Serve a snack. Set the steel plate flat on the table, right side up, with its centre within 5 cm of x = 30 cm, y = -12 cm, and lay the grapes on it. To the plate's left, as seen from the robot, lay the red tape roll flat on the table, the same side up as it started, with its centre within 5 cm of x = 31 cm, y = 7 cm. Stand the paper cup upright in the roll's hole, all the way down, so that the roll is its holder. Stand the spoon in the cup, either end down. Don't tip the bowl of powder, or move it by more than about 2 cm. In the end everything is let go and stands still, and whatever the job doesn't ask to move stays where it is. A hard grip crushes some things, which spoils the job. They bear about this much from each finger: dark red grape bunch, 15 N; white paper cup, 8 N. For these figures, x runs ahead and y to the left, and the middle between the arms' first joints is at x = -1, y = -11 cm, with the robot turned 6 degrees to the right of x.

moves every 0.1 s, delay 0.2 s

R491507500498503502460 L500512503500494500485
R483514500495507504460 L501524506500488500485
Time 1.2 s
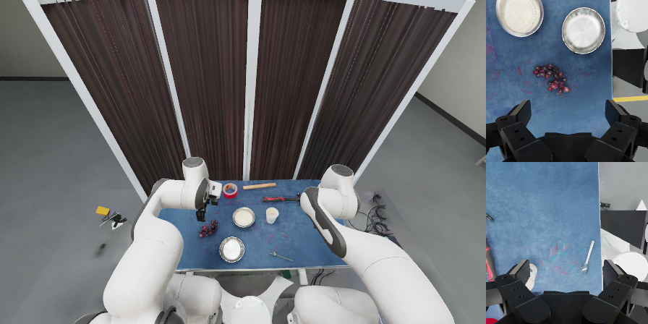C545 R590703365499600501494501400085e582619246 L464704371501600499493499400085e457619253

R467527501491512507460 L502546512500480500488
R458533503488516508460 L503557515500473501500
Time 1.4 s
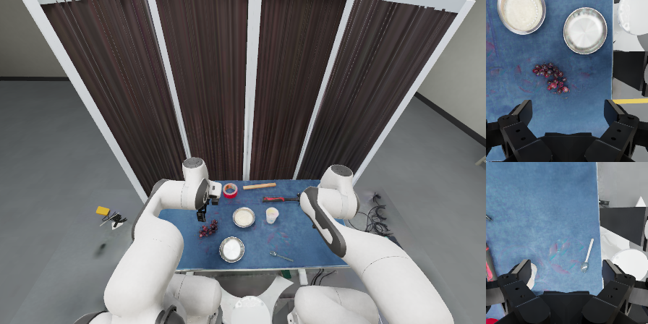C545 R588705365497600499491498400077e583618248 L464707371501600499500499400077e458619254

R450539504486518510460 L503565517500470501500
R448540505486520511468 L504566518501469500500
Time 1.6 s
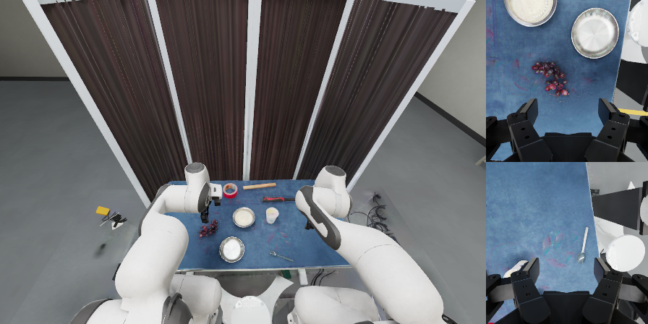C545 R581711364491599491481490402059e583616254 L464717373501600499518499402070e459616260

R448541504487520511477 L503565519501470500500
R448541503487520510486 L503566518500469501500
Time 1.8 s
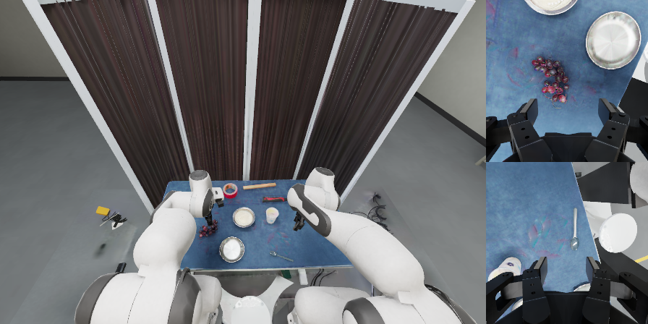C545 R570720364482597482468477408041e583613264 L464731376501600499541499409070e462613272

R447541503486520511495 L503556516500473501500
R447541505486520511500 L503546515500479501500
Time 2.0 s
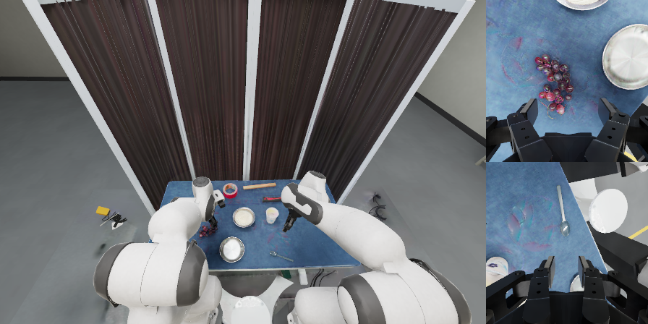C545 R559728364472593476456465417025e583612275 L465745380501600500561499421070e462612286

R448541506486520511500 L501526510501487501500
R447541504487520511500 L501515506500493501500
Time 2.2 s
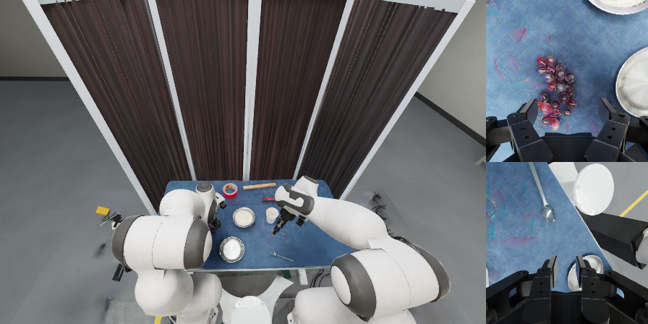C545 R548737363461587470448452429023e582612286 L465757383501600499575499434070e462613301

R448540504487519511500 L501504502500497500500
R450539505487519511500
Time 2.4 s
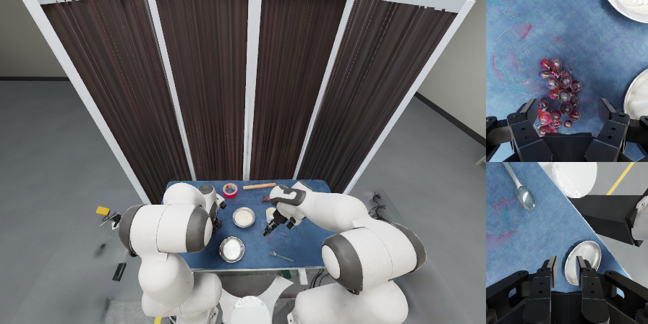C545 R537746363450580468442441444023e580613298 L465762384500600500581500441070e461614308

R460531505490515509500
R471524504494511506500
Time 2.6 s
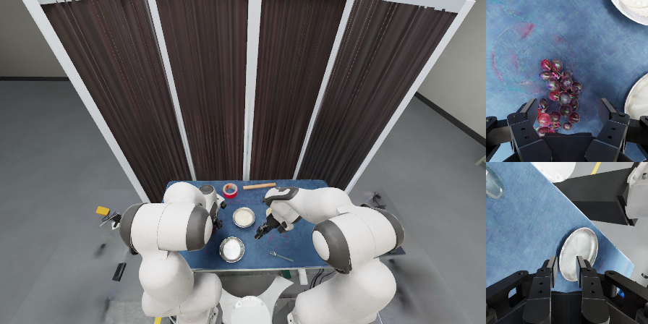C545 R526754363439572468440431460023e578617309 L465763385500600500581500442070e461614309

R483510503497506503500
R490505502499503502500
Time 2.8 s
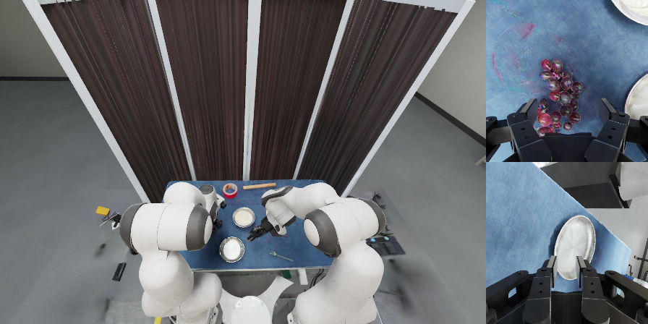C545 R519760364433567469440426469023e576620317 L465763385500600500581500442070e461614309

R497502501
R499502500
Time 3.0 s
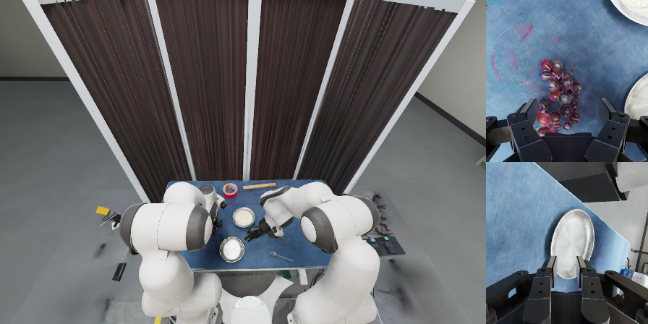C545 R515763364430565470441424475023e575622321 L465763385500600500581500442070e461614309

hold
hold
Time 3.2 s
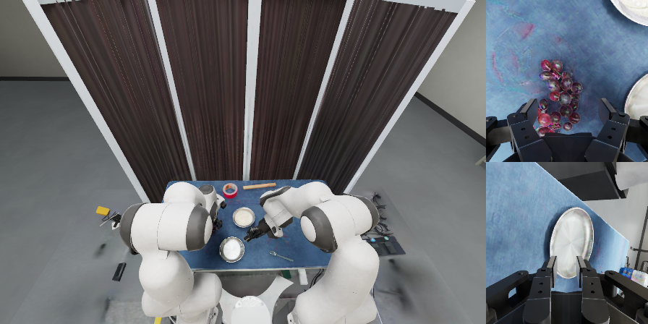C545 R515763364429564471441423475023e575623321 L465763385500600500581500442070e461614309

hold
L499512500
L499524501
L498532502
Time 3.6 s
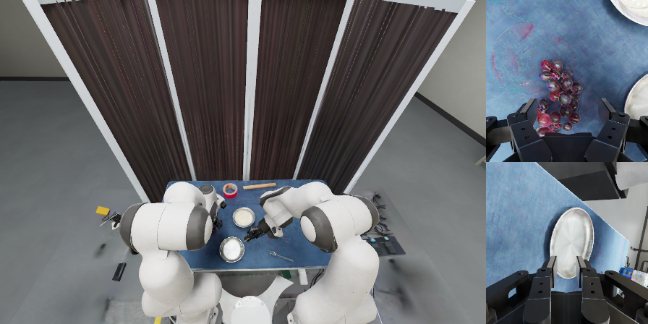C545 R514763364429564471441423475023e575623321 L465763385500600499581499442070e460615310

L498530502
L499520502
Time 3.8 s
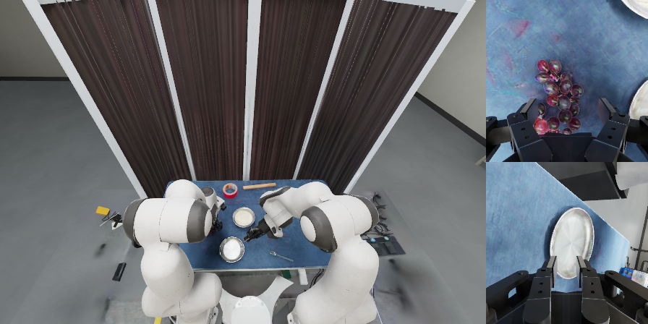C545 R514763364429564471441423475023e575623321 L465769384501600499581499442070e459616316

L500514501
L500506500
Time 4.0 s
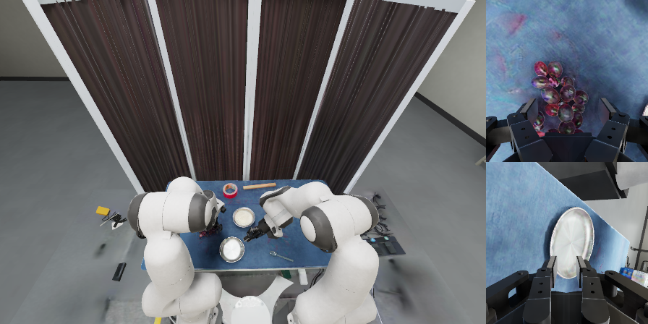C545 R514763364429564471441423475023e575623321 L465775385501600499581499442070e458619322

hold
hold
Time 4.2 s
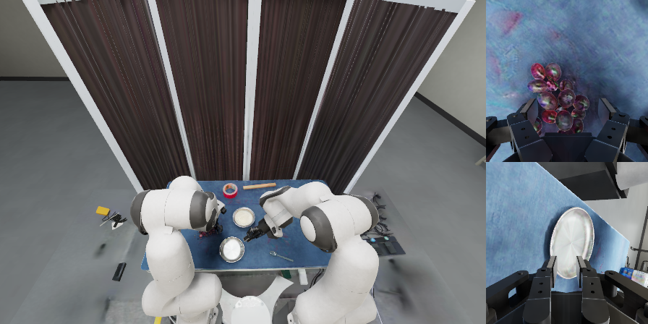C545 R514763364429564471441423475023e575623321 L465777385501600499581499442070e458620325

hold
hold
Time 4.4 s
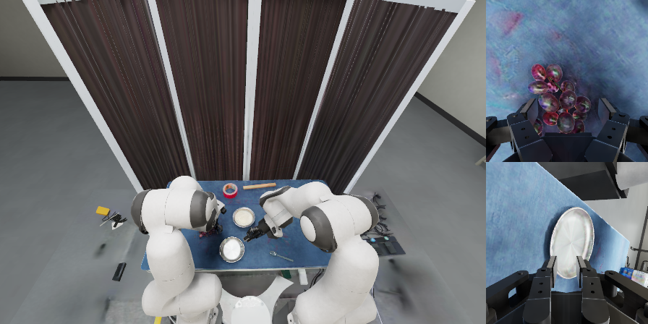C545 R514763364429564471441423475023e575623321 L465778385501600499581499442070e458621326

hold
hold
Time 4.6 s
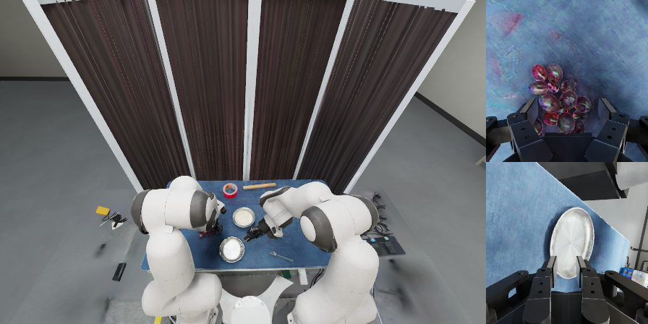C545 R514763364429564471441423475023e575623321 L465777385500600499581499442070e458621325

hold
hold
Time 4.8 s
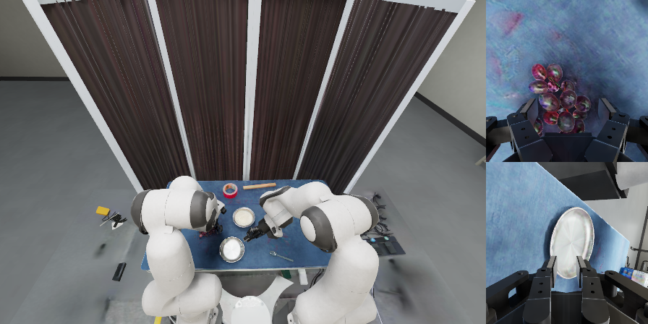C545 R514763364429564471441423475023e575623321 L465777385500600500581499442070e458620325

R495510498 L500500500501500500472
R490520496 L500500500500500500472
R486525494 L500500500500500500476
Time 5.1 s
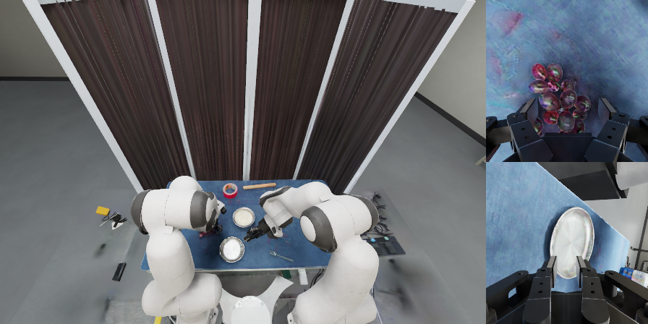C545 R514764364429564471441423475023e574623322 L465777385500600500581500442068e458620325

R486522496499500499500 L500500500500500500486
R489511497
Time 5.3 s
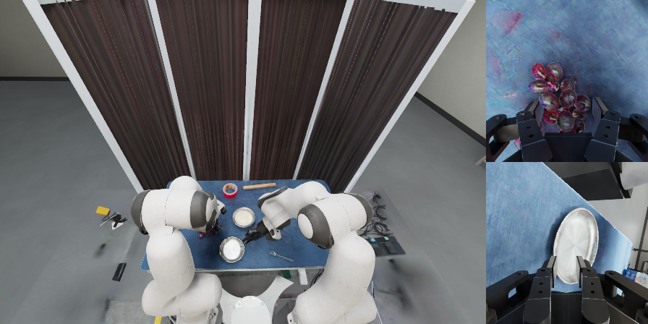C545 R513767363429564471441423476023e574625324 L465777385500600500581500442057e458620325

R490506497
R495501498 L500491500
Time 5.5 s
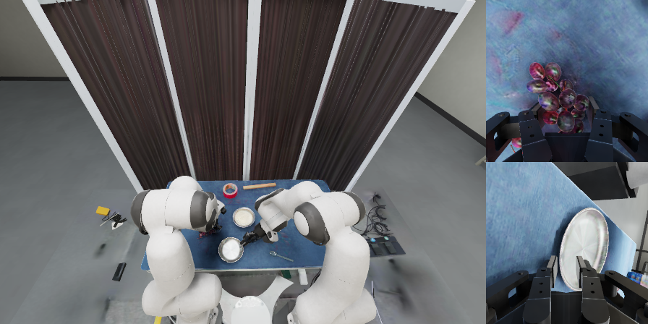C545 R509773361429564470440423476023e572628328 L465777385500600500581500442043e458620325

L500483500
R501500501500500500477 L500474499
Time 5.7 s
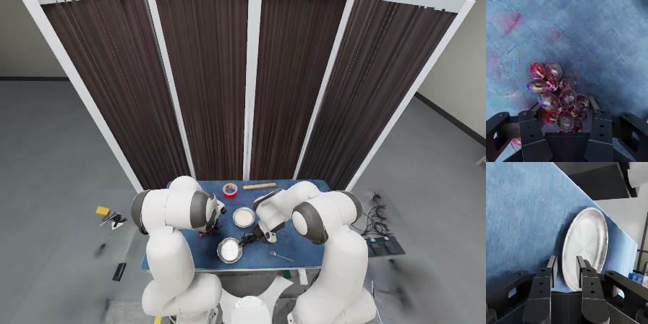C545 R507773361429564470440423476023e571629329 L465777385500600500581500442043e458620324

R501499500500500500477 L500473498
R500499500500500500480 L500479498
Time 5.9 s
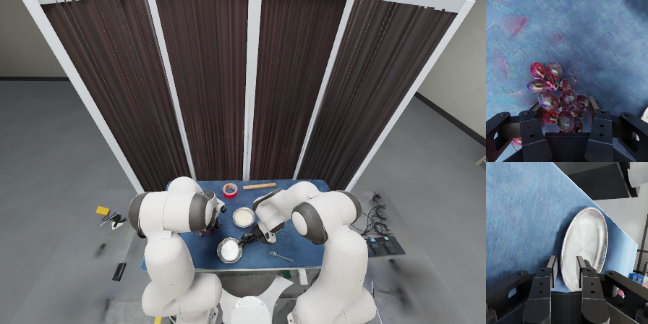C545 R507773361429564470440424476023e571629329 L465774385500600500581500442043e458619322

R500500500500500500489 L500485498
L500494499
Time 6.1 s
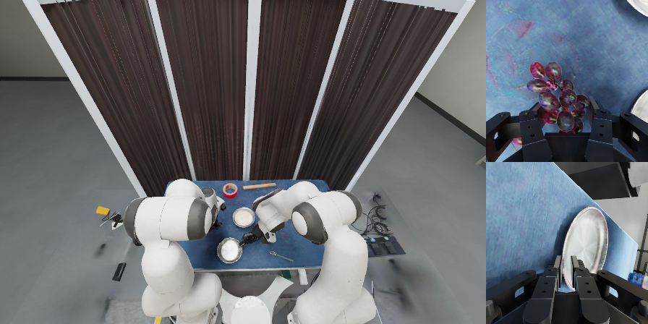C545 R507773361429564471440424476011e571629329 L465768385500600500581500442043e459616315

hold
R500490500500500501500
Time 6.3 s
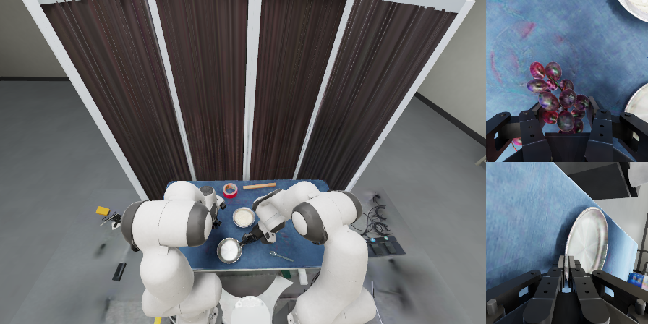C545 R507773361429564470440423476004e571629329 L465764385500600500581500442043e460615311

R500481500499500503496
R500471499499500504496
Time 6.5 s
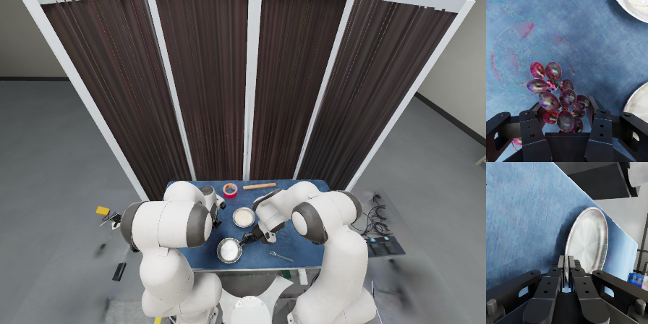C545 R507773361429564470440423476004e571628329 L465764385500600500581500442043e460615311

R502470499498500504497
R501477498498500502497
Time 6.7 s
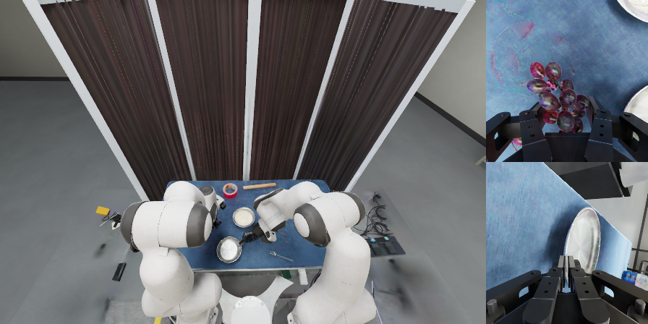C545 R507768361428562470442422477003e572626326 L465764385500600500581500442043e460615311

R501484499499499502497
R500494499
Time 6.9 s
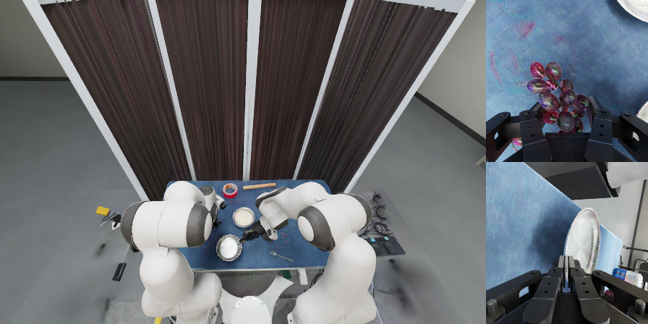C545 R507762361426560470444420478003e573624322 L465764385500600500581500442043e460615311

R501498499
hold
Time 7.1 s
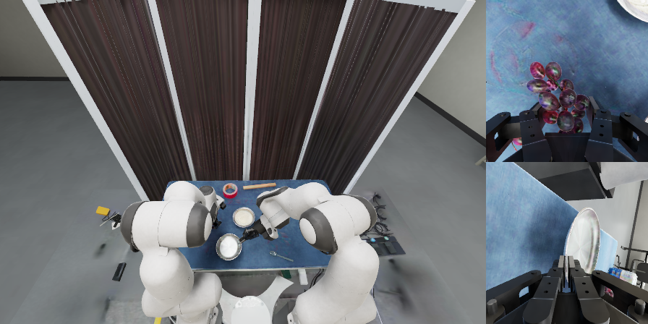C545 R507760361425559469445419478003e574622320 L465764385500600500581500442043e460615311

hold
hold
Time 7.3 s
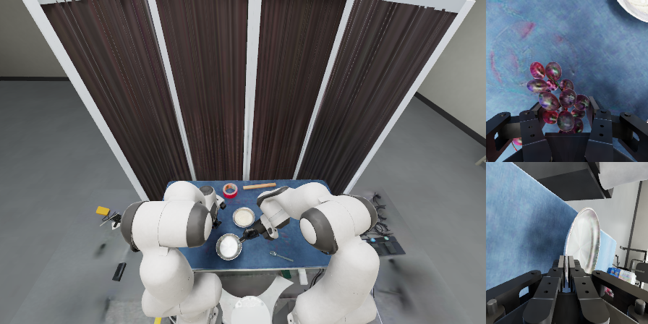C545 R507760361425559469446419478003e574622320 L465764385500600500581500442043e460615311

hold
R514501503500500499497
R528503506500500498497
R549504510501501497497
R559505511501500497497
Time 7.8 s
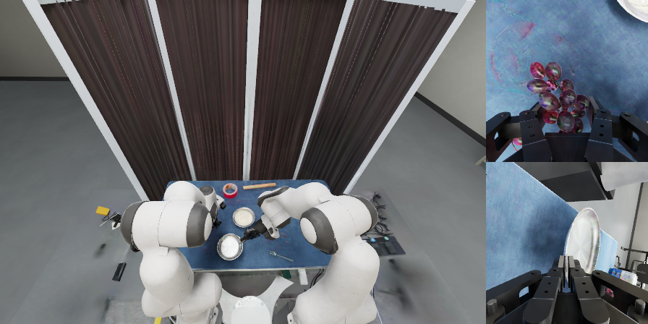C545 R511760362426560469445420477003e575622320 L465764385500600500581500442043e460615311

R554508509501500497497
R543510508501499498497
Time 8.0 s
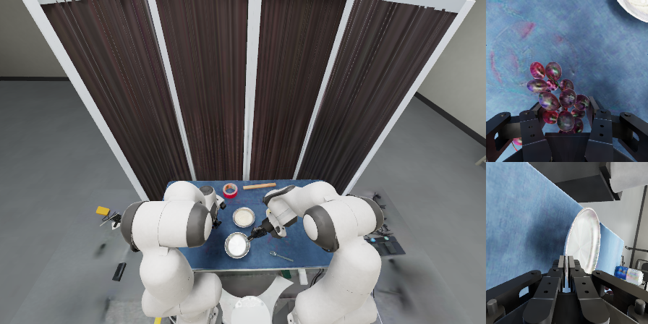C545 R522761365427562470442422477003e578622321 L465764385500600500581500442043e460615311

R520519504
R506525502
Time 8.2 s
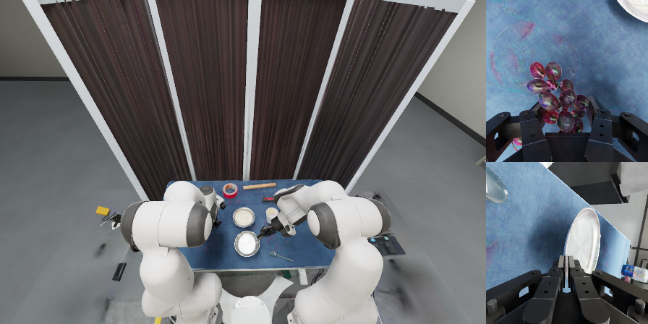C545 R533763367428564471441423476003e581622322 L465764385500600500581500442043e460615311

R499524501
R498518502
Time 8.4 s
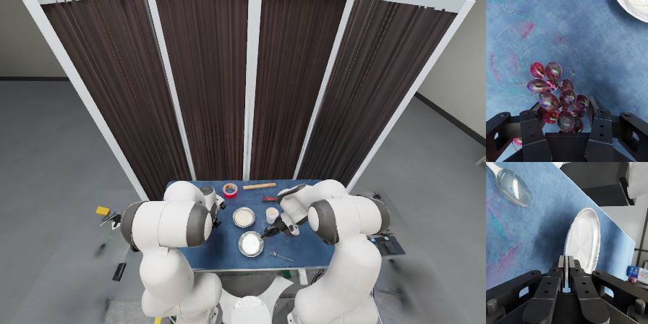C545 R537767368429564471441423476003e582624325 L465764385500600500581500442043e460615311

R499507503
R500504502
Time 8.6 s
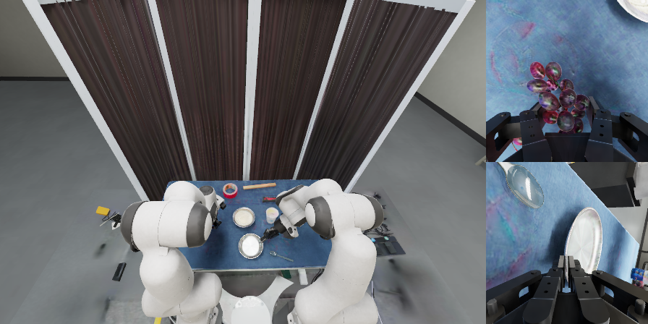C545 R537771367429564470441423476003e582627329 L465764385500600500581500442043e460615311

R500503501
R500502501
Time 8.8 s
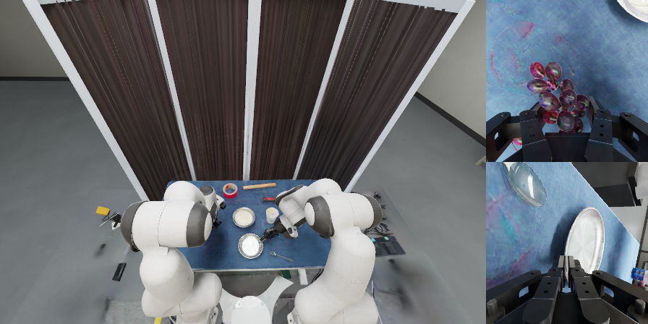C545 R537772368429564470441423476003e582628330 L465764385500600500581500442043e460615311

R500502501
R500502501
hold
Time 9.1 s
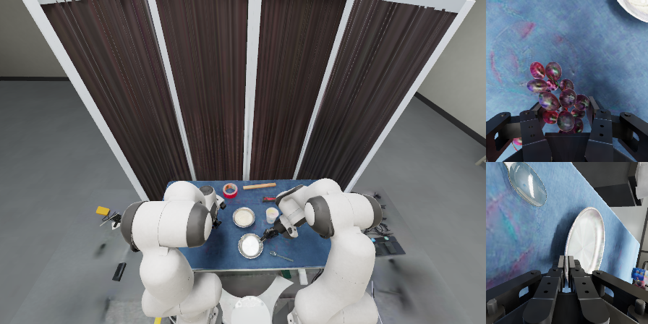C545 R537772368429564470441423476003e582628330 L465764385500600500581500442043e460615311

hold
hold
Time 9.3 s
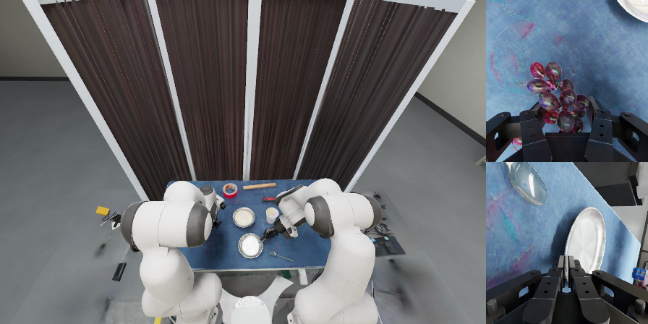C545 R537773368429564471441423476003e582628330 L465764385500600500581500442043e460615311

hold
R500500500500500499519
R500500500500500500519
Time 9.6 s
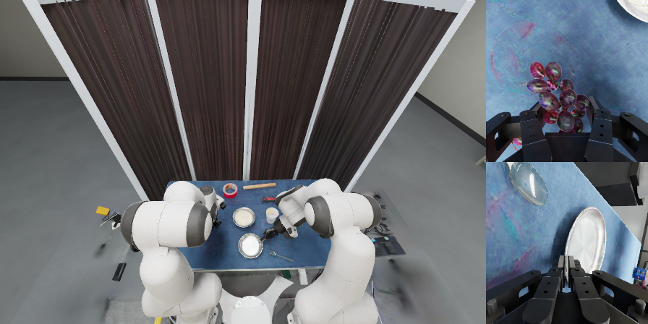C545 R537773368429564471441423476003e582628330 L465764385500600500581500442043e460615311

R499500500500500500517
R499498499499500501508
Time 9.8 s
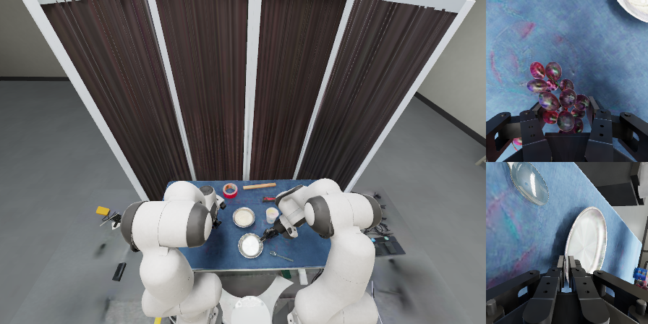C545 R537773368430565471440424475009e582628330 L465764385500600500581500442043e460615311

R509491504
R518483507
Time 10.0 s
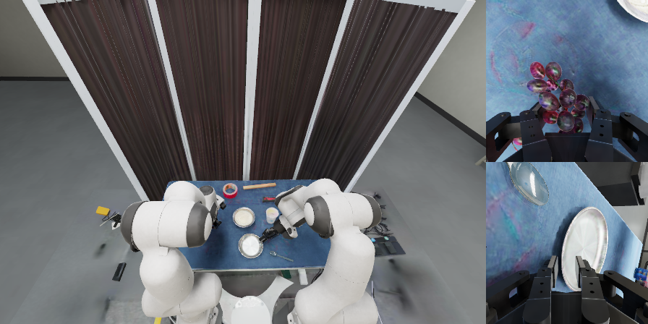C545 R536773368429565471440424476022e582628330 L465764385500600500581500442043e460615311

R523472510503499500500 L511494495
R519467508506498499500 L523487490500502500500
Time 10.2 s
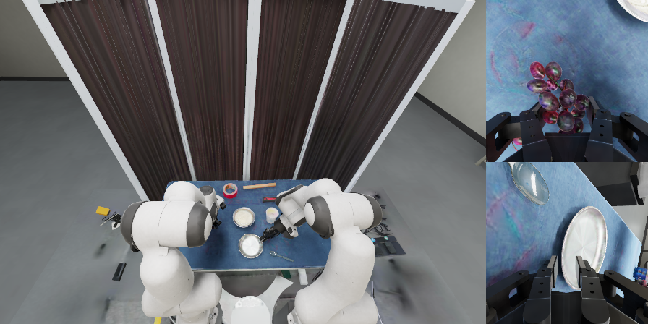C545 R538771369429564471440424476022e582627329 L465764385500600500581500442043e460615311

R514461509511497498540 L542481481500503500500
R514456511514496497540 L552481476500503500500
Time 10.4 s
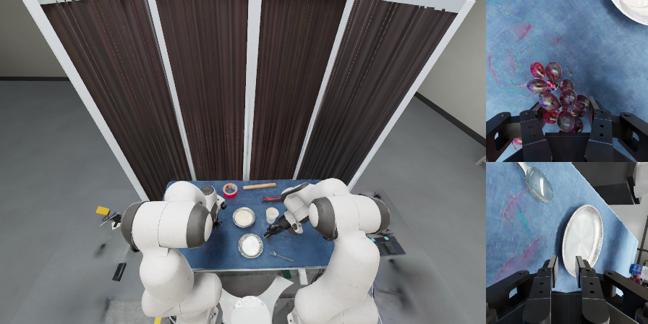C545 R542767372429565472441424474022e584625326 L466764385500600500581500442043e460615311

R514467512515496497540 L559489473500505500500
R512482509513497498540 L560494473500505500500
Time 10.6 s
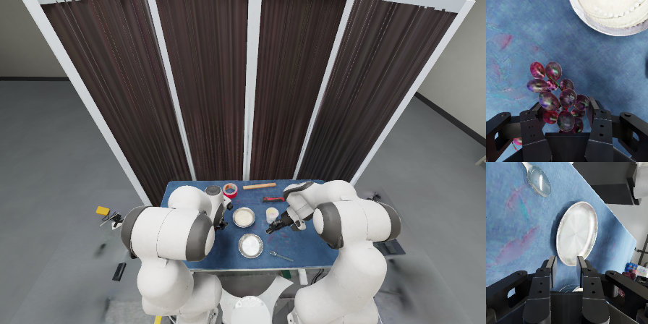C545 R546757375431568477441428464029e584620316 L477759380500600500579499439043e464613303

R513496511518495497540 L560499473500505500500
R516495516525494497535 L560500474501505500500
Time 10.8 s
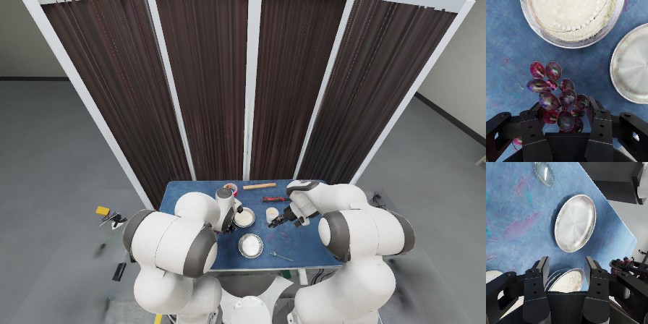C545 R549750378432572483441434455046e584616309 L491757375500600500576499435043e467612298

R518495519529494496527 L560505475501504500500
R520501520531492496518 L560511475500504500500
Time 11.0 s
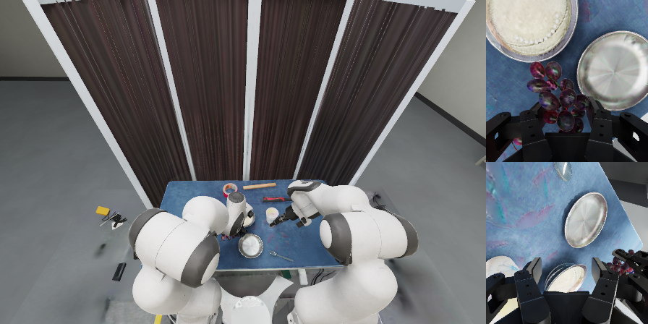C545 R552749382434575492442443442062e584615306 L504757370500600500573499432043e469612297

R517507518527494496510 L548521481500503500500
R512507514521495498500 L536526488500503500500
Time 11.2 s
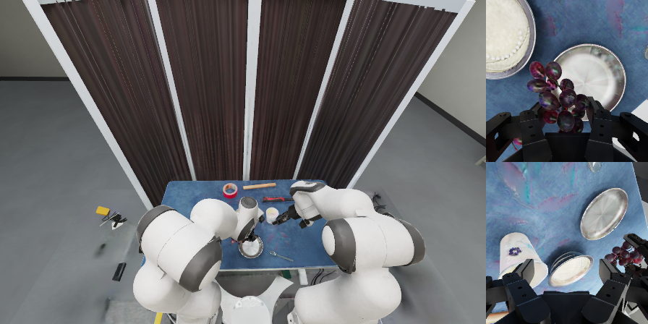C545 R556748386436577506445459427079e584614303 L517758365500600500571500429043e471613299

R512513514518495498500 L515529496
R515519519518496498500 L505528500
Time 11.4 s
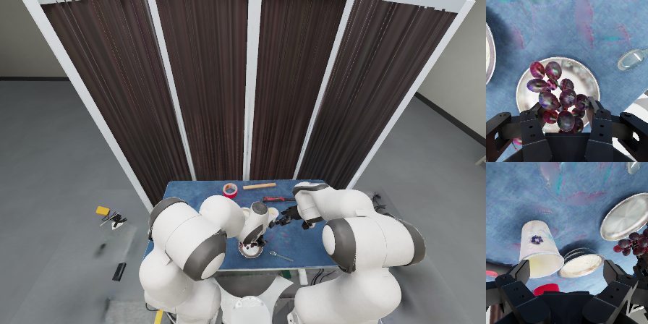C545 R559749390437576517448475419085e585614303 L527763361501600499569499428043e474615306

R514522516515497498500 L498521502
R509520511512498498500 L500516501
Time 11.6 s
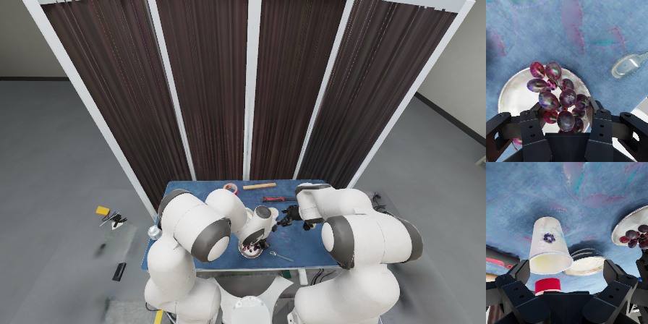C545 R562752393437574525451487414085e585615306 L530769360501600499568499427043e475618315

R503508505507499499500 L501507501
R500501502
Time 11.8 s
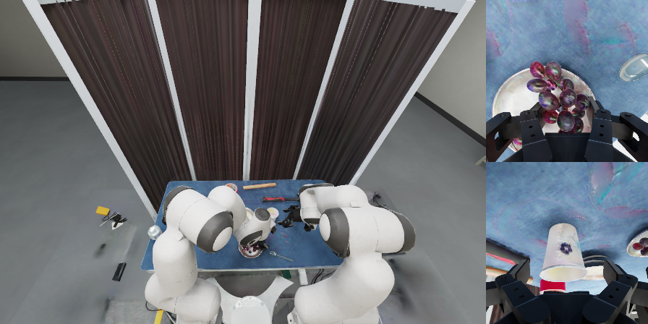C545 R564757396437572531452496412085e586618312 L530773360501600499568499427043e476620319

R499498501
hold
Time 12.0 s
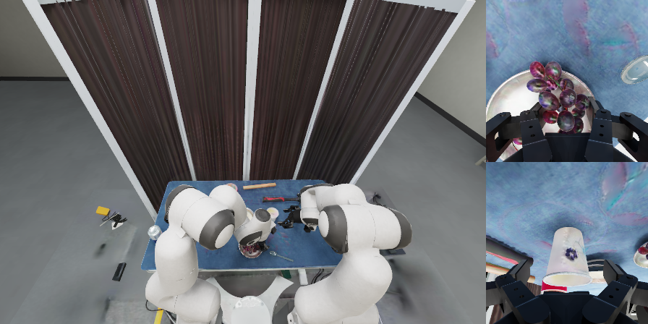C545 R565759397438571534453500412085e586618314 L530774360501600499568499427043e477620321

hold
hold
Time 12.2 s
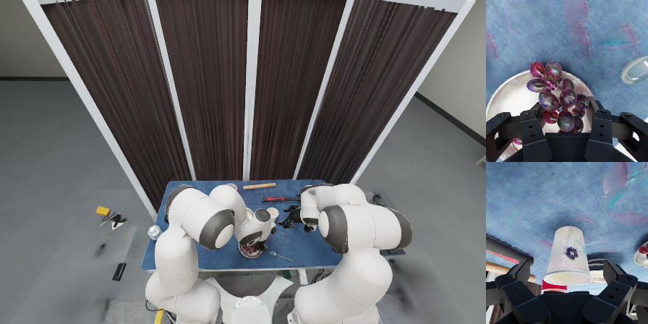C545 R565759397438570534453500412085e586618314 L530774360501600499568499427043e477620321

R491508504 L499499500501500500511
R483517508499499500500 L499499500500500500511
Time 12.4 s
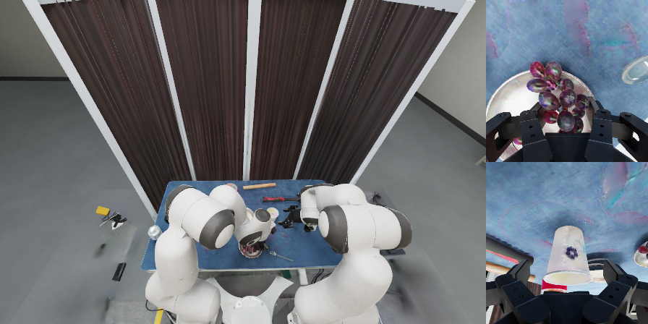C545 R565758397437570534453500412085e586618314 L530774360500600499568499427043e477620321

R477526512 L500500499500500500509
R479527513
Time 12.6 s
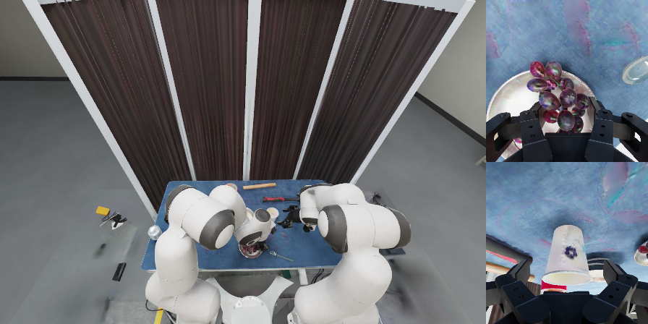C545 R562760398437570533453500412085e586619316 L530774360500600500568500427049e477620321

R483521511 L501489499
R486517509 L500477500
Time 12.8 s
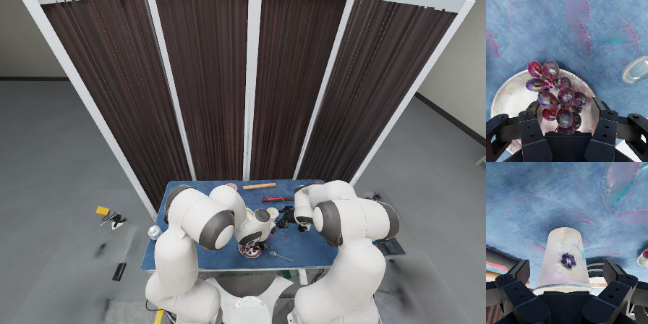C545 R557766400437571532454499411085e584622322 L530774360500600500568500427054e477620320

R494508506 L498466501
R499503503 L498465499
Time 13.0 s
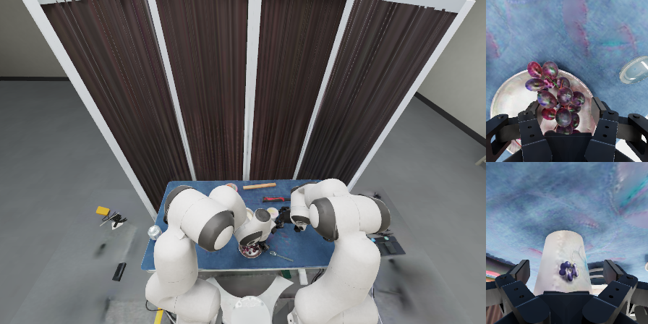C545 R553770402437571532454499411085e583625326 L530772360501600500568499427054e476619318

R502500500501500500481 L496476508
R501500500500499500481 L491485519
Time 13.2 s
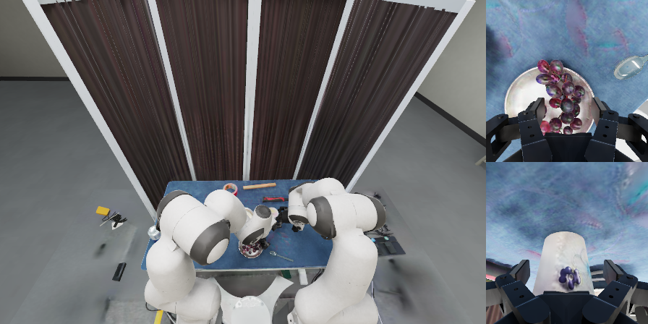C545 R552771403437571532454499411085e583626328 L530764361500600500568500427054e475616310

R501500500500500500484 L484495539499500500486
R501500500500500500493 L481498549499500500486
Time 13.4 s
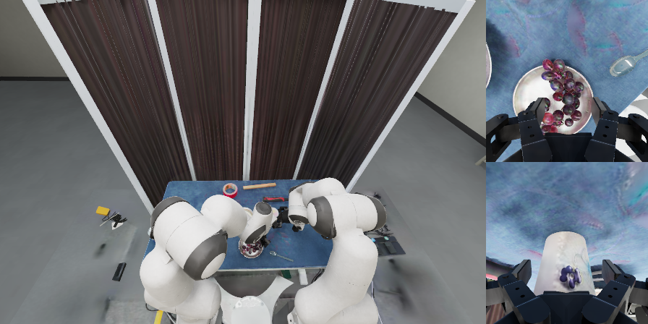C545 R552771403437571532454499411077e583626328 L529760363500600500568500427054e474614305

L479499558500500501489
L479499559
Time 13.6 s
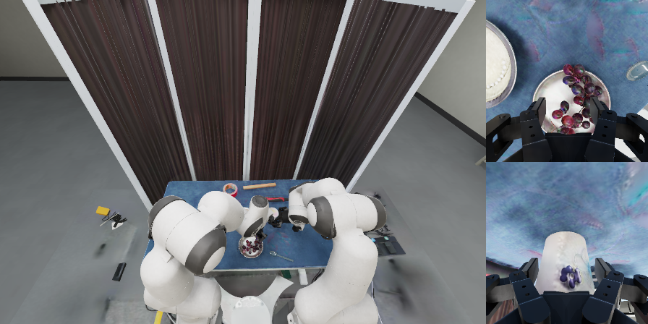C545 R552771403437571532454499411066e583626328 L525759371501600500569500427047e472615307

R500492500 L479497560
R500483500 L479498559
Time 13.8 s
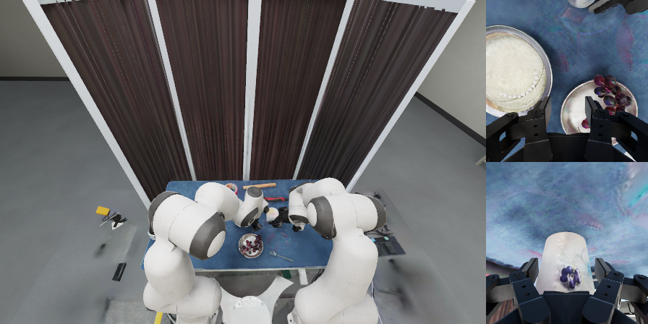C545 R552771403437571532454499411066e583626328 L519758384500600500569500428040e471617314

R500477499 L478498560
R500478498 L478498560
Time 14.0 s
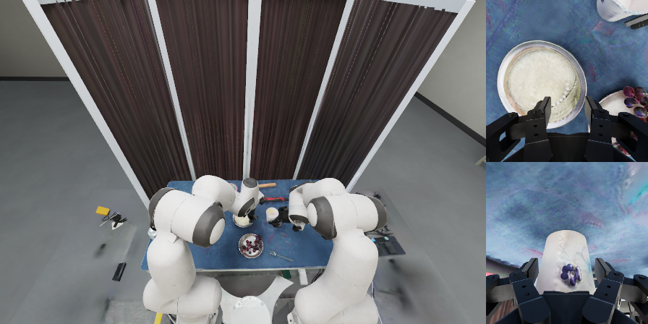C545 R553769403437570532454500411066e583625327 L514758396500600501569500428040e469619320

R499475498 L479498560
R499468499 L478498561
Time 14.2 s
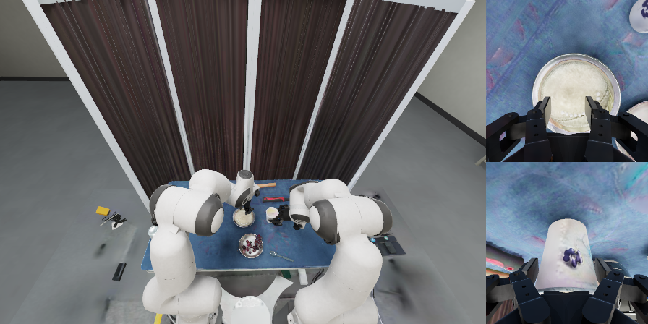C545 R553764403437570533454500411066e583623322 L509757409500600501569500428040e467622327

R499469499 L479498559
R500478498 L480498557
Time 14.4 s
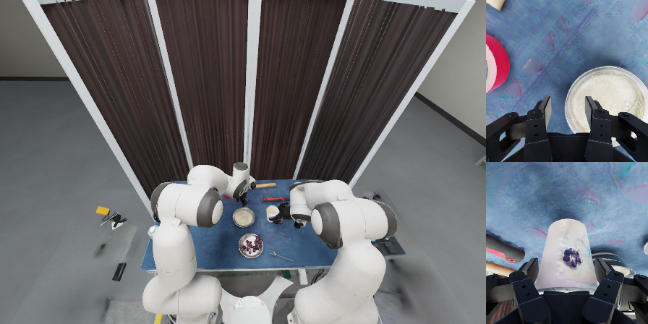C545 R553759403437570533454500411066e583620318 L503757421500600501569500427040e465625333

R500493498 L485498543
L489499533500501500500
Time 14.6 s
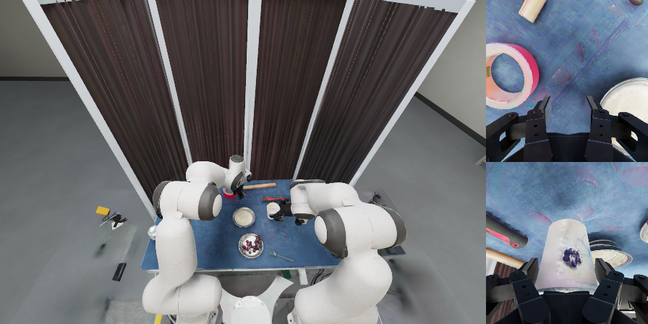C545 R552752403437570533454500411066e583618312 L498757433500600501569500427040e464630339

L494499517
L497499510
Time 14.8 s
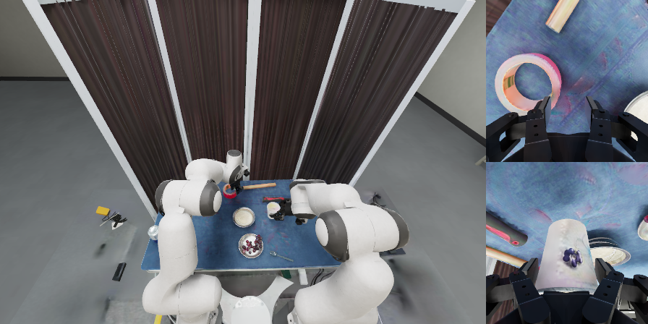C545 R552751403437570533454500411066e583617311 L494756442500600500569500427040e463634344

L499500503
hold
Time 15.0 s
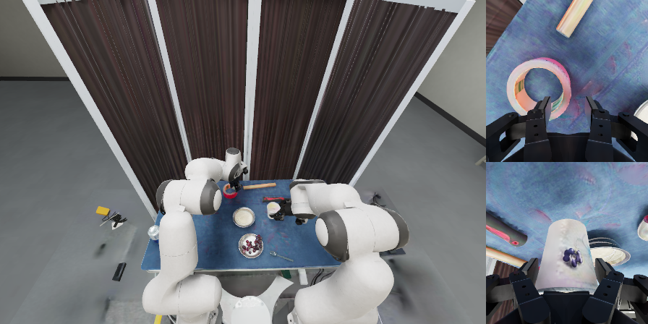C545 R552751403437570532454500411066e583617311 L493756445500600501568500427040e462635346

hold
hold
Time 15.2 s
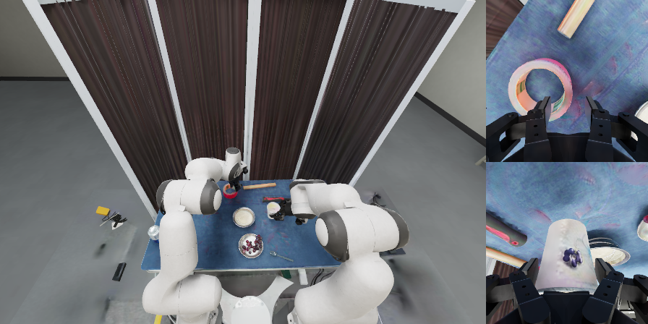C545 R552751403437571532454499411066e583617311 L493756445500600501568500427040e462636346

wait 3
L500510500
L500520500499501500500
L500530501
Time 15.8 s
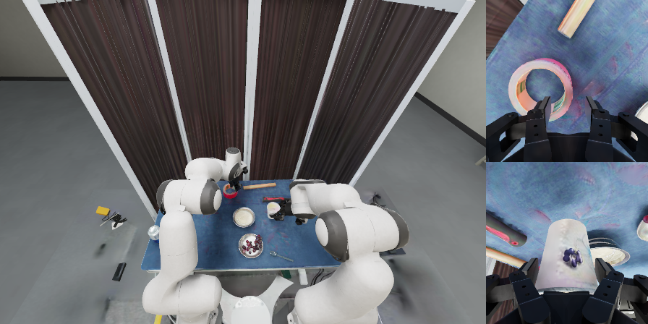C545 R552751403437571532454499411066e583617311 L493757445500600500568500427040e463636346

L500530502
L499522501
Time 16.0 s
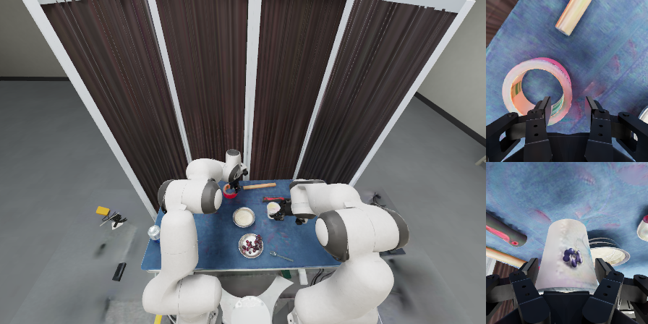C545 R552751403437571532454499411066e583617311 L493762445500600499568500426040e463638348

L500516500
L500506501500500501460
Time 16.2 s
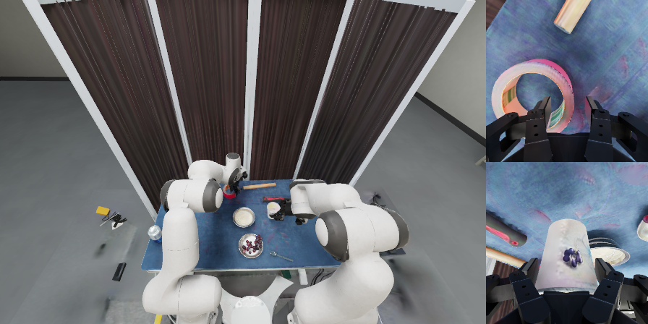C545 R552751403437571532454499411066e583617311 L493768445500600499567499426040e463641351

L500501501500500501460
L501498501500500500463
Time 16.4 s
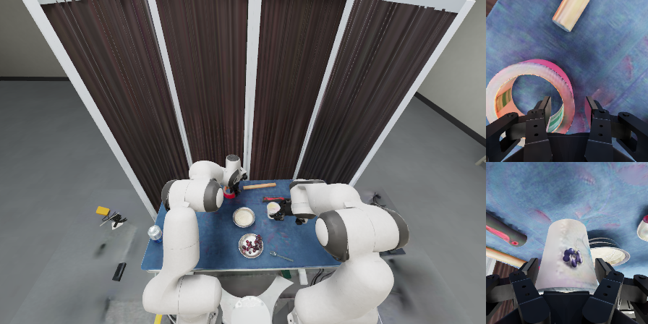C545 R552751403437571532454499411066e583617311 L493771445500600499567500426039e463643352

L500500500500500500473
L500500499500500500483
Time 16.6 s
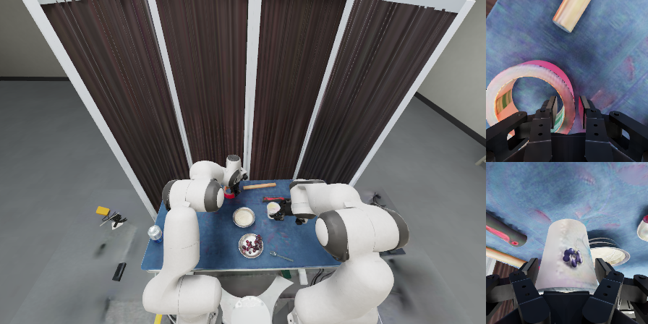C545 R552751403437571532454499411066e583617311 L493771446499600499567500426027e463643352

L500500499500500500487
L500484499500500500487
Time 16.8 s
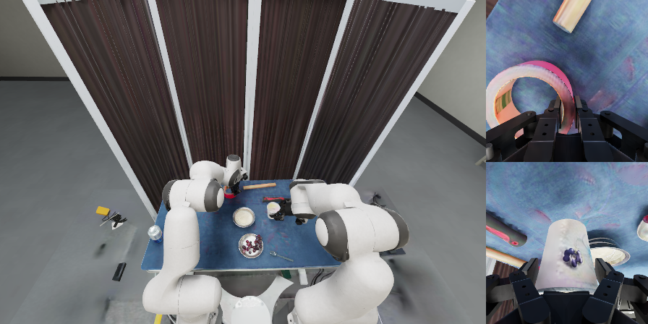C545 R552751403437571532454499411066e583617311 L493771446499600499567500426013e463643352

L500468499500500500487
L500460499
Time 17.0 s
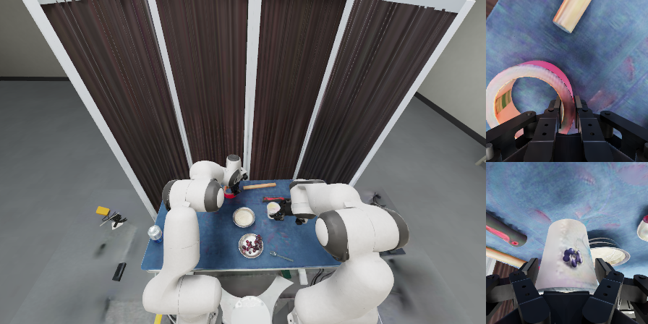C545 R552751403437571532454499411066e583617311 L493770446499600499567500426013e463642352

L500467498
L501488499
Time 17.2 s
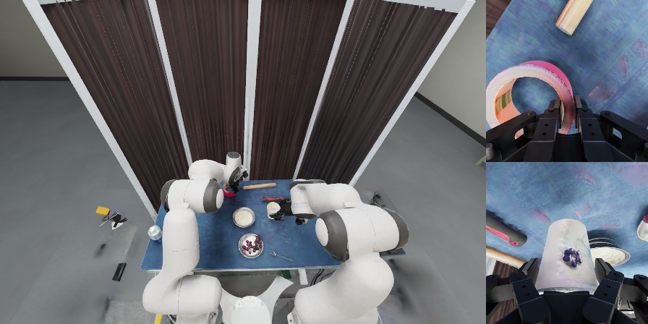C545 R552751403437571532454499411066e583617311 L493763446499600500567501426013e463639349

hold
hold
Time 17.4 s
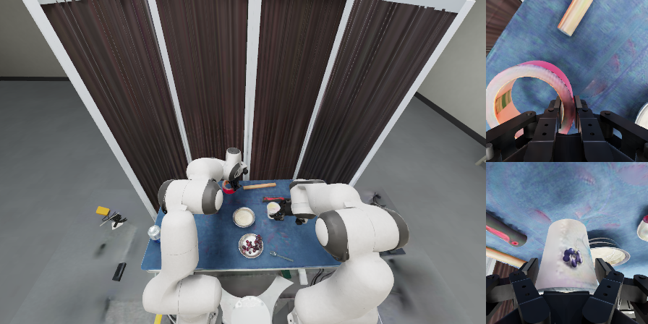C545 R552751403437571532454499411066e583617311 L492757446499600499567500426013e463637347

hold
hold
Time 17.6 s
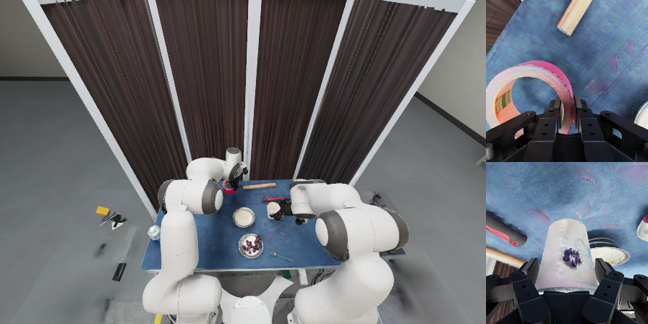C545 R552751403437571532454499411066e583617311 L492757445499600499567500426013e463637347

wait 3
L498496486500498500490
L496493473500497500490
L492490451500495500490
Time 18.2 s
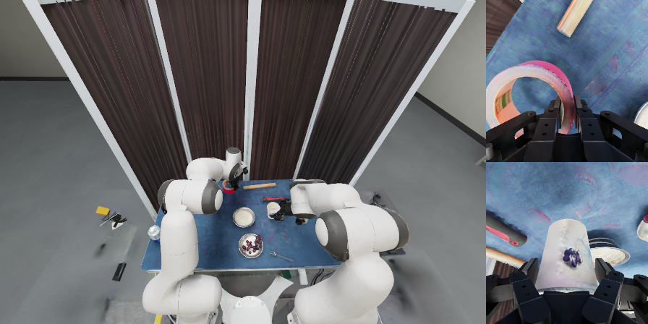C545 R552751403437571532454499411066e583617311 L493757445499600499568500426013e463636346

L491490440501494499490
L490494432501492499490
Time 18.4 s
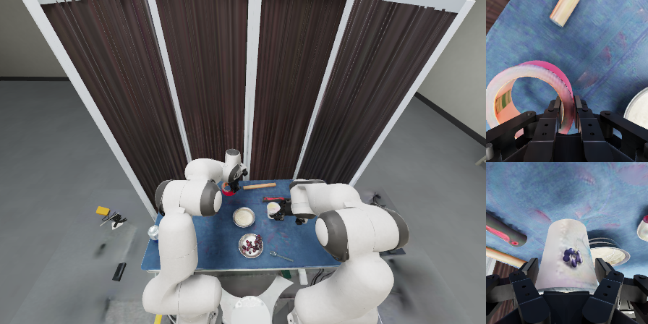C545 R552751403437571532454499411066e583617311 L492755438499600499570500428013e463632341

L490496432501491500490
L490499433501492500490
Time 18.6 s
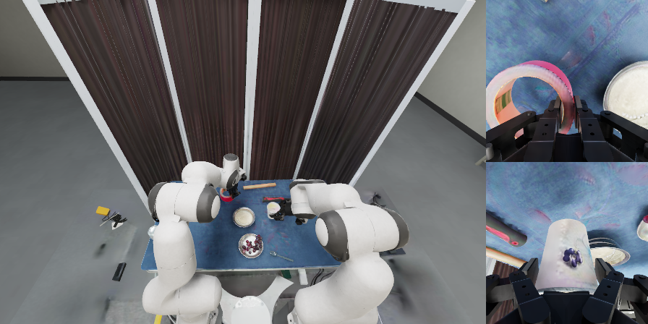C545 R552751403437571532454499411066e583617311 L490753425500600499573499432013e463625332

L491499434501492500490
L490501432501492499490
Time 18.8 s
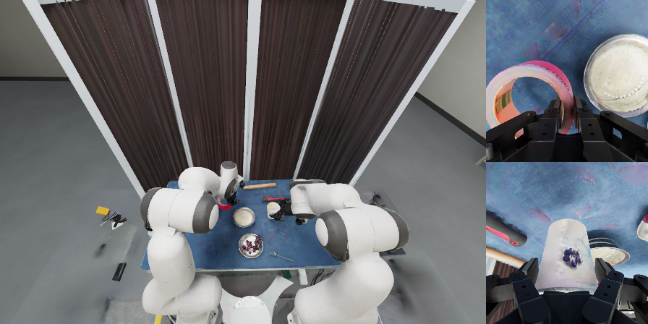C545 R552751403437571532454499411066e583617311 L489753410500600499577499437013e464619321

L491501432501492499490
L491507433501492499490
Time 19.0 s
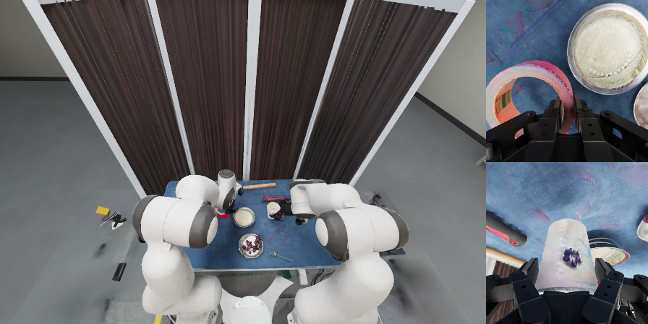C545 R552751403437571532454499411066e583617311 L487753396500600499581499441013e464615311

L491511434501493500490
L493519446501494500490
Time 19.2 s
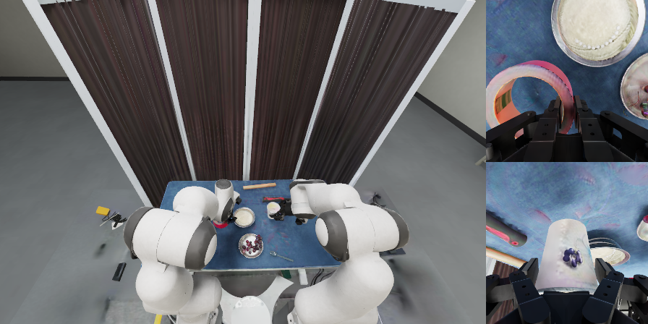C545 R552751403437571532454499411066e583617311 L486754382501600499584499447013e465613299

L494523457501495500490
L498527479500497500490
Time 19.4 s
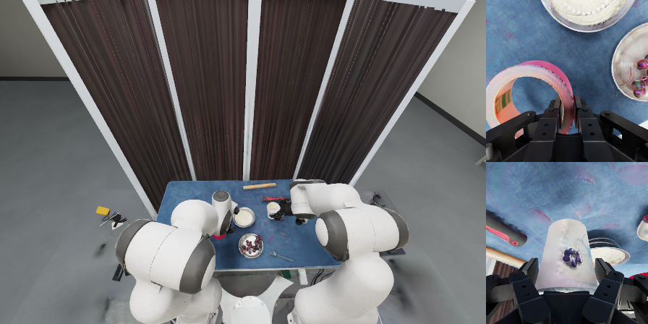C545 R552751403437571532454499411066e583617311 L484757368500600499587499451013e466612291

L501527493
L502522503
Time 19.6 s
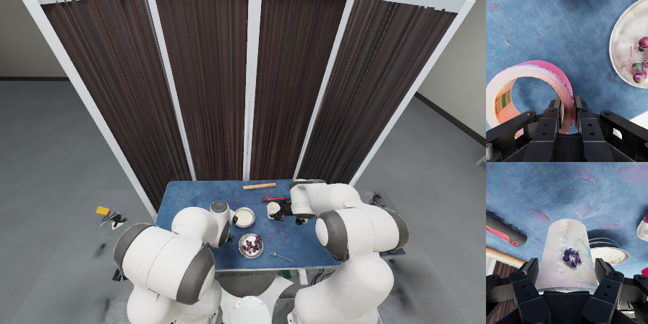C545 R552751403437571532454499411066e583617311 L483760361500600500588500453013e466612288

L500516502
L500506501
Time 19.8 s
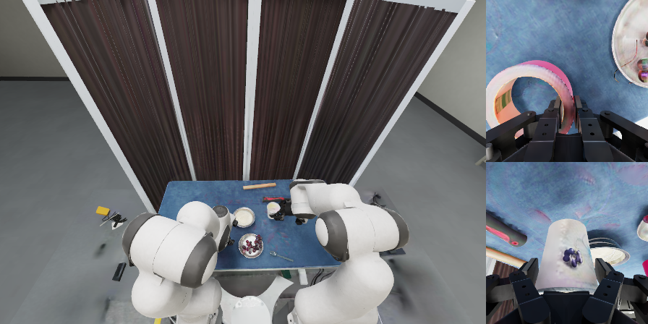C545 R552751403437571532454499411066e583617311 L484767359500600499589499454013e467612297

L501502500
hold
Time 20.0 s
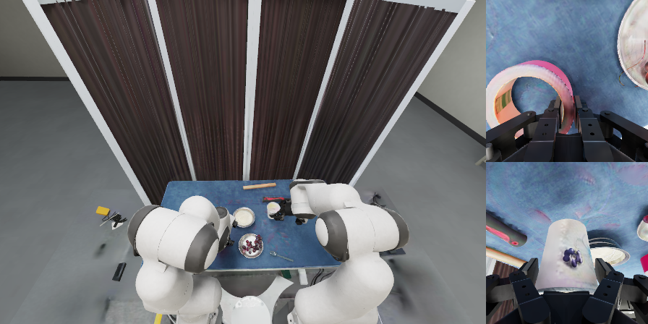C545 R552751403437571532454499411066e583617311 L483770360500600499589499454013e467613302

hold
hold
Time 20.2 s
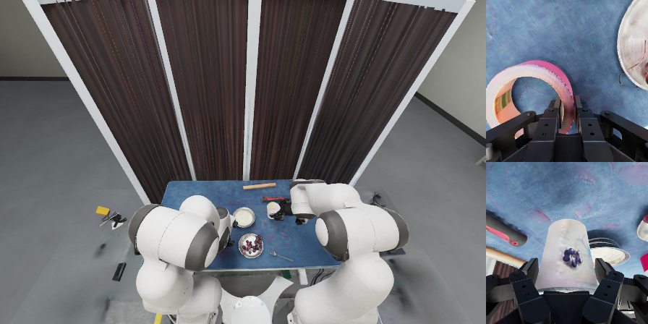C545 R552751403437571532454499411066e583617311 L483770360500600500589499454013e467613303

L500500500500500500519
L500500500500500500519
R489498495500499500500 L500500500500500500519
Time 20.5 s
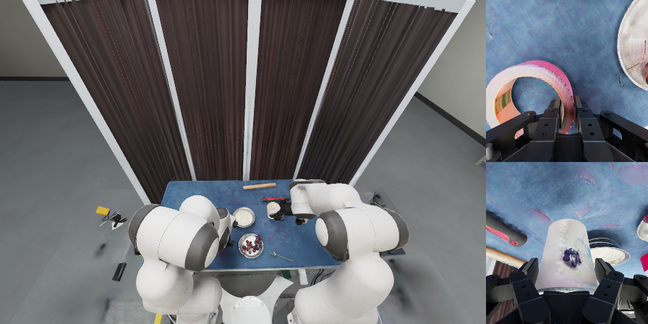C545 R552751403437571532454499411066e583617311 L483770360500600500589499454013e467613303

R478495490500497500500 L500500500500500500510
R459492481500496500500 L500488500
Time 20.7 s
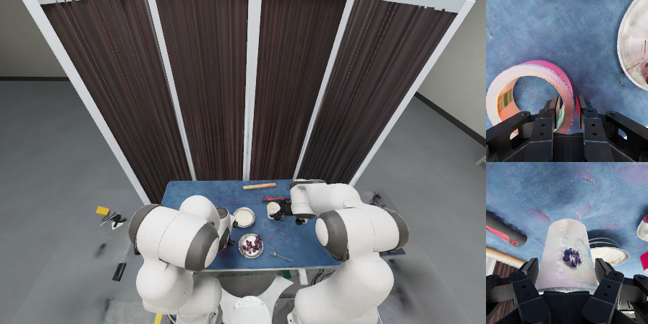C545 R552751403437571532454499411066e583617311 L483770360500600500589500454026e467613303

R451490478500496499500 L501476500
R444493475500494499500 L501461499
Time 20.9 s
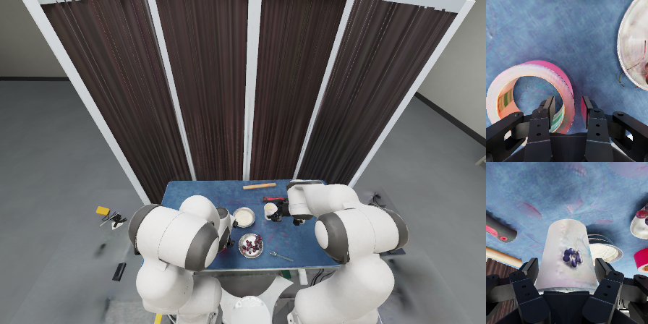C545 R546750400435570530457499410066e581616309 L483770360500600500589500454032e467613301

R444496475500493499500 L500456498
R445499475501494500500 L492459501500500499540
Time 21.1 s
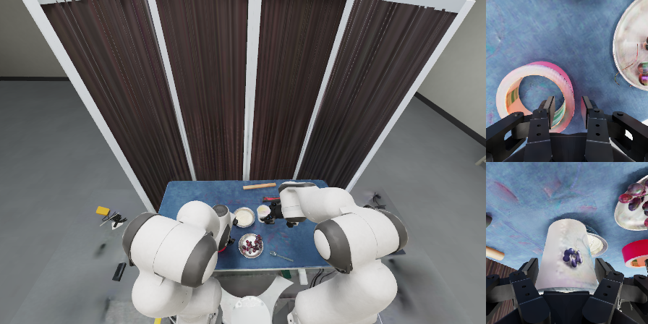C545 R535748394434570527461499408066e579615306 L484763360500600500589500454032e467612292

R445500475501494500500 L486464504500500499540
R444499475501494500500 L470470510499500499540
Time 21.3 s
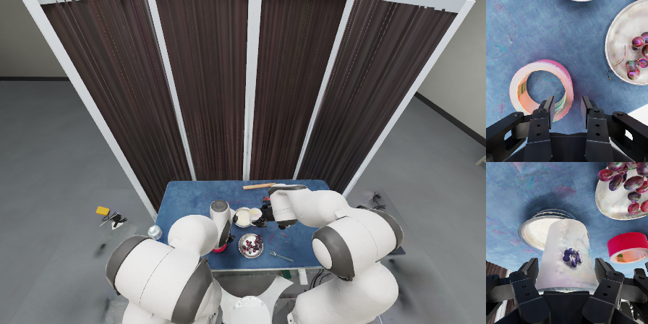C545 R522748388433570523467499406066e576615303 L483754360500600501589500454033e466612278

R444499477500494499500 L457470516499500500540
R444500477500494499500 L449470520499500500531
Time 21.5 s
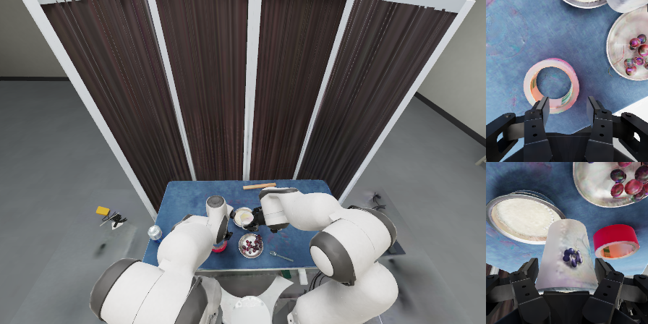C545 R510747382431570519472499404066e573615303 L479747362501600501589500454049e465614269

R443500477500494499500 L451471519499501500522
R449500479500495500500 L453472518499501500513
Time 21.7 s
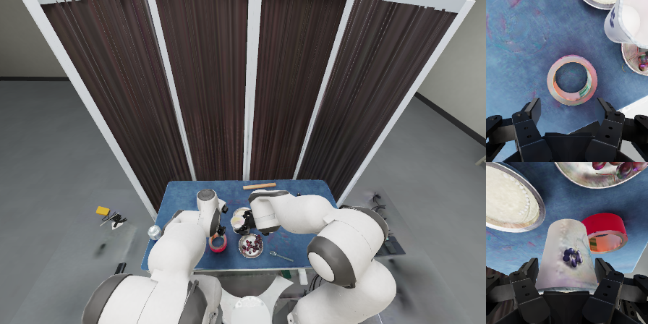C545 R498747376431570516477499403066e570616303 L469741365501600501589500455068e465615265

R453500481500495500500 L453472518
R468509487501497500500 L461476515
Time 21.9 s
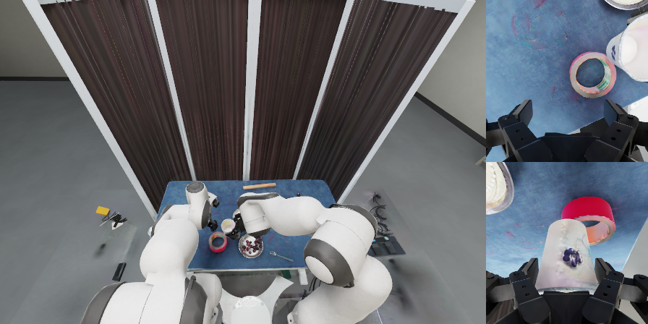C545 R486747371430570512482499402066e567616304 L458734369500600501589500455083e465615265

R479518492501499499500 L469481514
R493527497 L482490508
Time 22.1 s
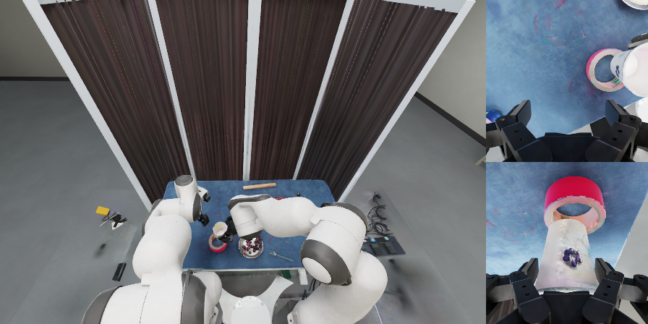C545 R477747366429570509486499401066e564618306 L448728372500600501589500455085e465615265

R498529500 L489494505
R501527501 L497498501
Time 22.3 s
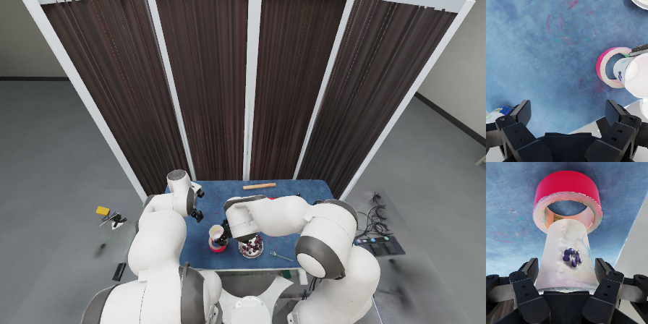C545 R474752365430570509487499401066e562620310 L442725375500600501589500455085e465614267

R499524500
R498518500
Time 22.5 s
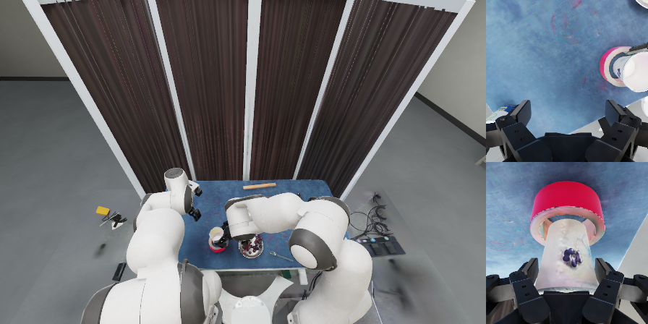C545 R474758365430571509487500401066e559623314 L440724375500600500589500454085e465614268

R499513500
R500506500
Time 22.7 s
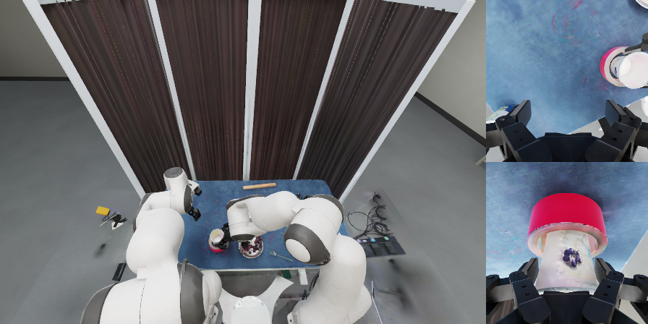C545 R474763365430571509487500401066e558625318 L440724375500600500589500454085e465614268

hold
hold
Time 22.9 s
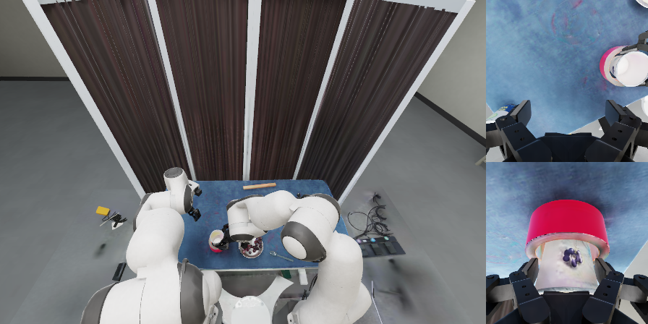C545 R474765365430571509487500401066e557627320 L440724375500600500589500454085e465614268

hold
hold
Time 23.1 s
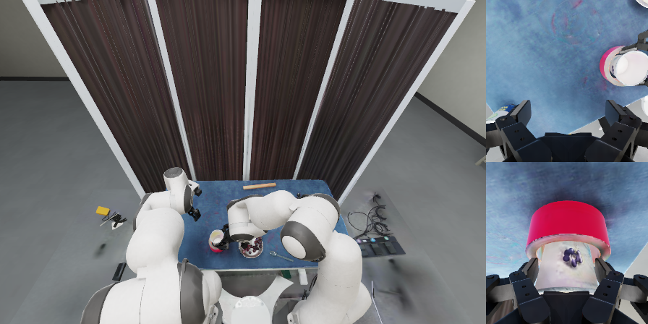C545 R474765365430570509487500401066e557627320 L440724375500600500589500454085e465614268

hold
hold
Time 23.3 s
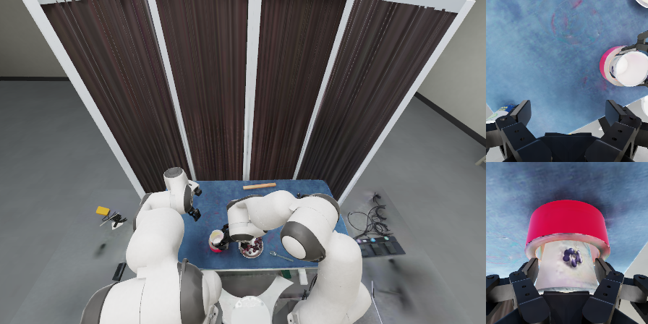C545 R474765365430570509487500401066e556627320 L440724375500600500589500454085e465614268

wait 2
R500500500500500500519
R500500500500500500519
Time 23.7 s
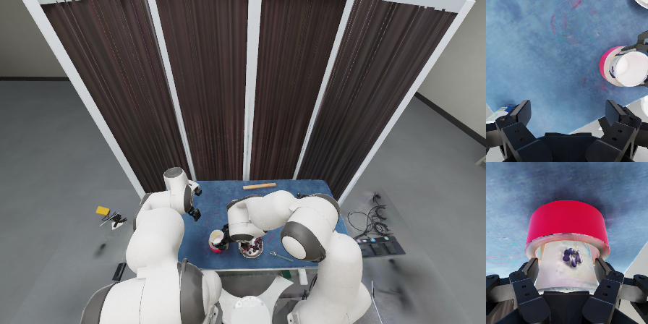C545 R474765365430571510486500401066e556627320 L440724375501600500589500454085e465614268

R500500500500500500516
R500500500500500500508
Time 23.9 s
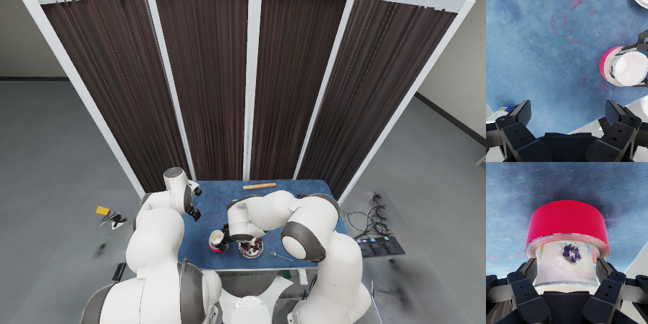C545 R474765365430571510486500401069e556627319 L440724375501600500589500454085e465614268

R509490498
R519481497
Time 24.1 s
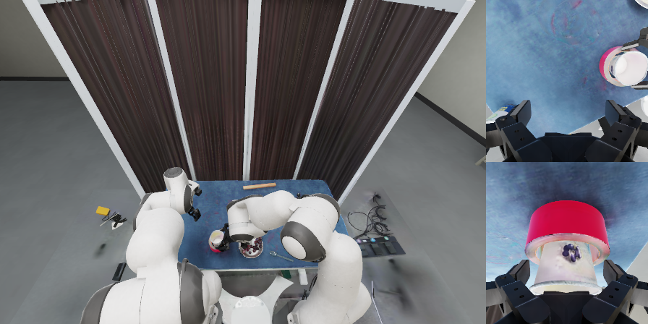C545 R474765365430571510486500401085e557626319 L440724375501600500589500454085e465614268

R528471495
R530469493
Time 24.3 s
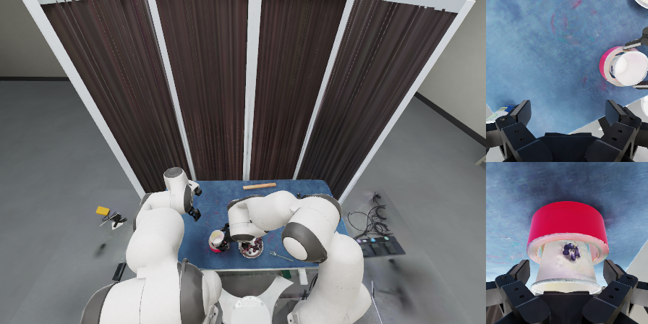C545 R476763365430571510486500401085e558625317 L440724375501600500589500454085e465614268

R538481490497500493500
R545493489495502486500
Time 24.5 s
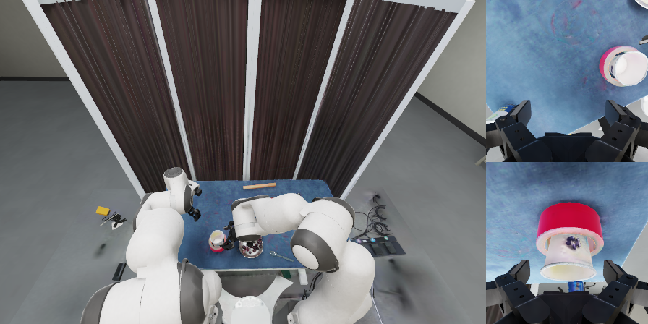C545 R482757364430571511486501401085e563620310 L440724375501600500589500454085e465614268

R551505487493503479461
R533505491495502485461
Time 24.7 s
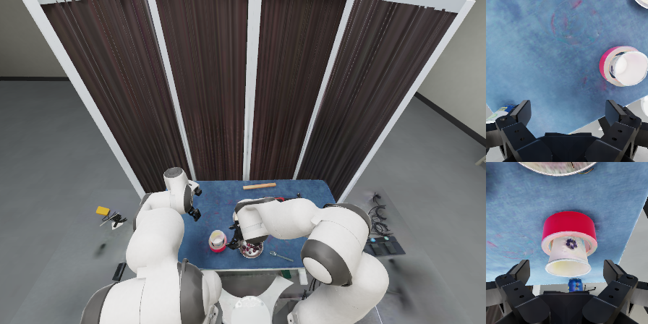C545 R492753363435575510485500401085e566616303 L440724375501600500589500454085e465614268

R540508490494503481464
R554511489492505475473
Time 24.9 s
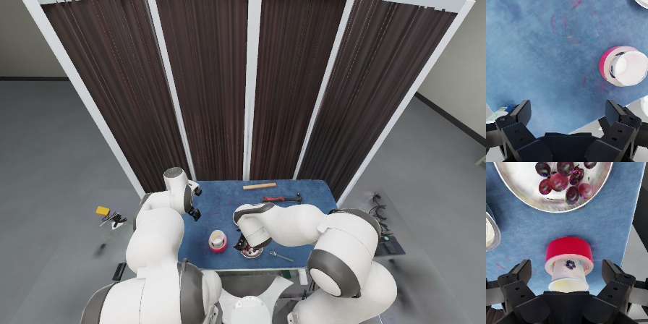C545 R501754361446584508482499402077e568615298 L440724375501600500589500454085e465614268

R575514484490506467482
R582513481490507464491e515494476
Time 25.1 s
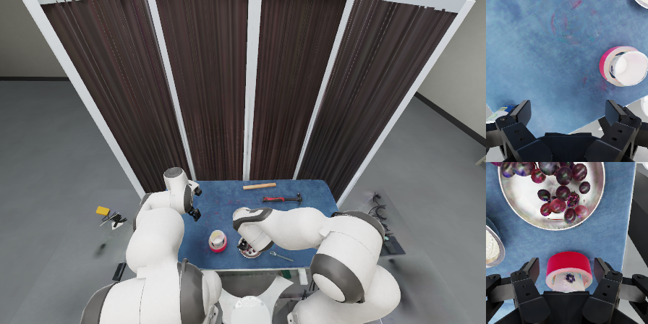C545 R508756360456590507480498402059e569614296 L440724375501600500589500454085e465614268

R593516480489508459500e512496482
R596517478489509457500e508497489
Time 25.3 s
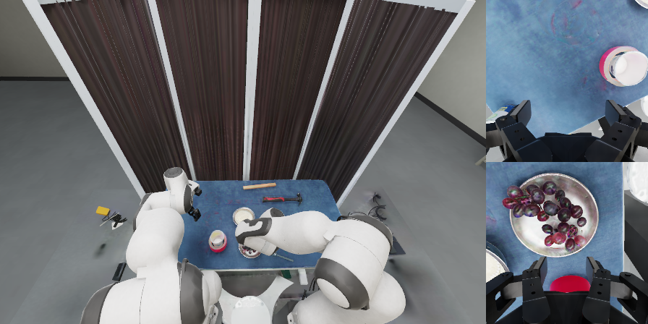C545 R515757358466594504478497402046e571613293 L440724375501600500589500454085e465614268

R597517478490509457500e505499495
R583513483494507463500e503499499
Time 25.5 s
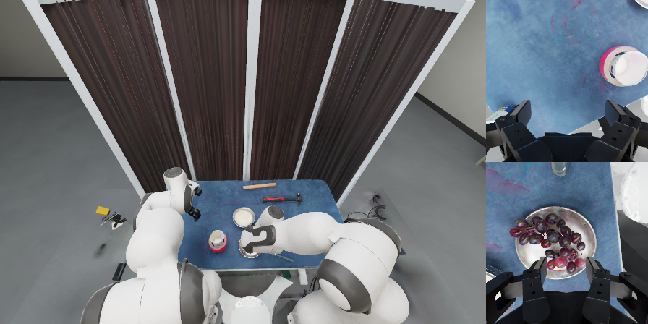C545 R526759356482598499475494403046e573613291 L440724375501600500589500454085e465614268

R566509490497505471500
R539504496499503482500
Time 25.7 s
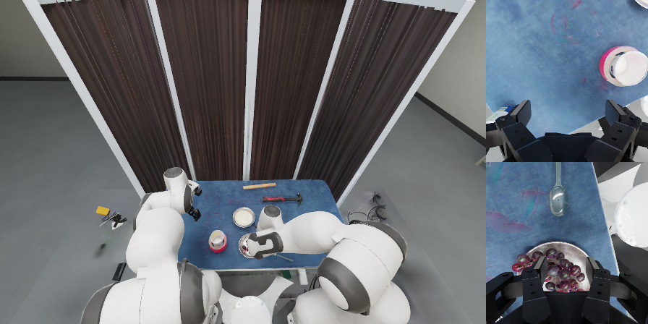C545 R537762353499600494471494405046e574613290 L440724375501600500589500454085e465614268

R510500501501501495500
R495499501
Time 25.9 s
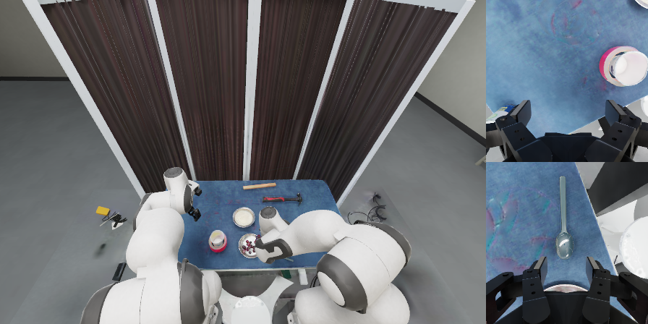C545 R550763352518598492467499406046e574613291 L440724375501600500589500454085e465614268

hold
hold
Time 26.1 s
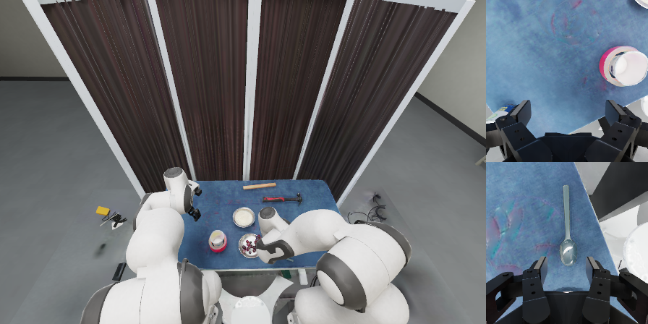C545 R550763352519598493466500406046e574613291 L440724375501600500589500454085e465614268

hold
hold
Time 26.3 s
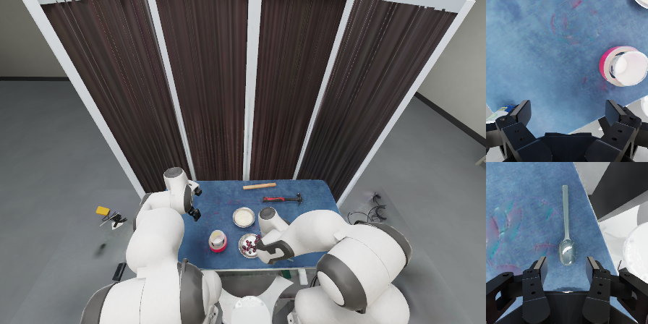C545 R550763352519598493466500406046e574613291 L440724375501600500589500454085e465614268

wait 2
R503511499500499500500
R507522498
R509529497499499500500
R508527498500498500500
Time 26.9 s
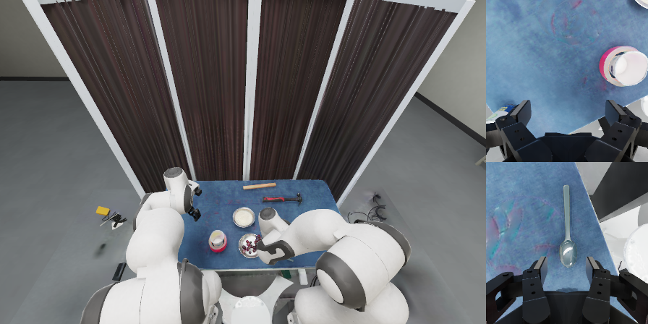C545 R551765352520598493467500406046e574613293 L440724375501600500589500454085e465614268

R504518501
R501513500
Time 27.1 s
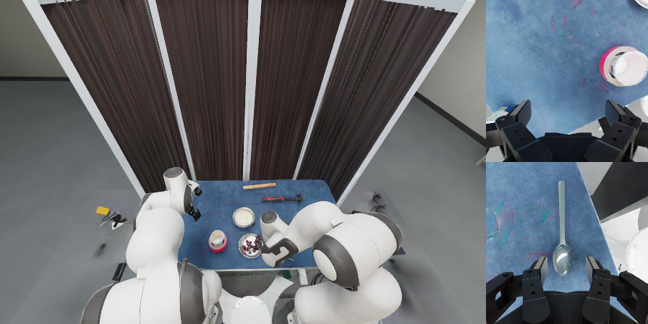C545 R553772351519598493468499405046e576615301 L440724375501600500589500454085e465614268

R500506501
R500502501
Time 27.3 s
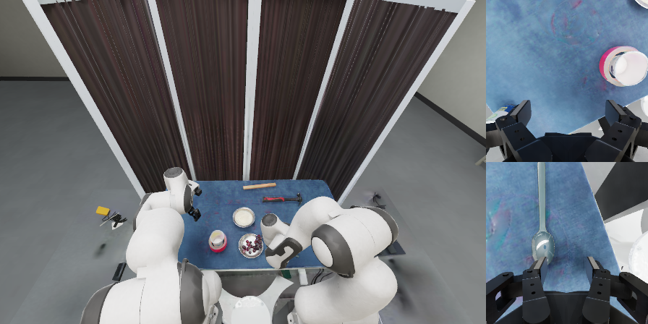C545 R554775351519598493469500405046e576616306 L440724375501600500589500454085e465614268

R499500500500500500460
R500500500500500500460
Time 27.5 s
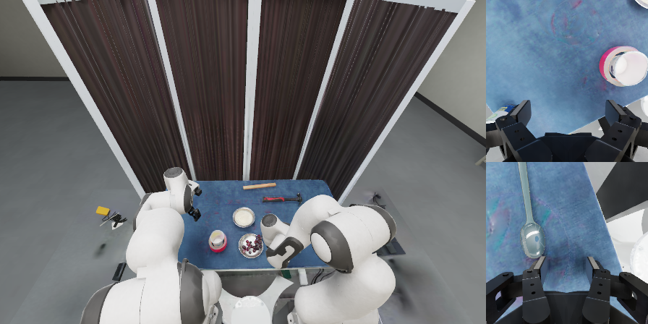C545 R554776351519598493469500405046e577616308 L440724375501600500589500454085e465614268

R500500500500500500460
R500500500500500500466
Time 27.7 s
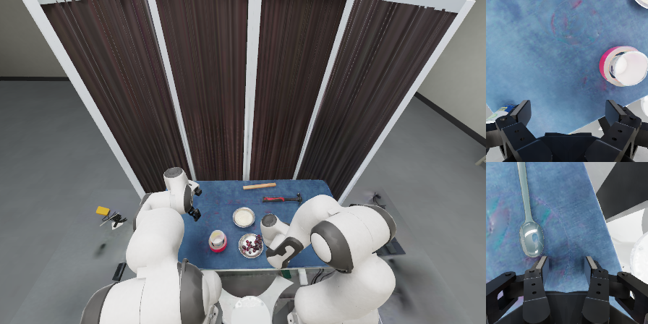C545 R554776351519598493469500405038e577616308 L440724375501600500589500454085e465614268

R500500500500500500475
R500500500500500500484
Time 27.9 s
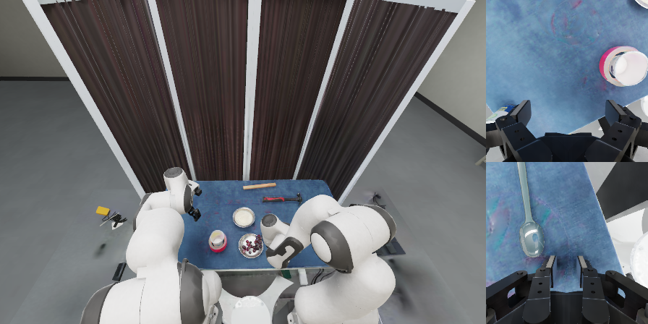C545 R554776351519598493469500405020e577616308 L440724375501600500589500454085e465614268

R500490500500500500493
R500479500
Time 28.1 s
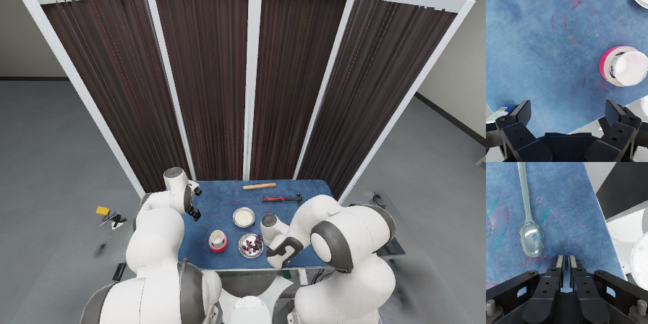C545 R554776351519598493469500405004e577616308 L440724375501600500589500454085e465614268

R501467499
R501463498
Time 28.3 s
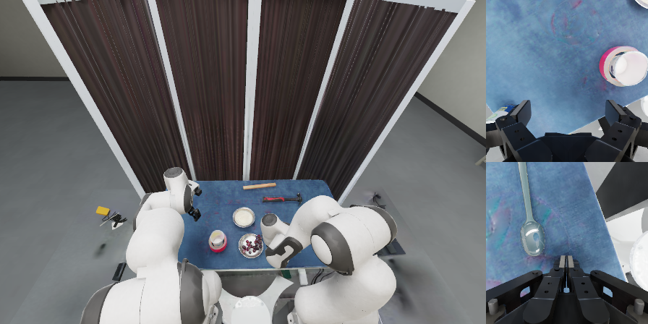C545 R554774351519598493469500405001e576615305 L440724375501600500589500454085e465614268

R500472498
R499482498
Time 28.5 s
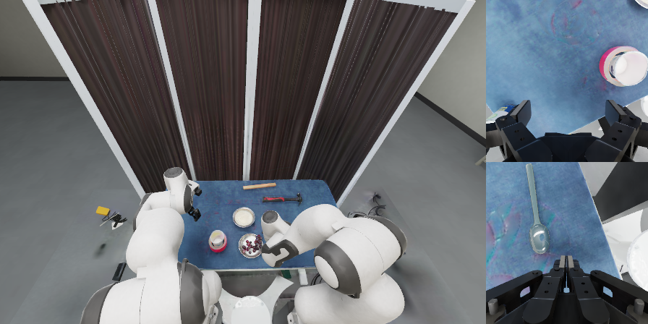C545 R554766351519598494469500405001e575613294 L440724375501600500589500454085e465614268

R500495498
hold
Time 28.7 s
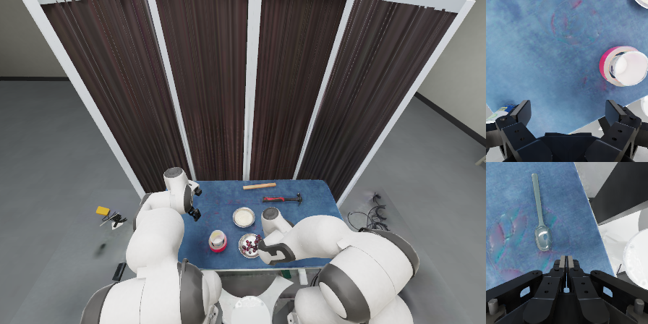C545 R553761351520598494469501405001e574612285 L440724375501600500589500454085e465614268

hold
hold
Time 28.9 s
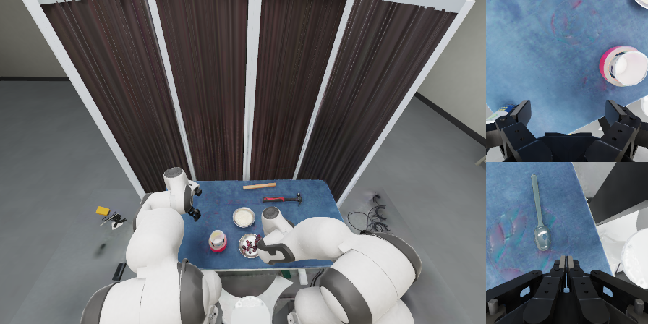C545 R553760351519598494469500405001e574612283 L440724375501600500589500454085e465614268

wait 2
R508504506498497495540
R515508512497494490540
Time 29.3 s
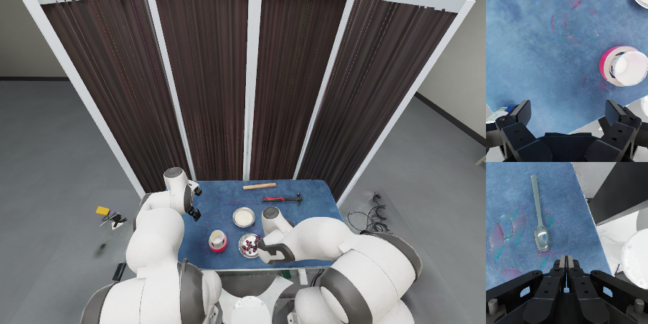C545 R554760351519598494469500405001e574612284 L440724375501600500589500454085e465614268

R519513520496493486540
R519514522496492485534
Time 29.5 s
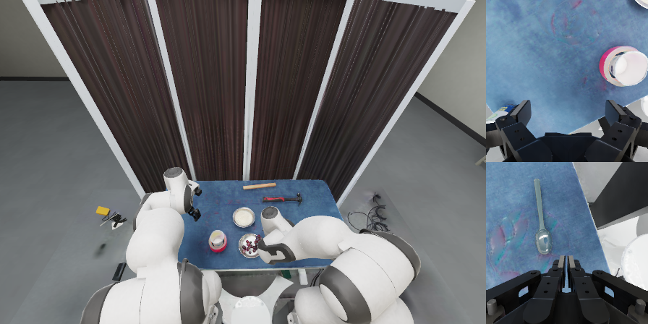C545 R556760352524597493472500404008e574612287 L440724375501600500589500454085e465614268

R516517515498495489525
R512520507500498495517
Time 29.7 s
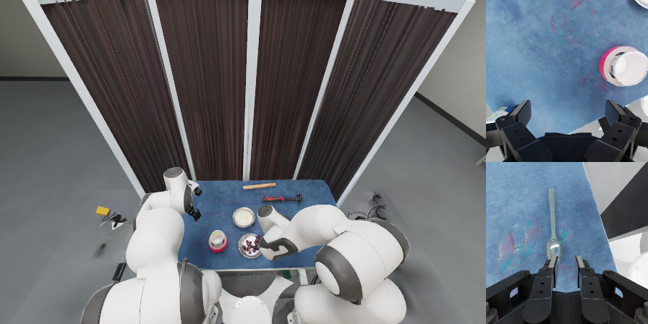C545 R560763356535593491478499402025e575614296 L440724375501600500589500454085e465614268

R510522500500499499509
R507521500
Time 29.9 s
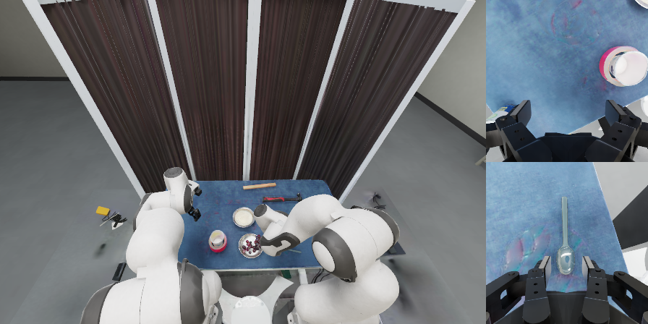C545 R563767359541591491481499402041e576616305 L440724375501600500589500454085e465614268

R503517501
R501513502
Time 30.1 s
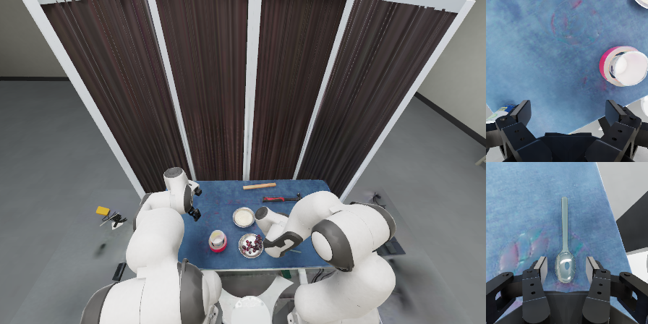C545 R565771358542590491481499402046e578617310 L440724375501600500589500454085e465614268

R499505503
R499502502
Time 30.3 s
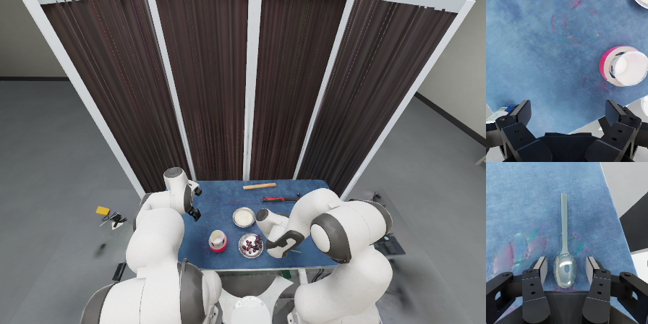C545 R566774358542590491481499402046e579619314 L440724375501600500589500454085e465614268

R499500501501500500460
R499500500501500500460
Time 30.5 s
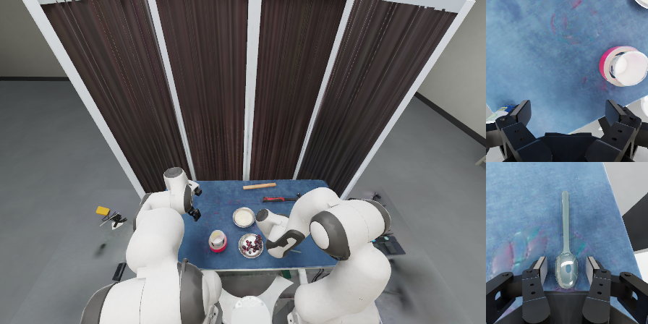C545 R566775358542590491481499402046e579619316 L440724375501600500589500454085e465614268

R500500500501500500460
R500500500501500500466
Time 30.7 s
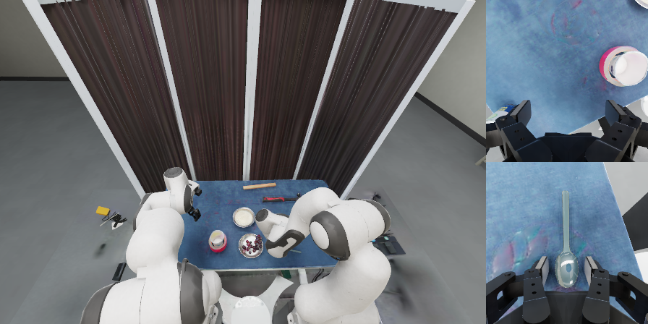C545 R565775358542590491481499402039e579619316 L440724375501600500589500454085e465614268

R500500500500500500474
R500501500500500500475
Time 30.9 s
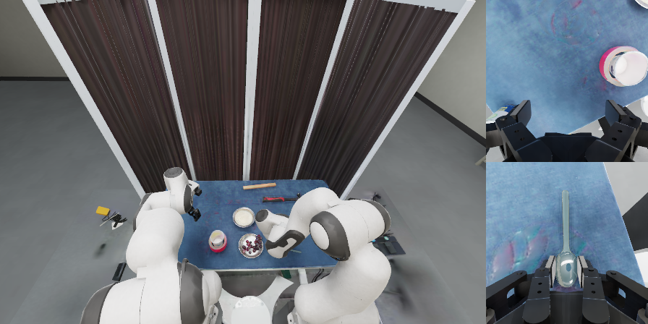C545 R565775358542590492481500402026e579619316 L440724375501600500589500454085e465614268

R500490501500500500475
R500479501
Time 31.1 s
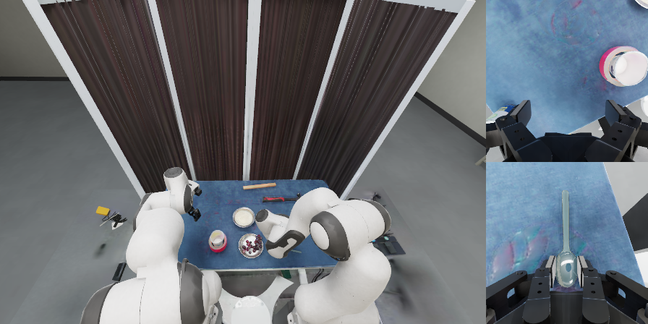C545 R566775358542590492481500402025e579619315 L440724375501600500589500454085e465614268

R500466499
R500463497
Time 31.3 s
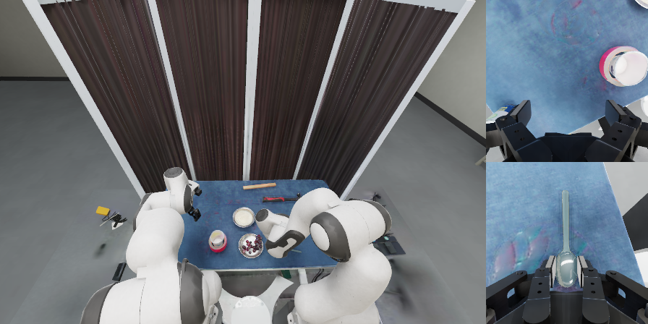C545 R565773359542591492481500402025e578618313 L440724375501600500589500454085e465614268

R499472497
R500481498
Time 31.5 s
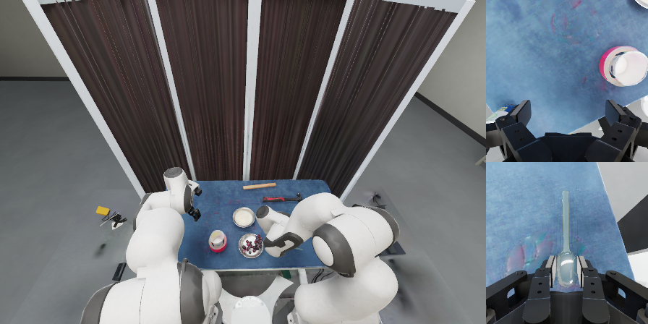C545 R566766359542591493481501402025e577615304 L440724375501600500589500454085e465614268

R499494497
R500498498
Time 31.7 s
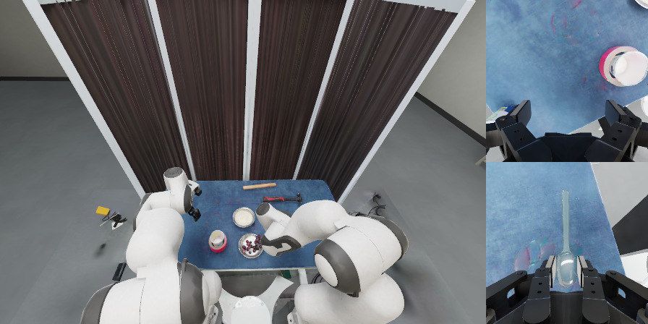C545 R565760359542590493482501402025e575613296 L440724375501600500589500454085e465614268

hold
hold
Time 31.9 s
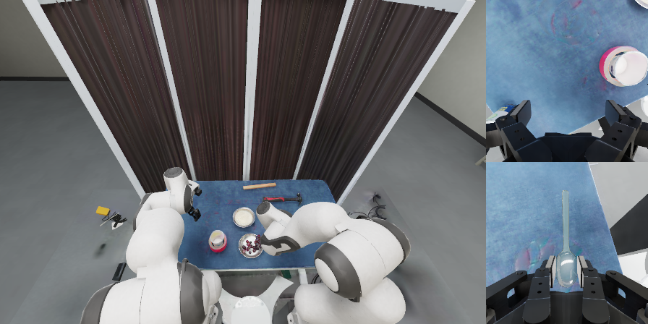C545 R566759359542591492481500402025e575613295 L440724375501600500589500454085e465614268

hold
hold
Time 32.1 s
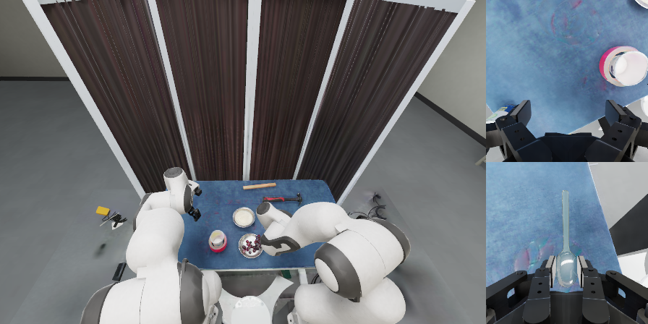C545 R566759359542591492481500402025e575613294 L440724375501600500589500454085e465614268

R492489500500499503490
R486479501500499505490
R475461502501498508490
R469454500500497510490
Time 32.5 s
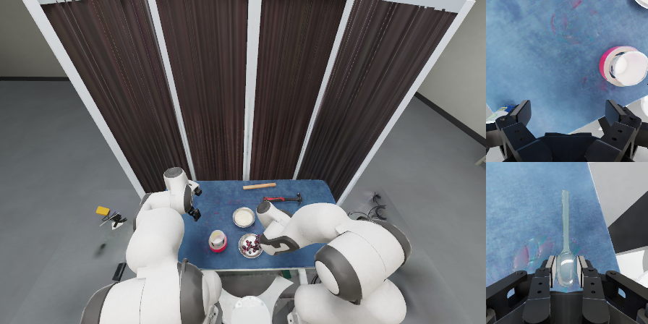C545 R563757359539592492482499402025e574613291 L440724375501600500589500454085e465614268

R460451502500497512490
R456455503499497513490
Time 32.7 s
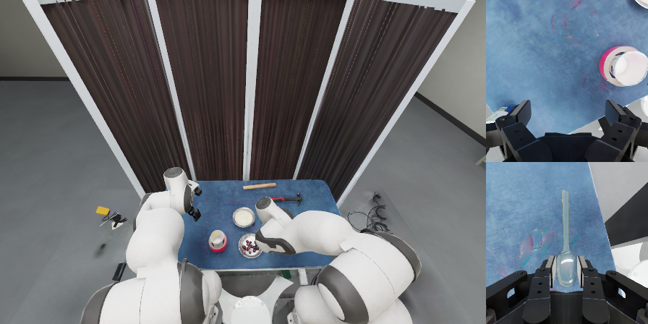C545 R558748359534594494484499401025e574612281 L440724375501600500589500454085e465614268

R446468504499496518490
R441477505500495522490
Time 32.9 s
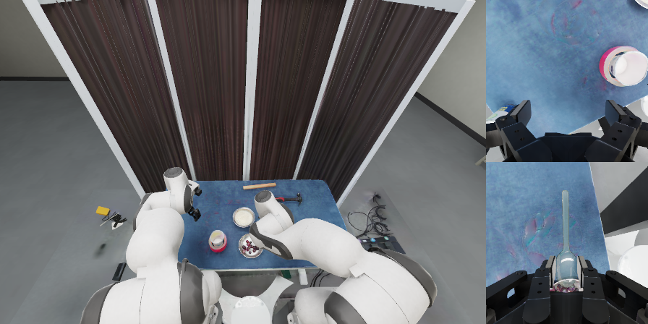C545 R548738360525597495487498401025e574612272 L440724375501600500589500454085e465614268

R438489505501494523490
R436497505501494523490
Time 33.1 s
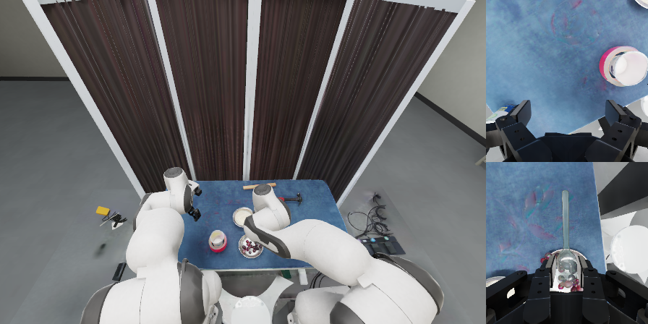C545 R536731360511599494491495401025e576613270 L440724375501600500589500454085e465614268

R434502506501494523490
R436502508501495522490
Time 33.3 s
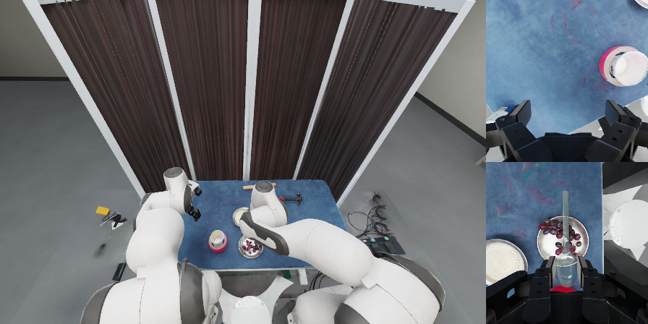C545 R522729361494600495496495400025e577612271 L440724375501600500589500454085e465614268

R435499508501494524490
R434497507501493525490
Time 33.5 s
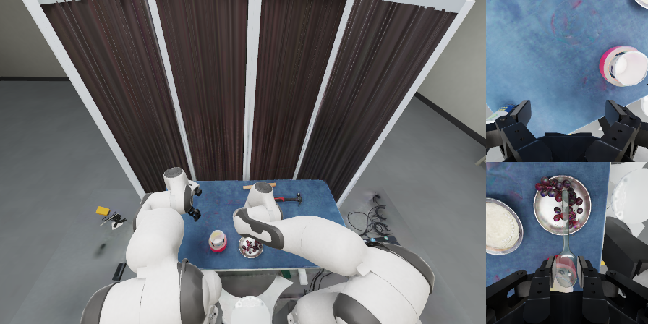C545 R508729361478597494502495400025e577612277 L440724375501600500589500454085e465614268

R436495508501495523490
R437492507501496519490
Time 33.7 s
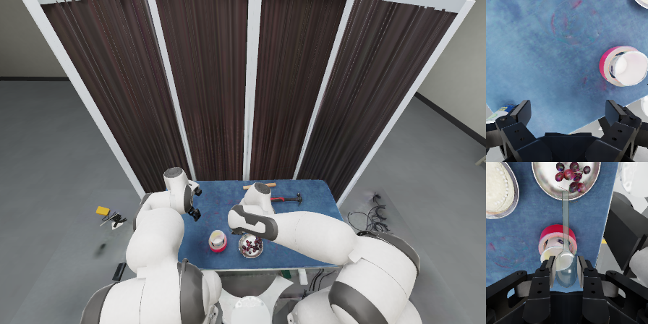C545 R494729362461592493508495400025e575612283 L440724375501600500589500454085e465614268

R447493506501496517490
R459497506501496516490
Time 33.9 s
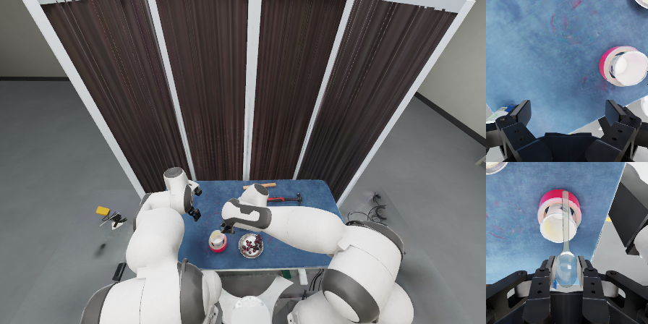C545 R481728363448585491512497401025e572613289 L440724375501600500589500454085e465614268

R480514506500498509490
R490526503500499503490
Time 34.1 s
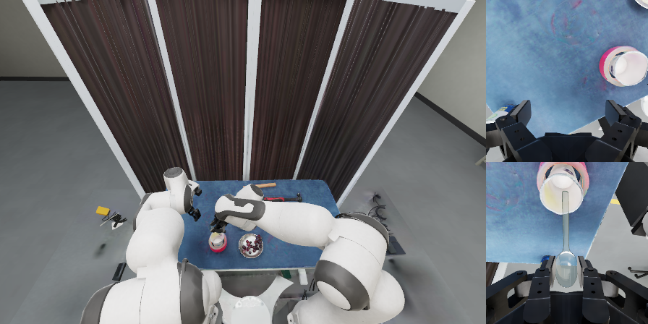C545 R470726363438578489515499401025e569614295 L440724375501600500589500454085e465614268

R500538502
R503540502
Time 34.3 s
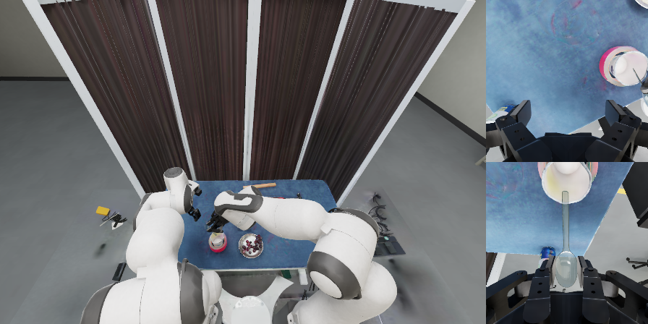C545 R466730364434574488517499401025e567615299 L440724375501600500589500454085e465614268

R505535503
R502526503
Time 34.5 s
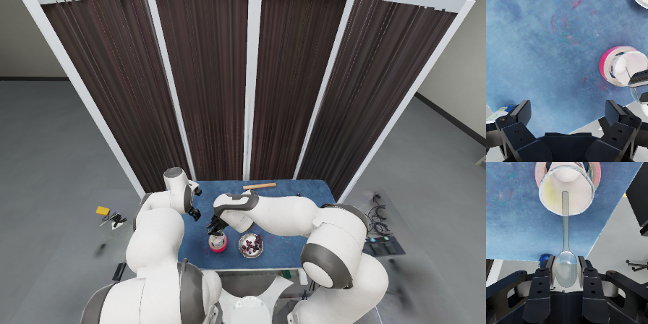C545 R467738364434574488517499401025e564618304 L440724375501600500589500454085e465614268

R500517502
R500516501
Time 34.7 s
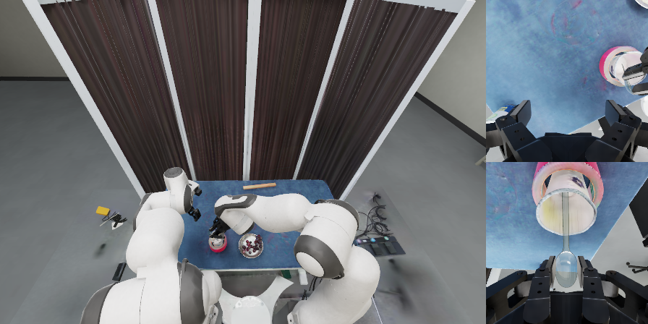C545 R468745364434574488517499401025e562620309 L440724375501600500589500454085e465614268

R500510501
R499503502
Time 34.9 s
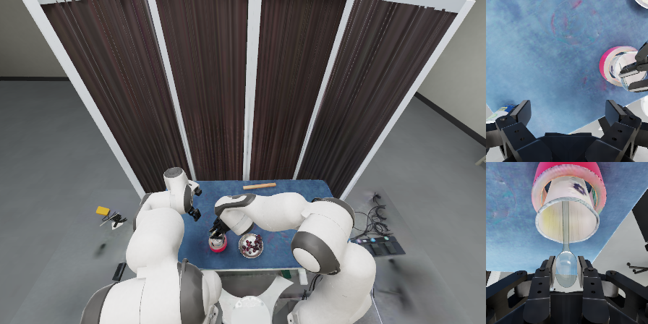C545 R468749364434574488517499401025e561621312 L440724375501600500589500454085e465614268

R499498502
hold
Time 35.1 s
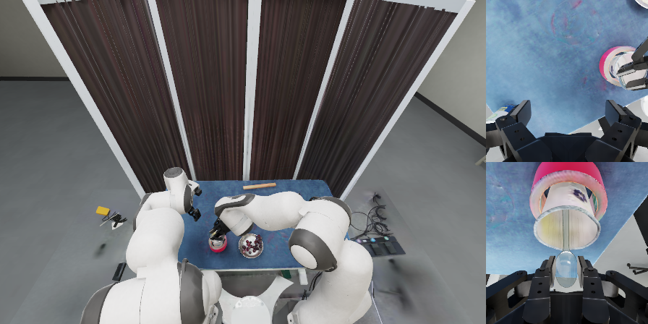C545 R468751364434574488517499401025e560622313 L440724375501600500589500454085e465614268

hold
hold
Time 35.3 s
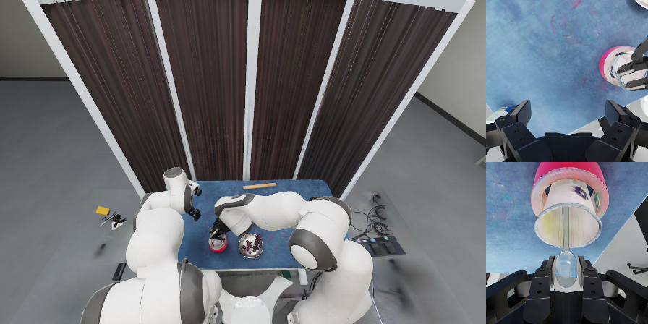C545 R467750364434574488517499401025e560622313 L440724375501600500589500454085e465614268

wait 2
R501500500500501500540
R501500500500500500540
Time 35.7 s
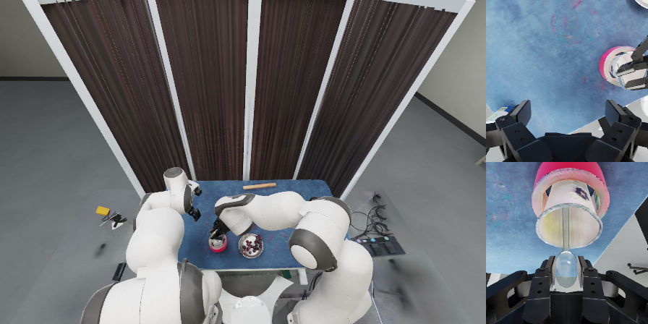C545 R467750364434574488517500401025e560622313 L440724375501600500589500454085e465614268

R500500499500500500540
R500500500500500500540
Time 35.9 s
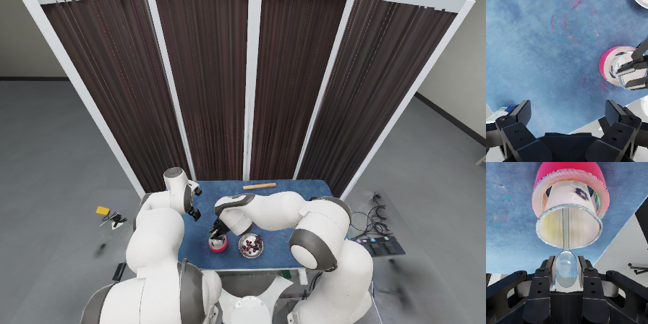C545 R468750364434574489516499401030e560622313 L440724375501600500589500454085e465614268

R509490501500500500540
R519481503500500500534
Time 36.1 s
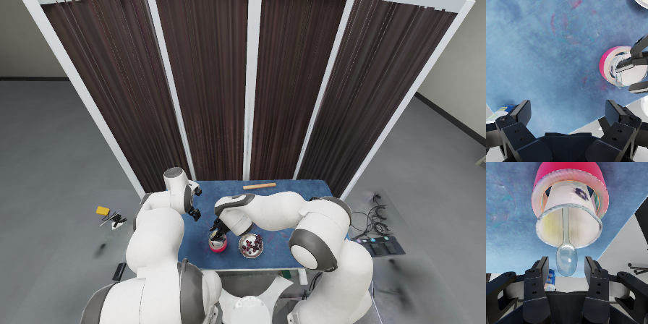C545 R468750364434574489517500401046e560622313 L440724375501600500589500454085e465614268

R530468503499500500526
R534465503499500500518
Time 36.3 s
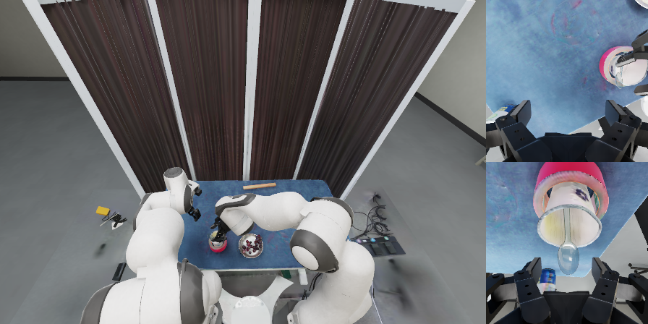C545 R470748365434574489516500401063e562620311 L440724375501600500589500454085e465614268

R526473502500499500509
R517483500
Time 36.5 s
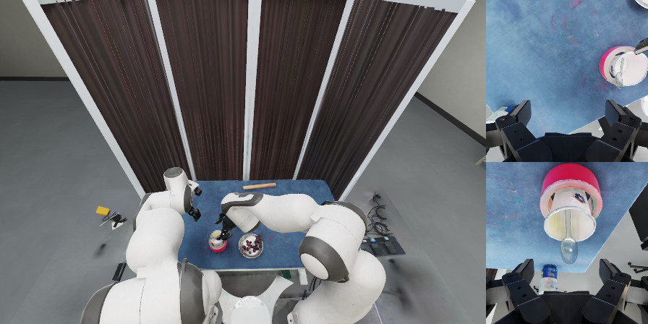C545 R476741366434574489516500401080e566617305 L440724375501600500589500454085e465614268

R506496499
R502499500
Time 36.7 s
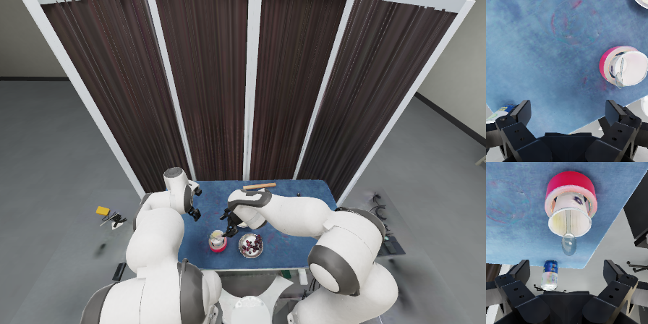C545 R481735367434574489517500401085e570615299 L440724375501600500589500454085e465614268

hold
hold
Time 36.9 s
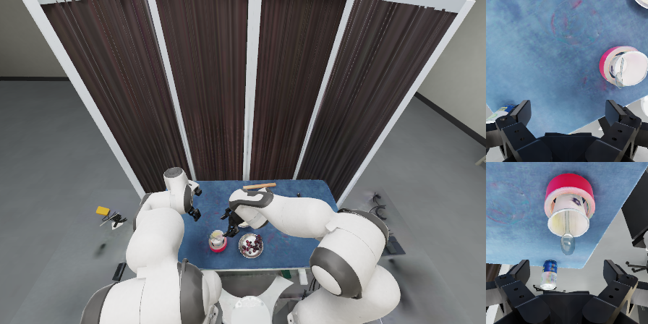C545 R482735367434574489517500401085e570614298 L440724375501600500589500454085e465614268

hold
hold
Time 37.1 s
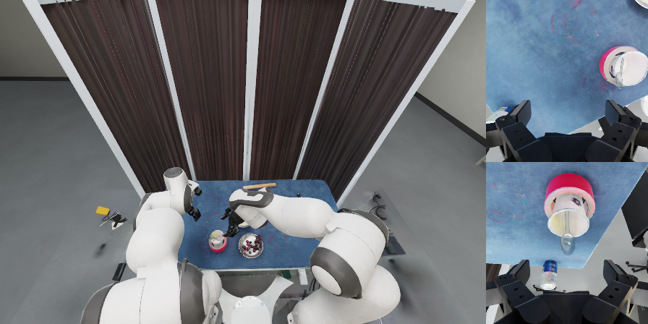C545 R482735367434574489517500401085e570614298 L440724375501600500589500454085e465614268

hold
hold
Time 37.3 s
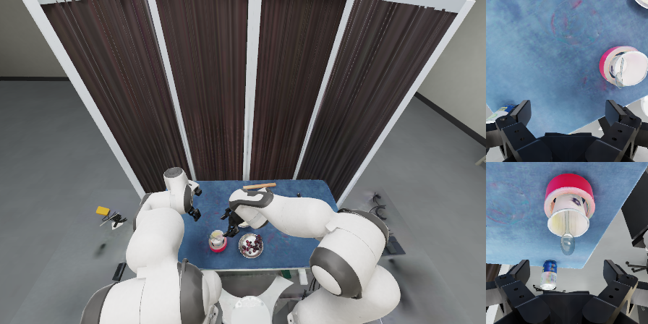C545 R482735367434574489517500401085e570614298 L440724375501600500589500454085e465614268

hold
hold
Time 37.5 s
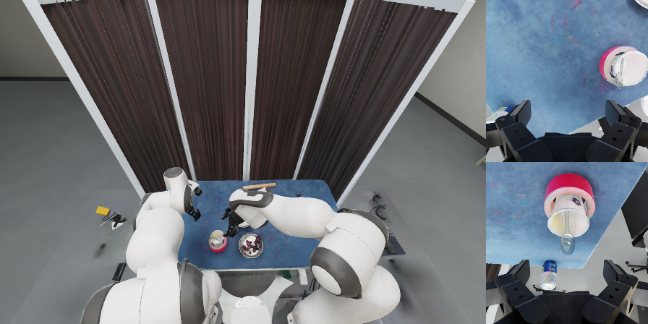C545 R482735367434574488517500401085e570614298 L440724375501600500589500454085e465614268

hold
hold
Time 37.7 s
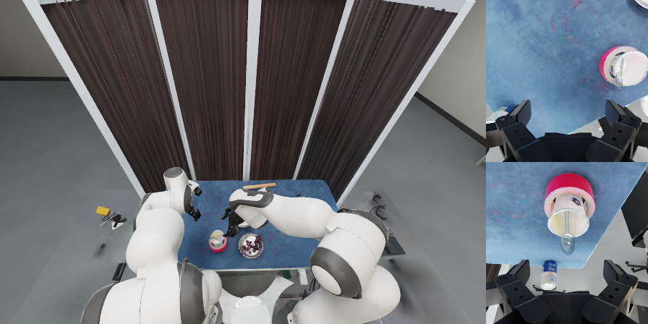C545 R482735367434574488517500401085e570614298 L440724375501600500589500454085e465614268

hold
hold
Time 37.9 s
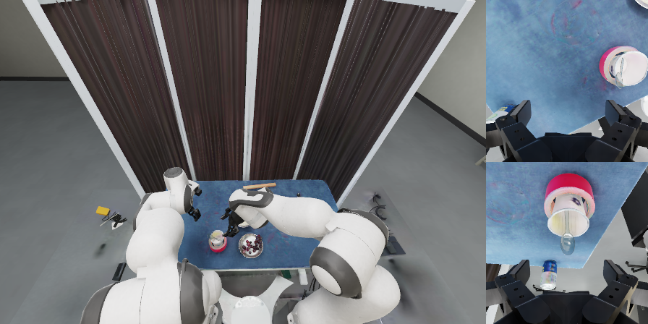C545 R482735367434574488517500401085e570614298 L440724375501600500589500454085e465614268

done
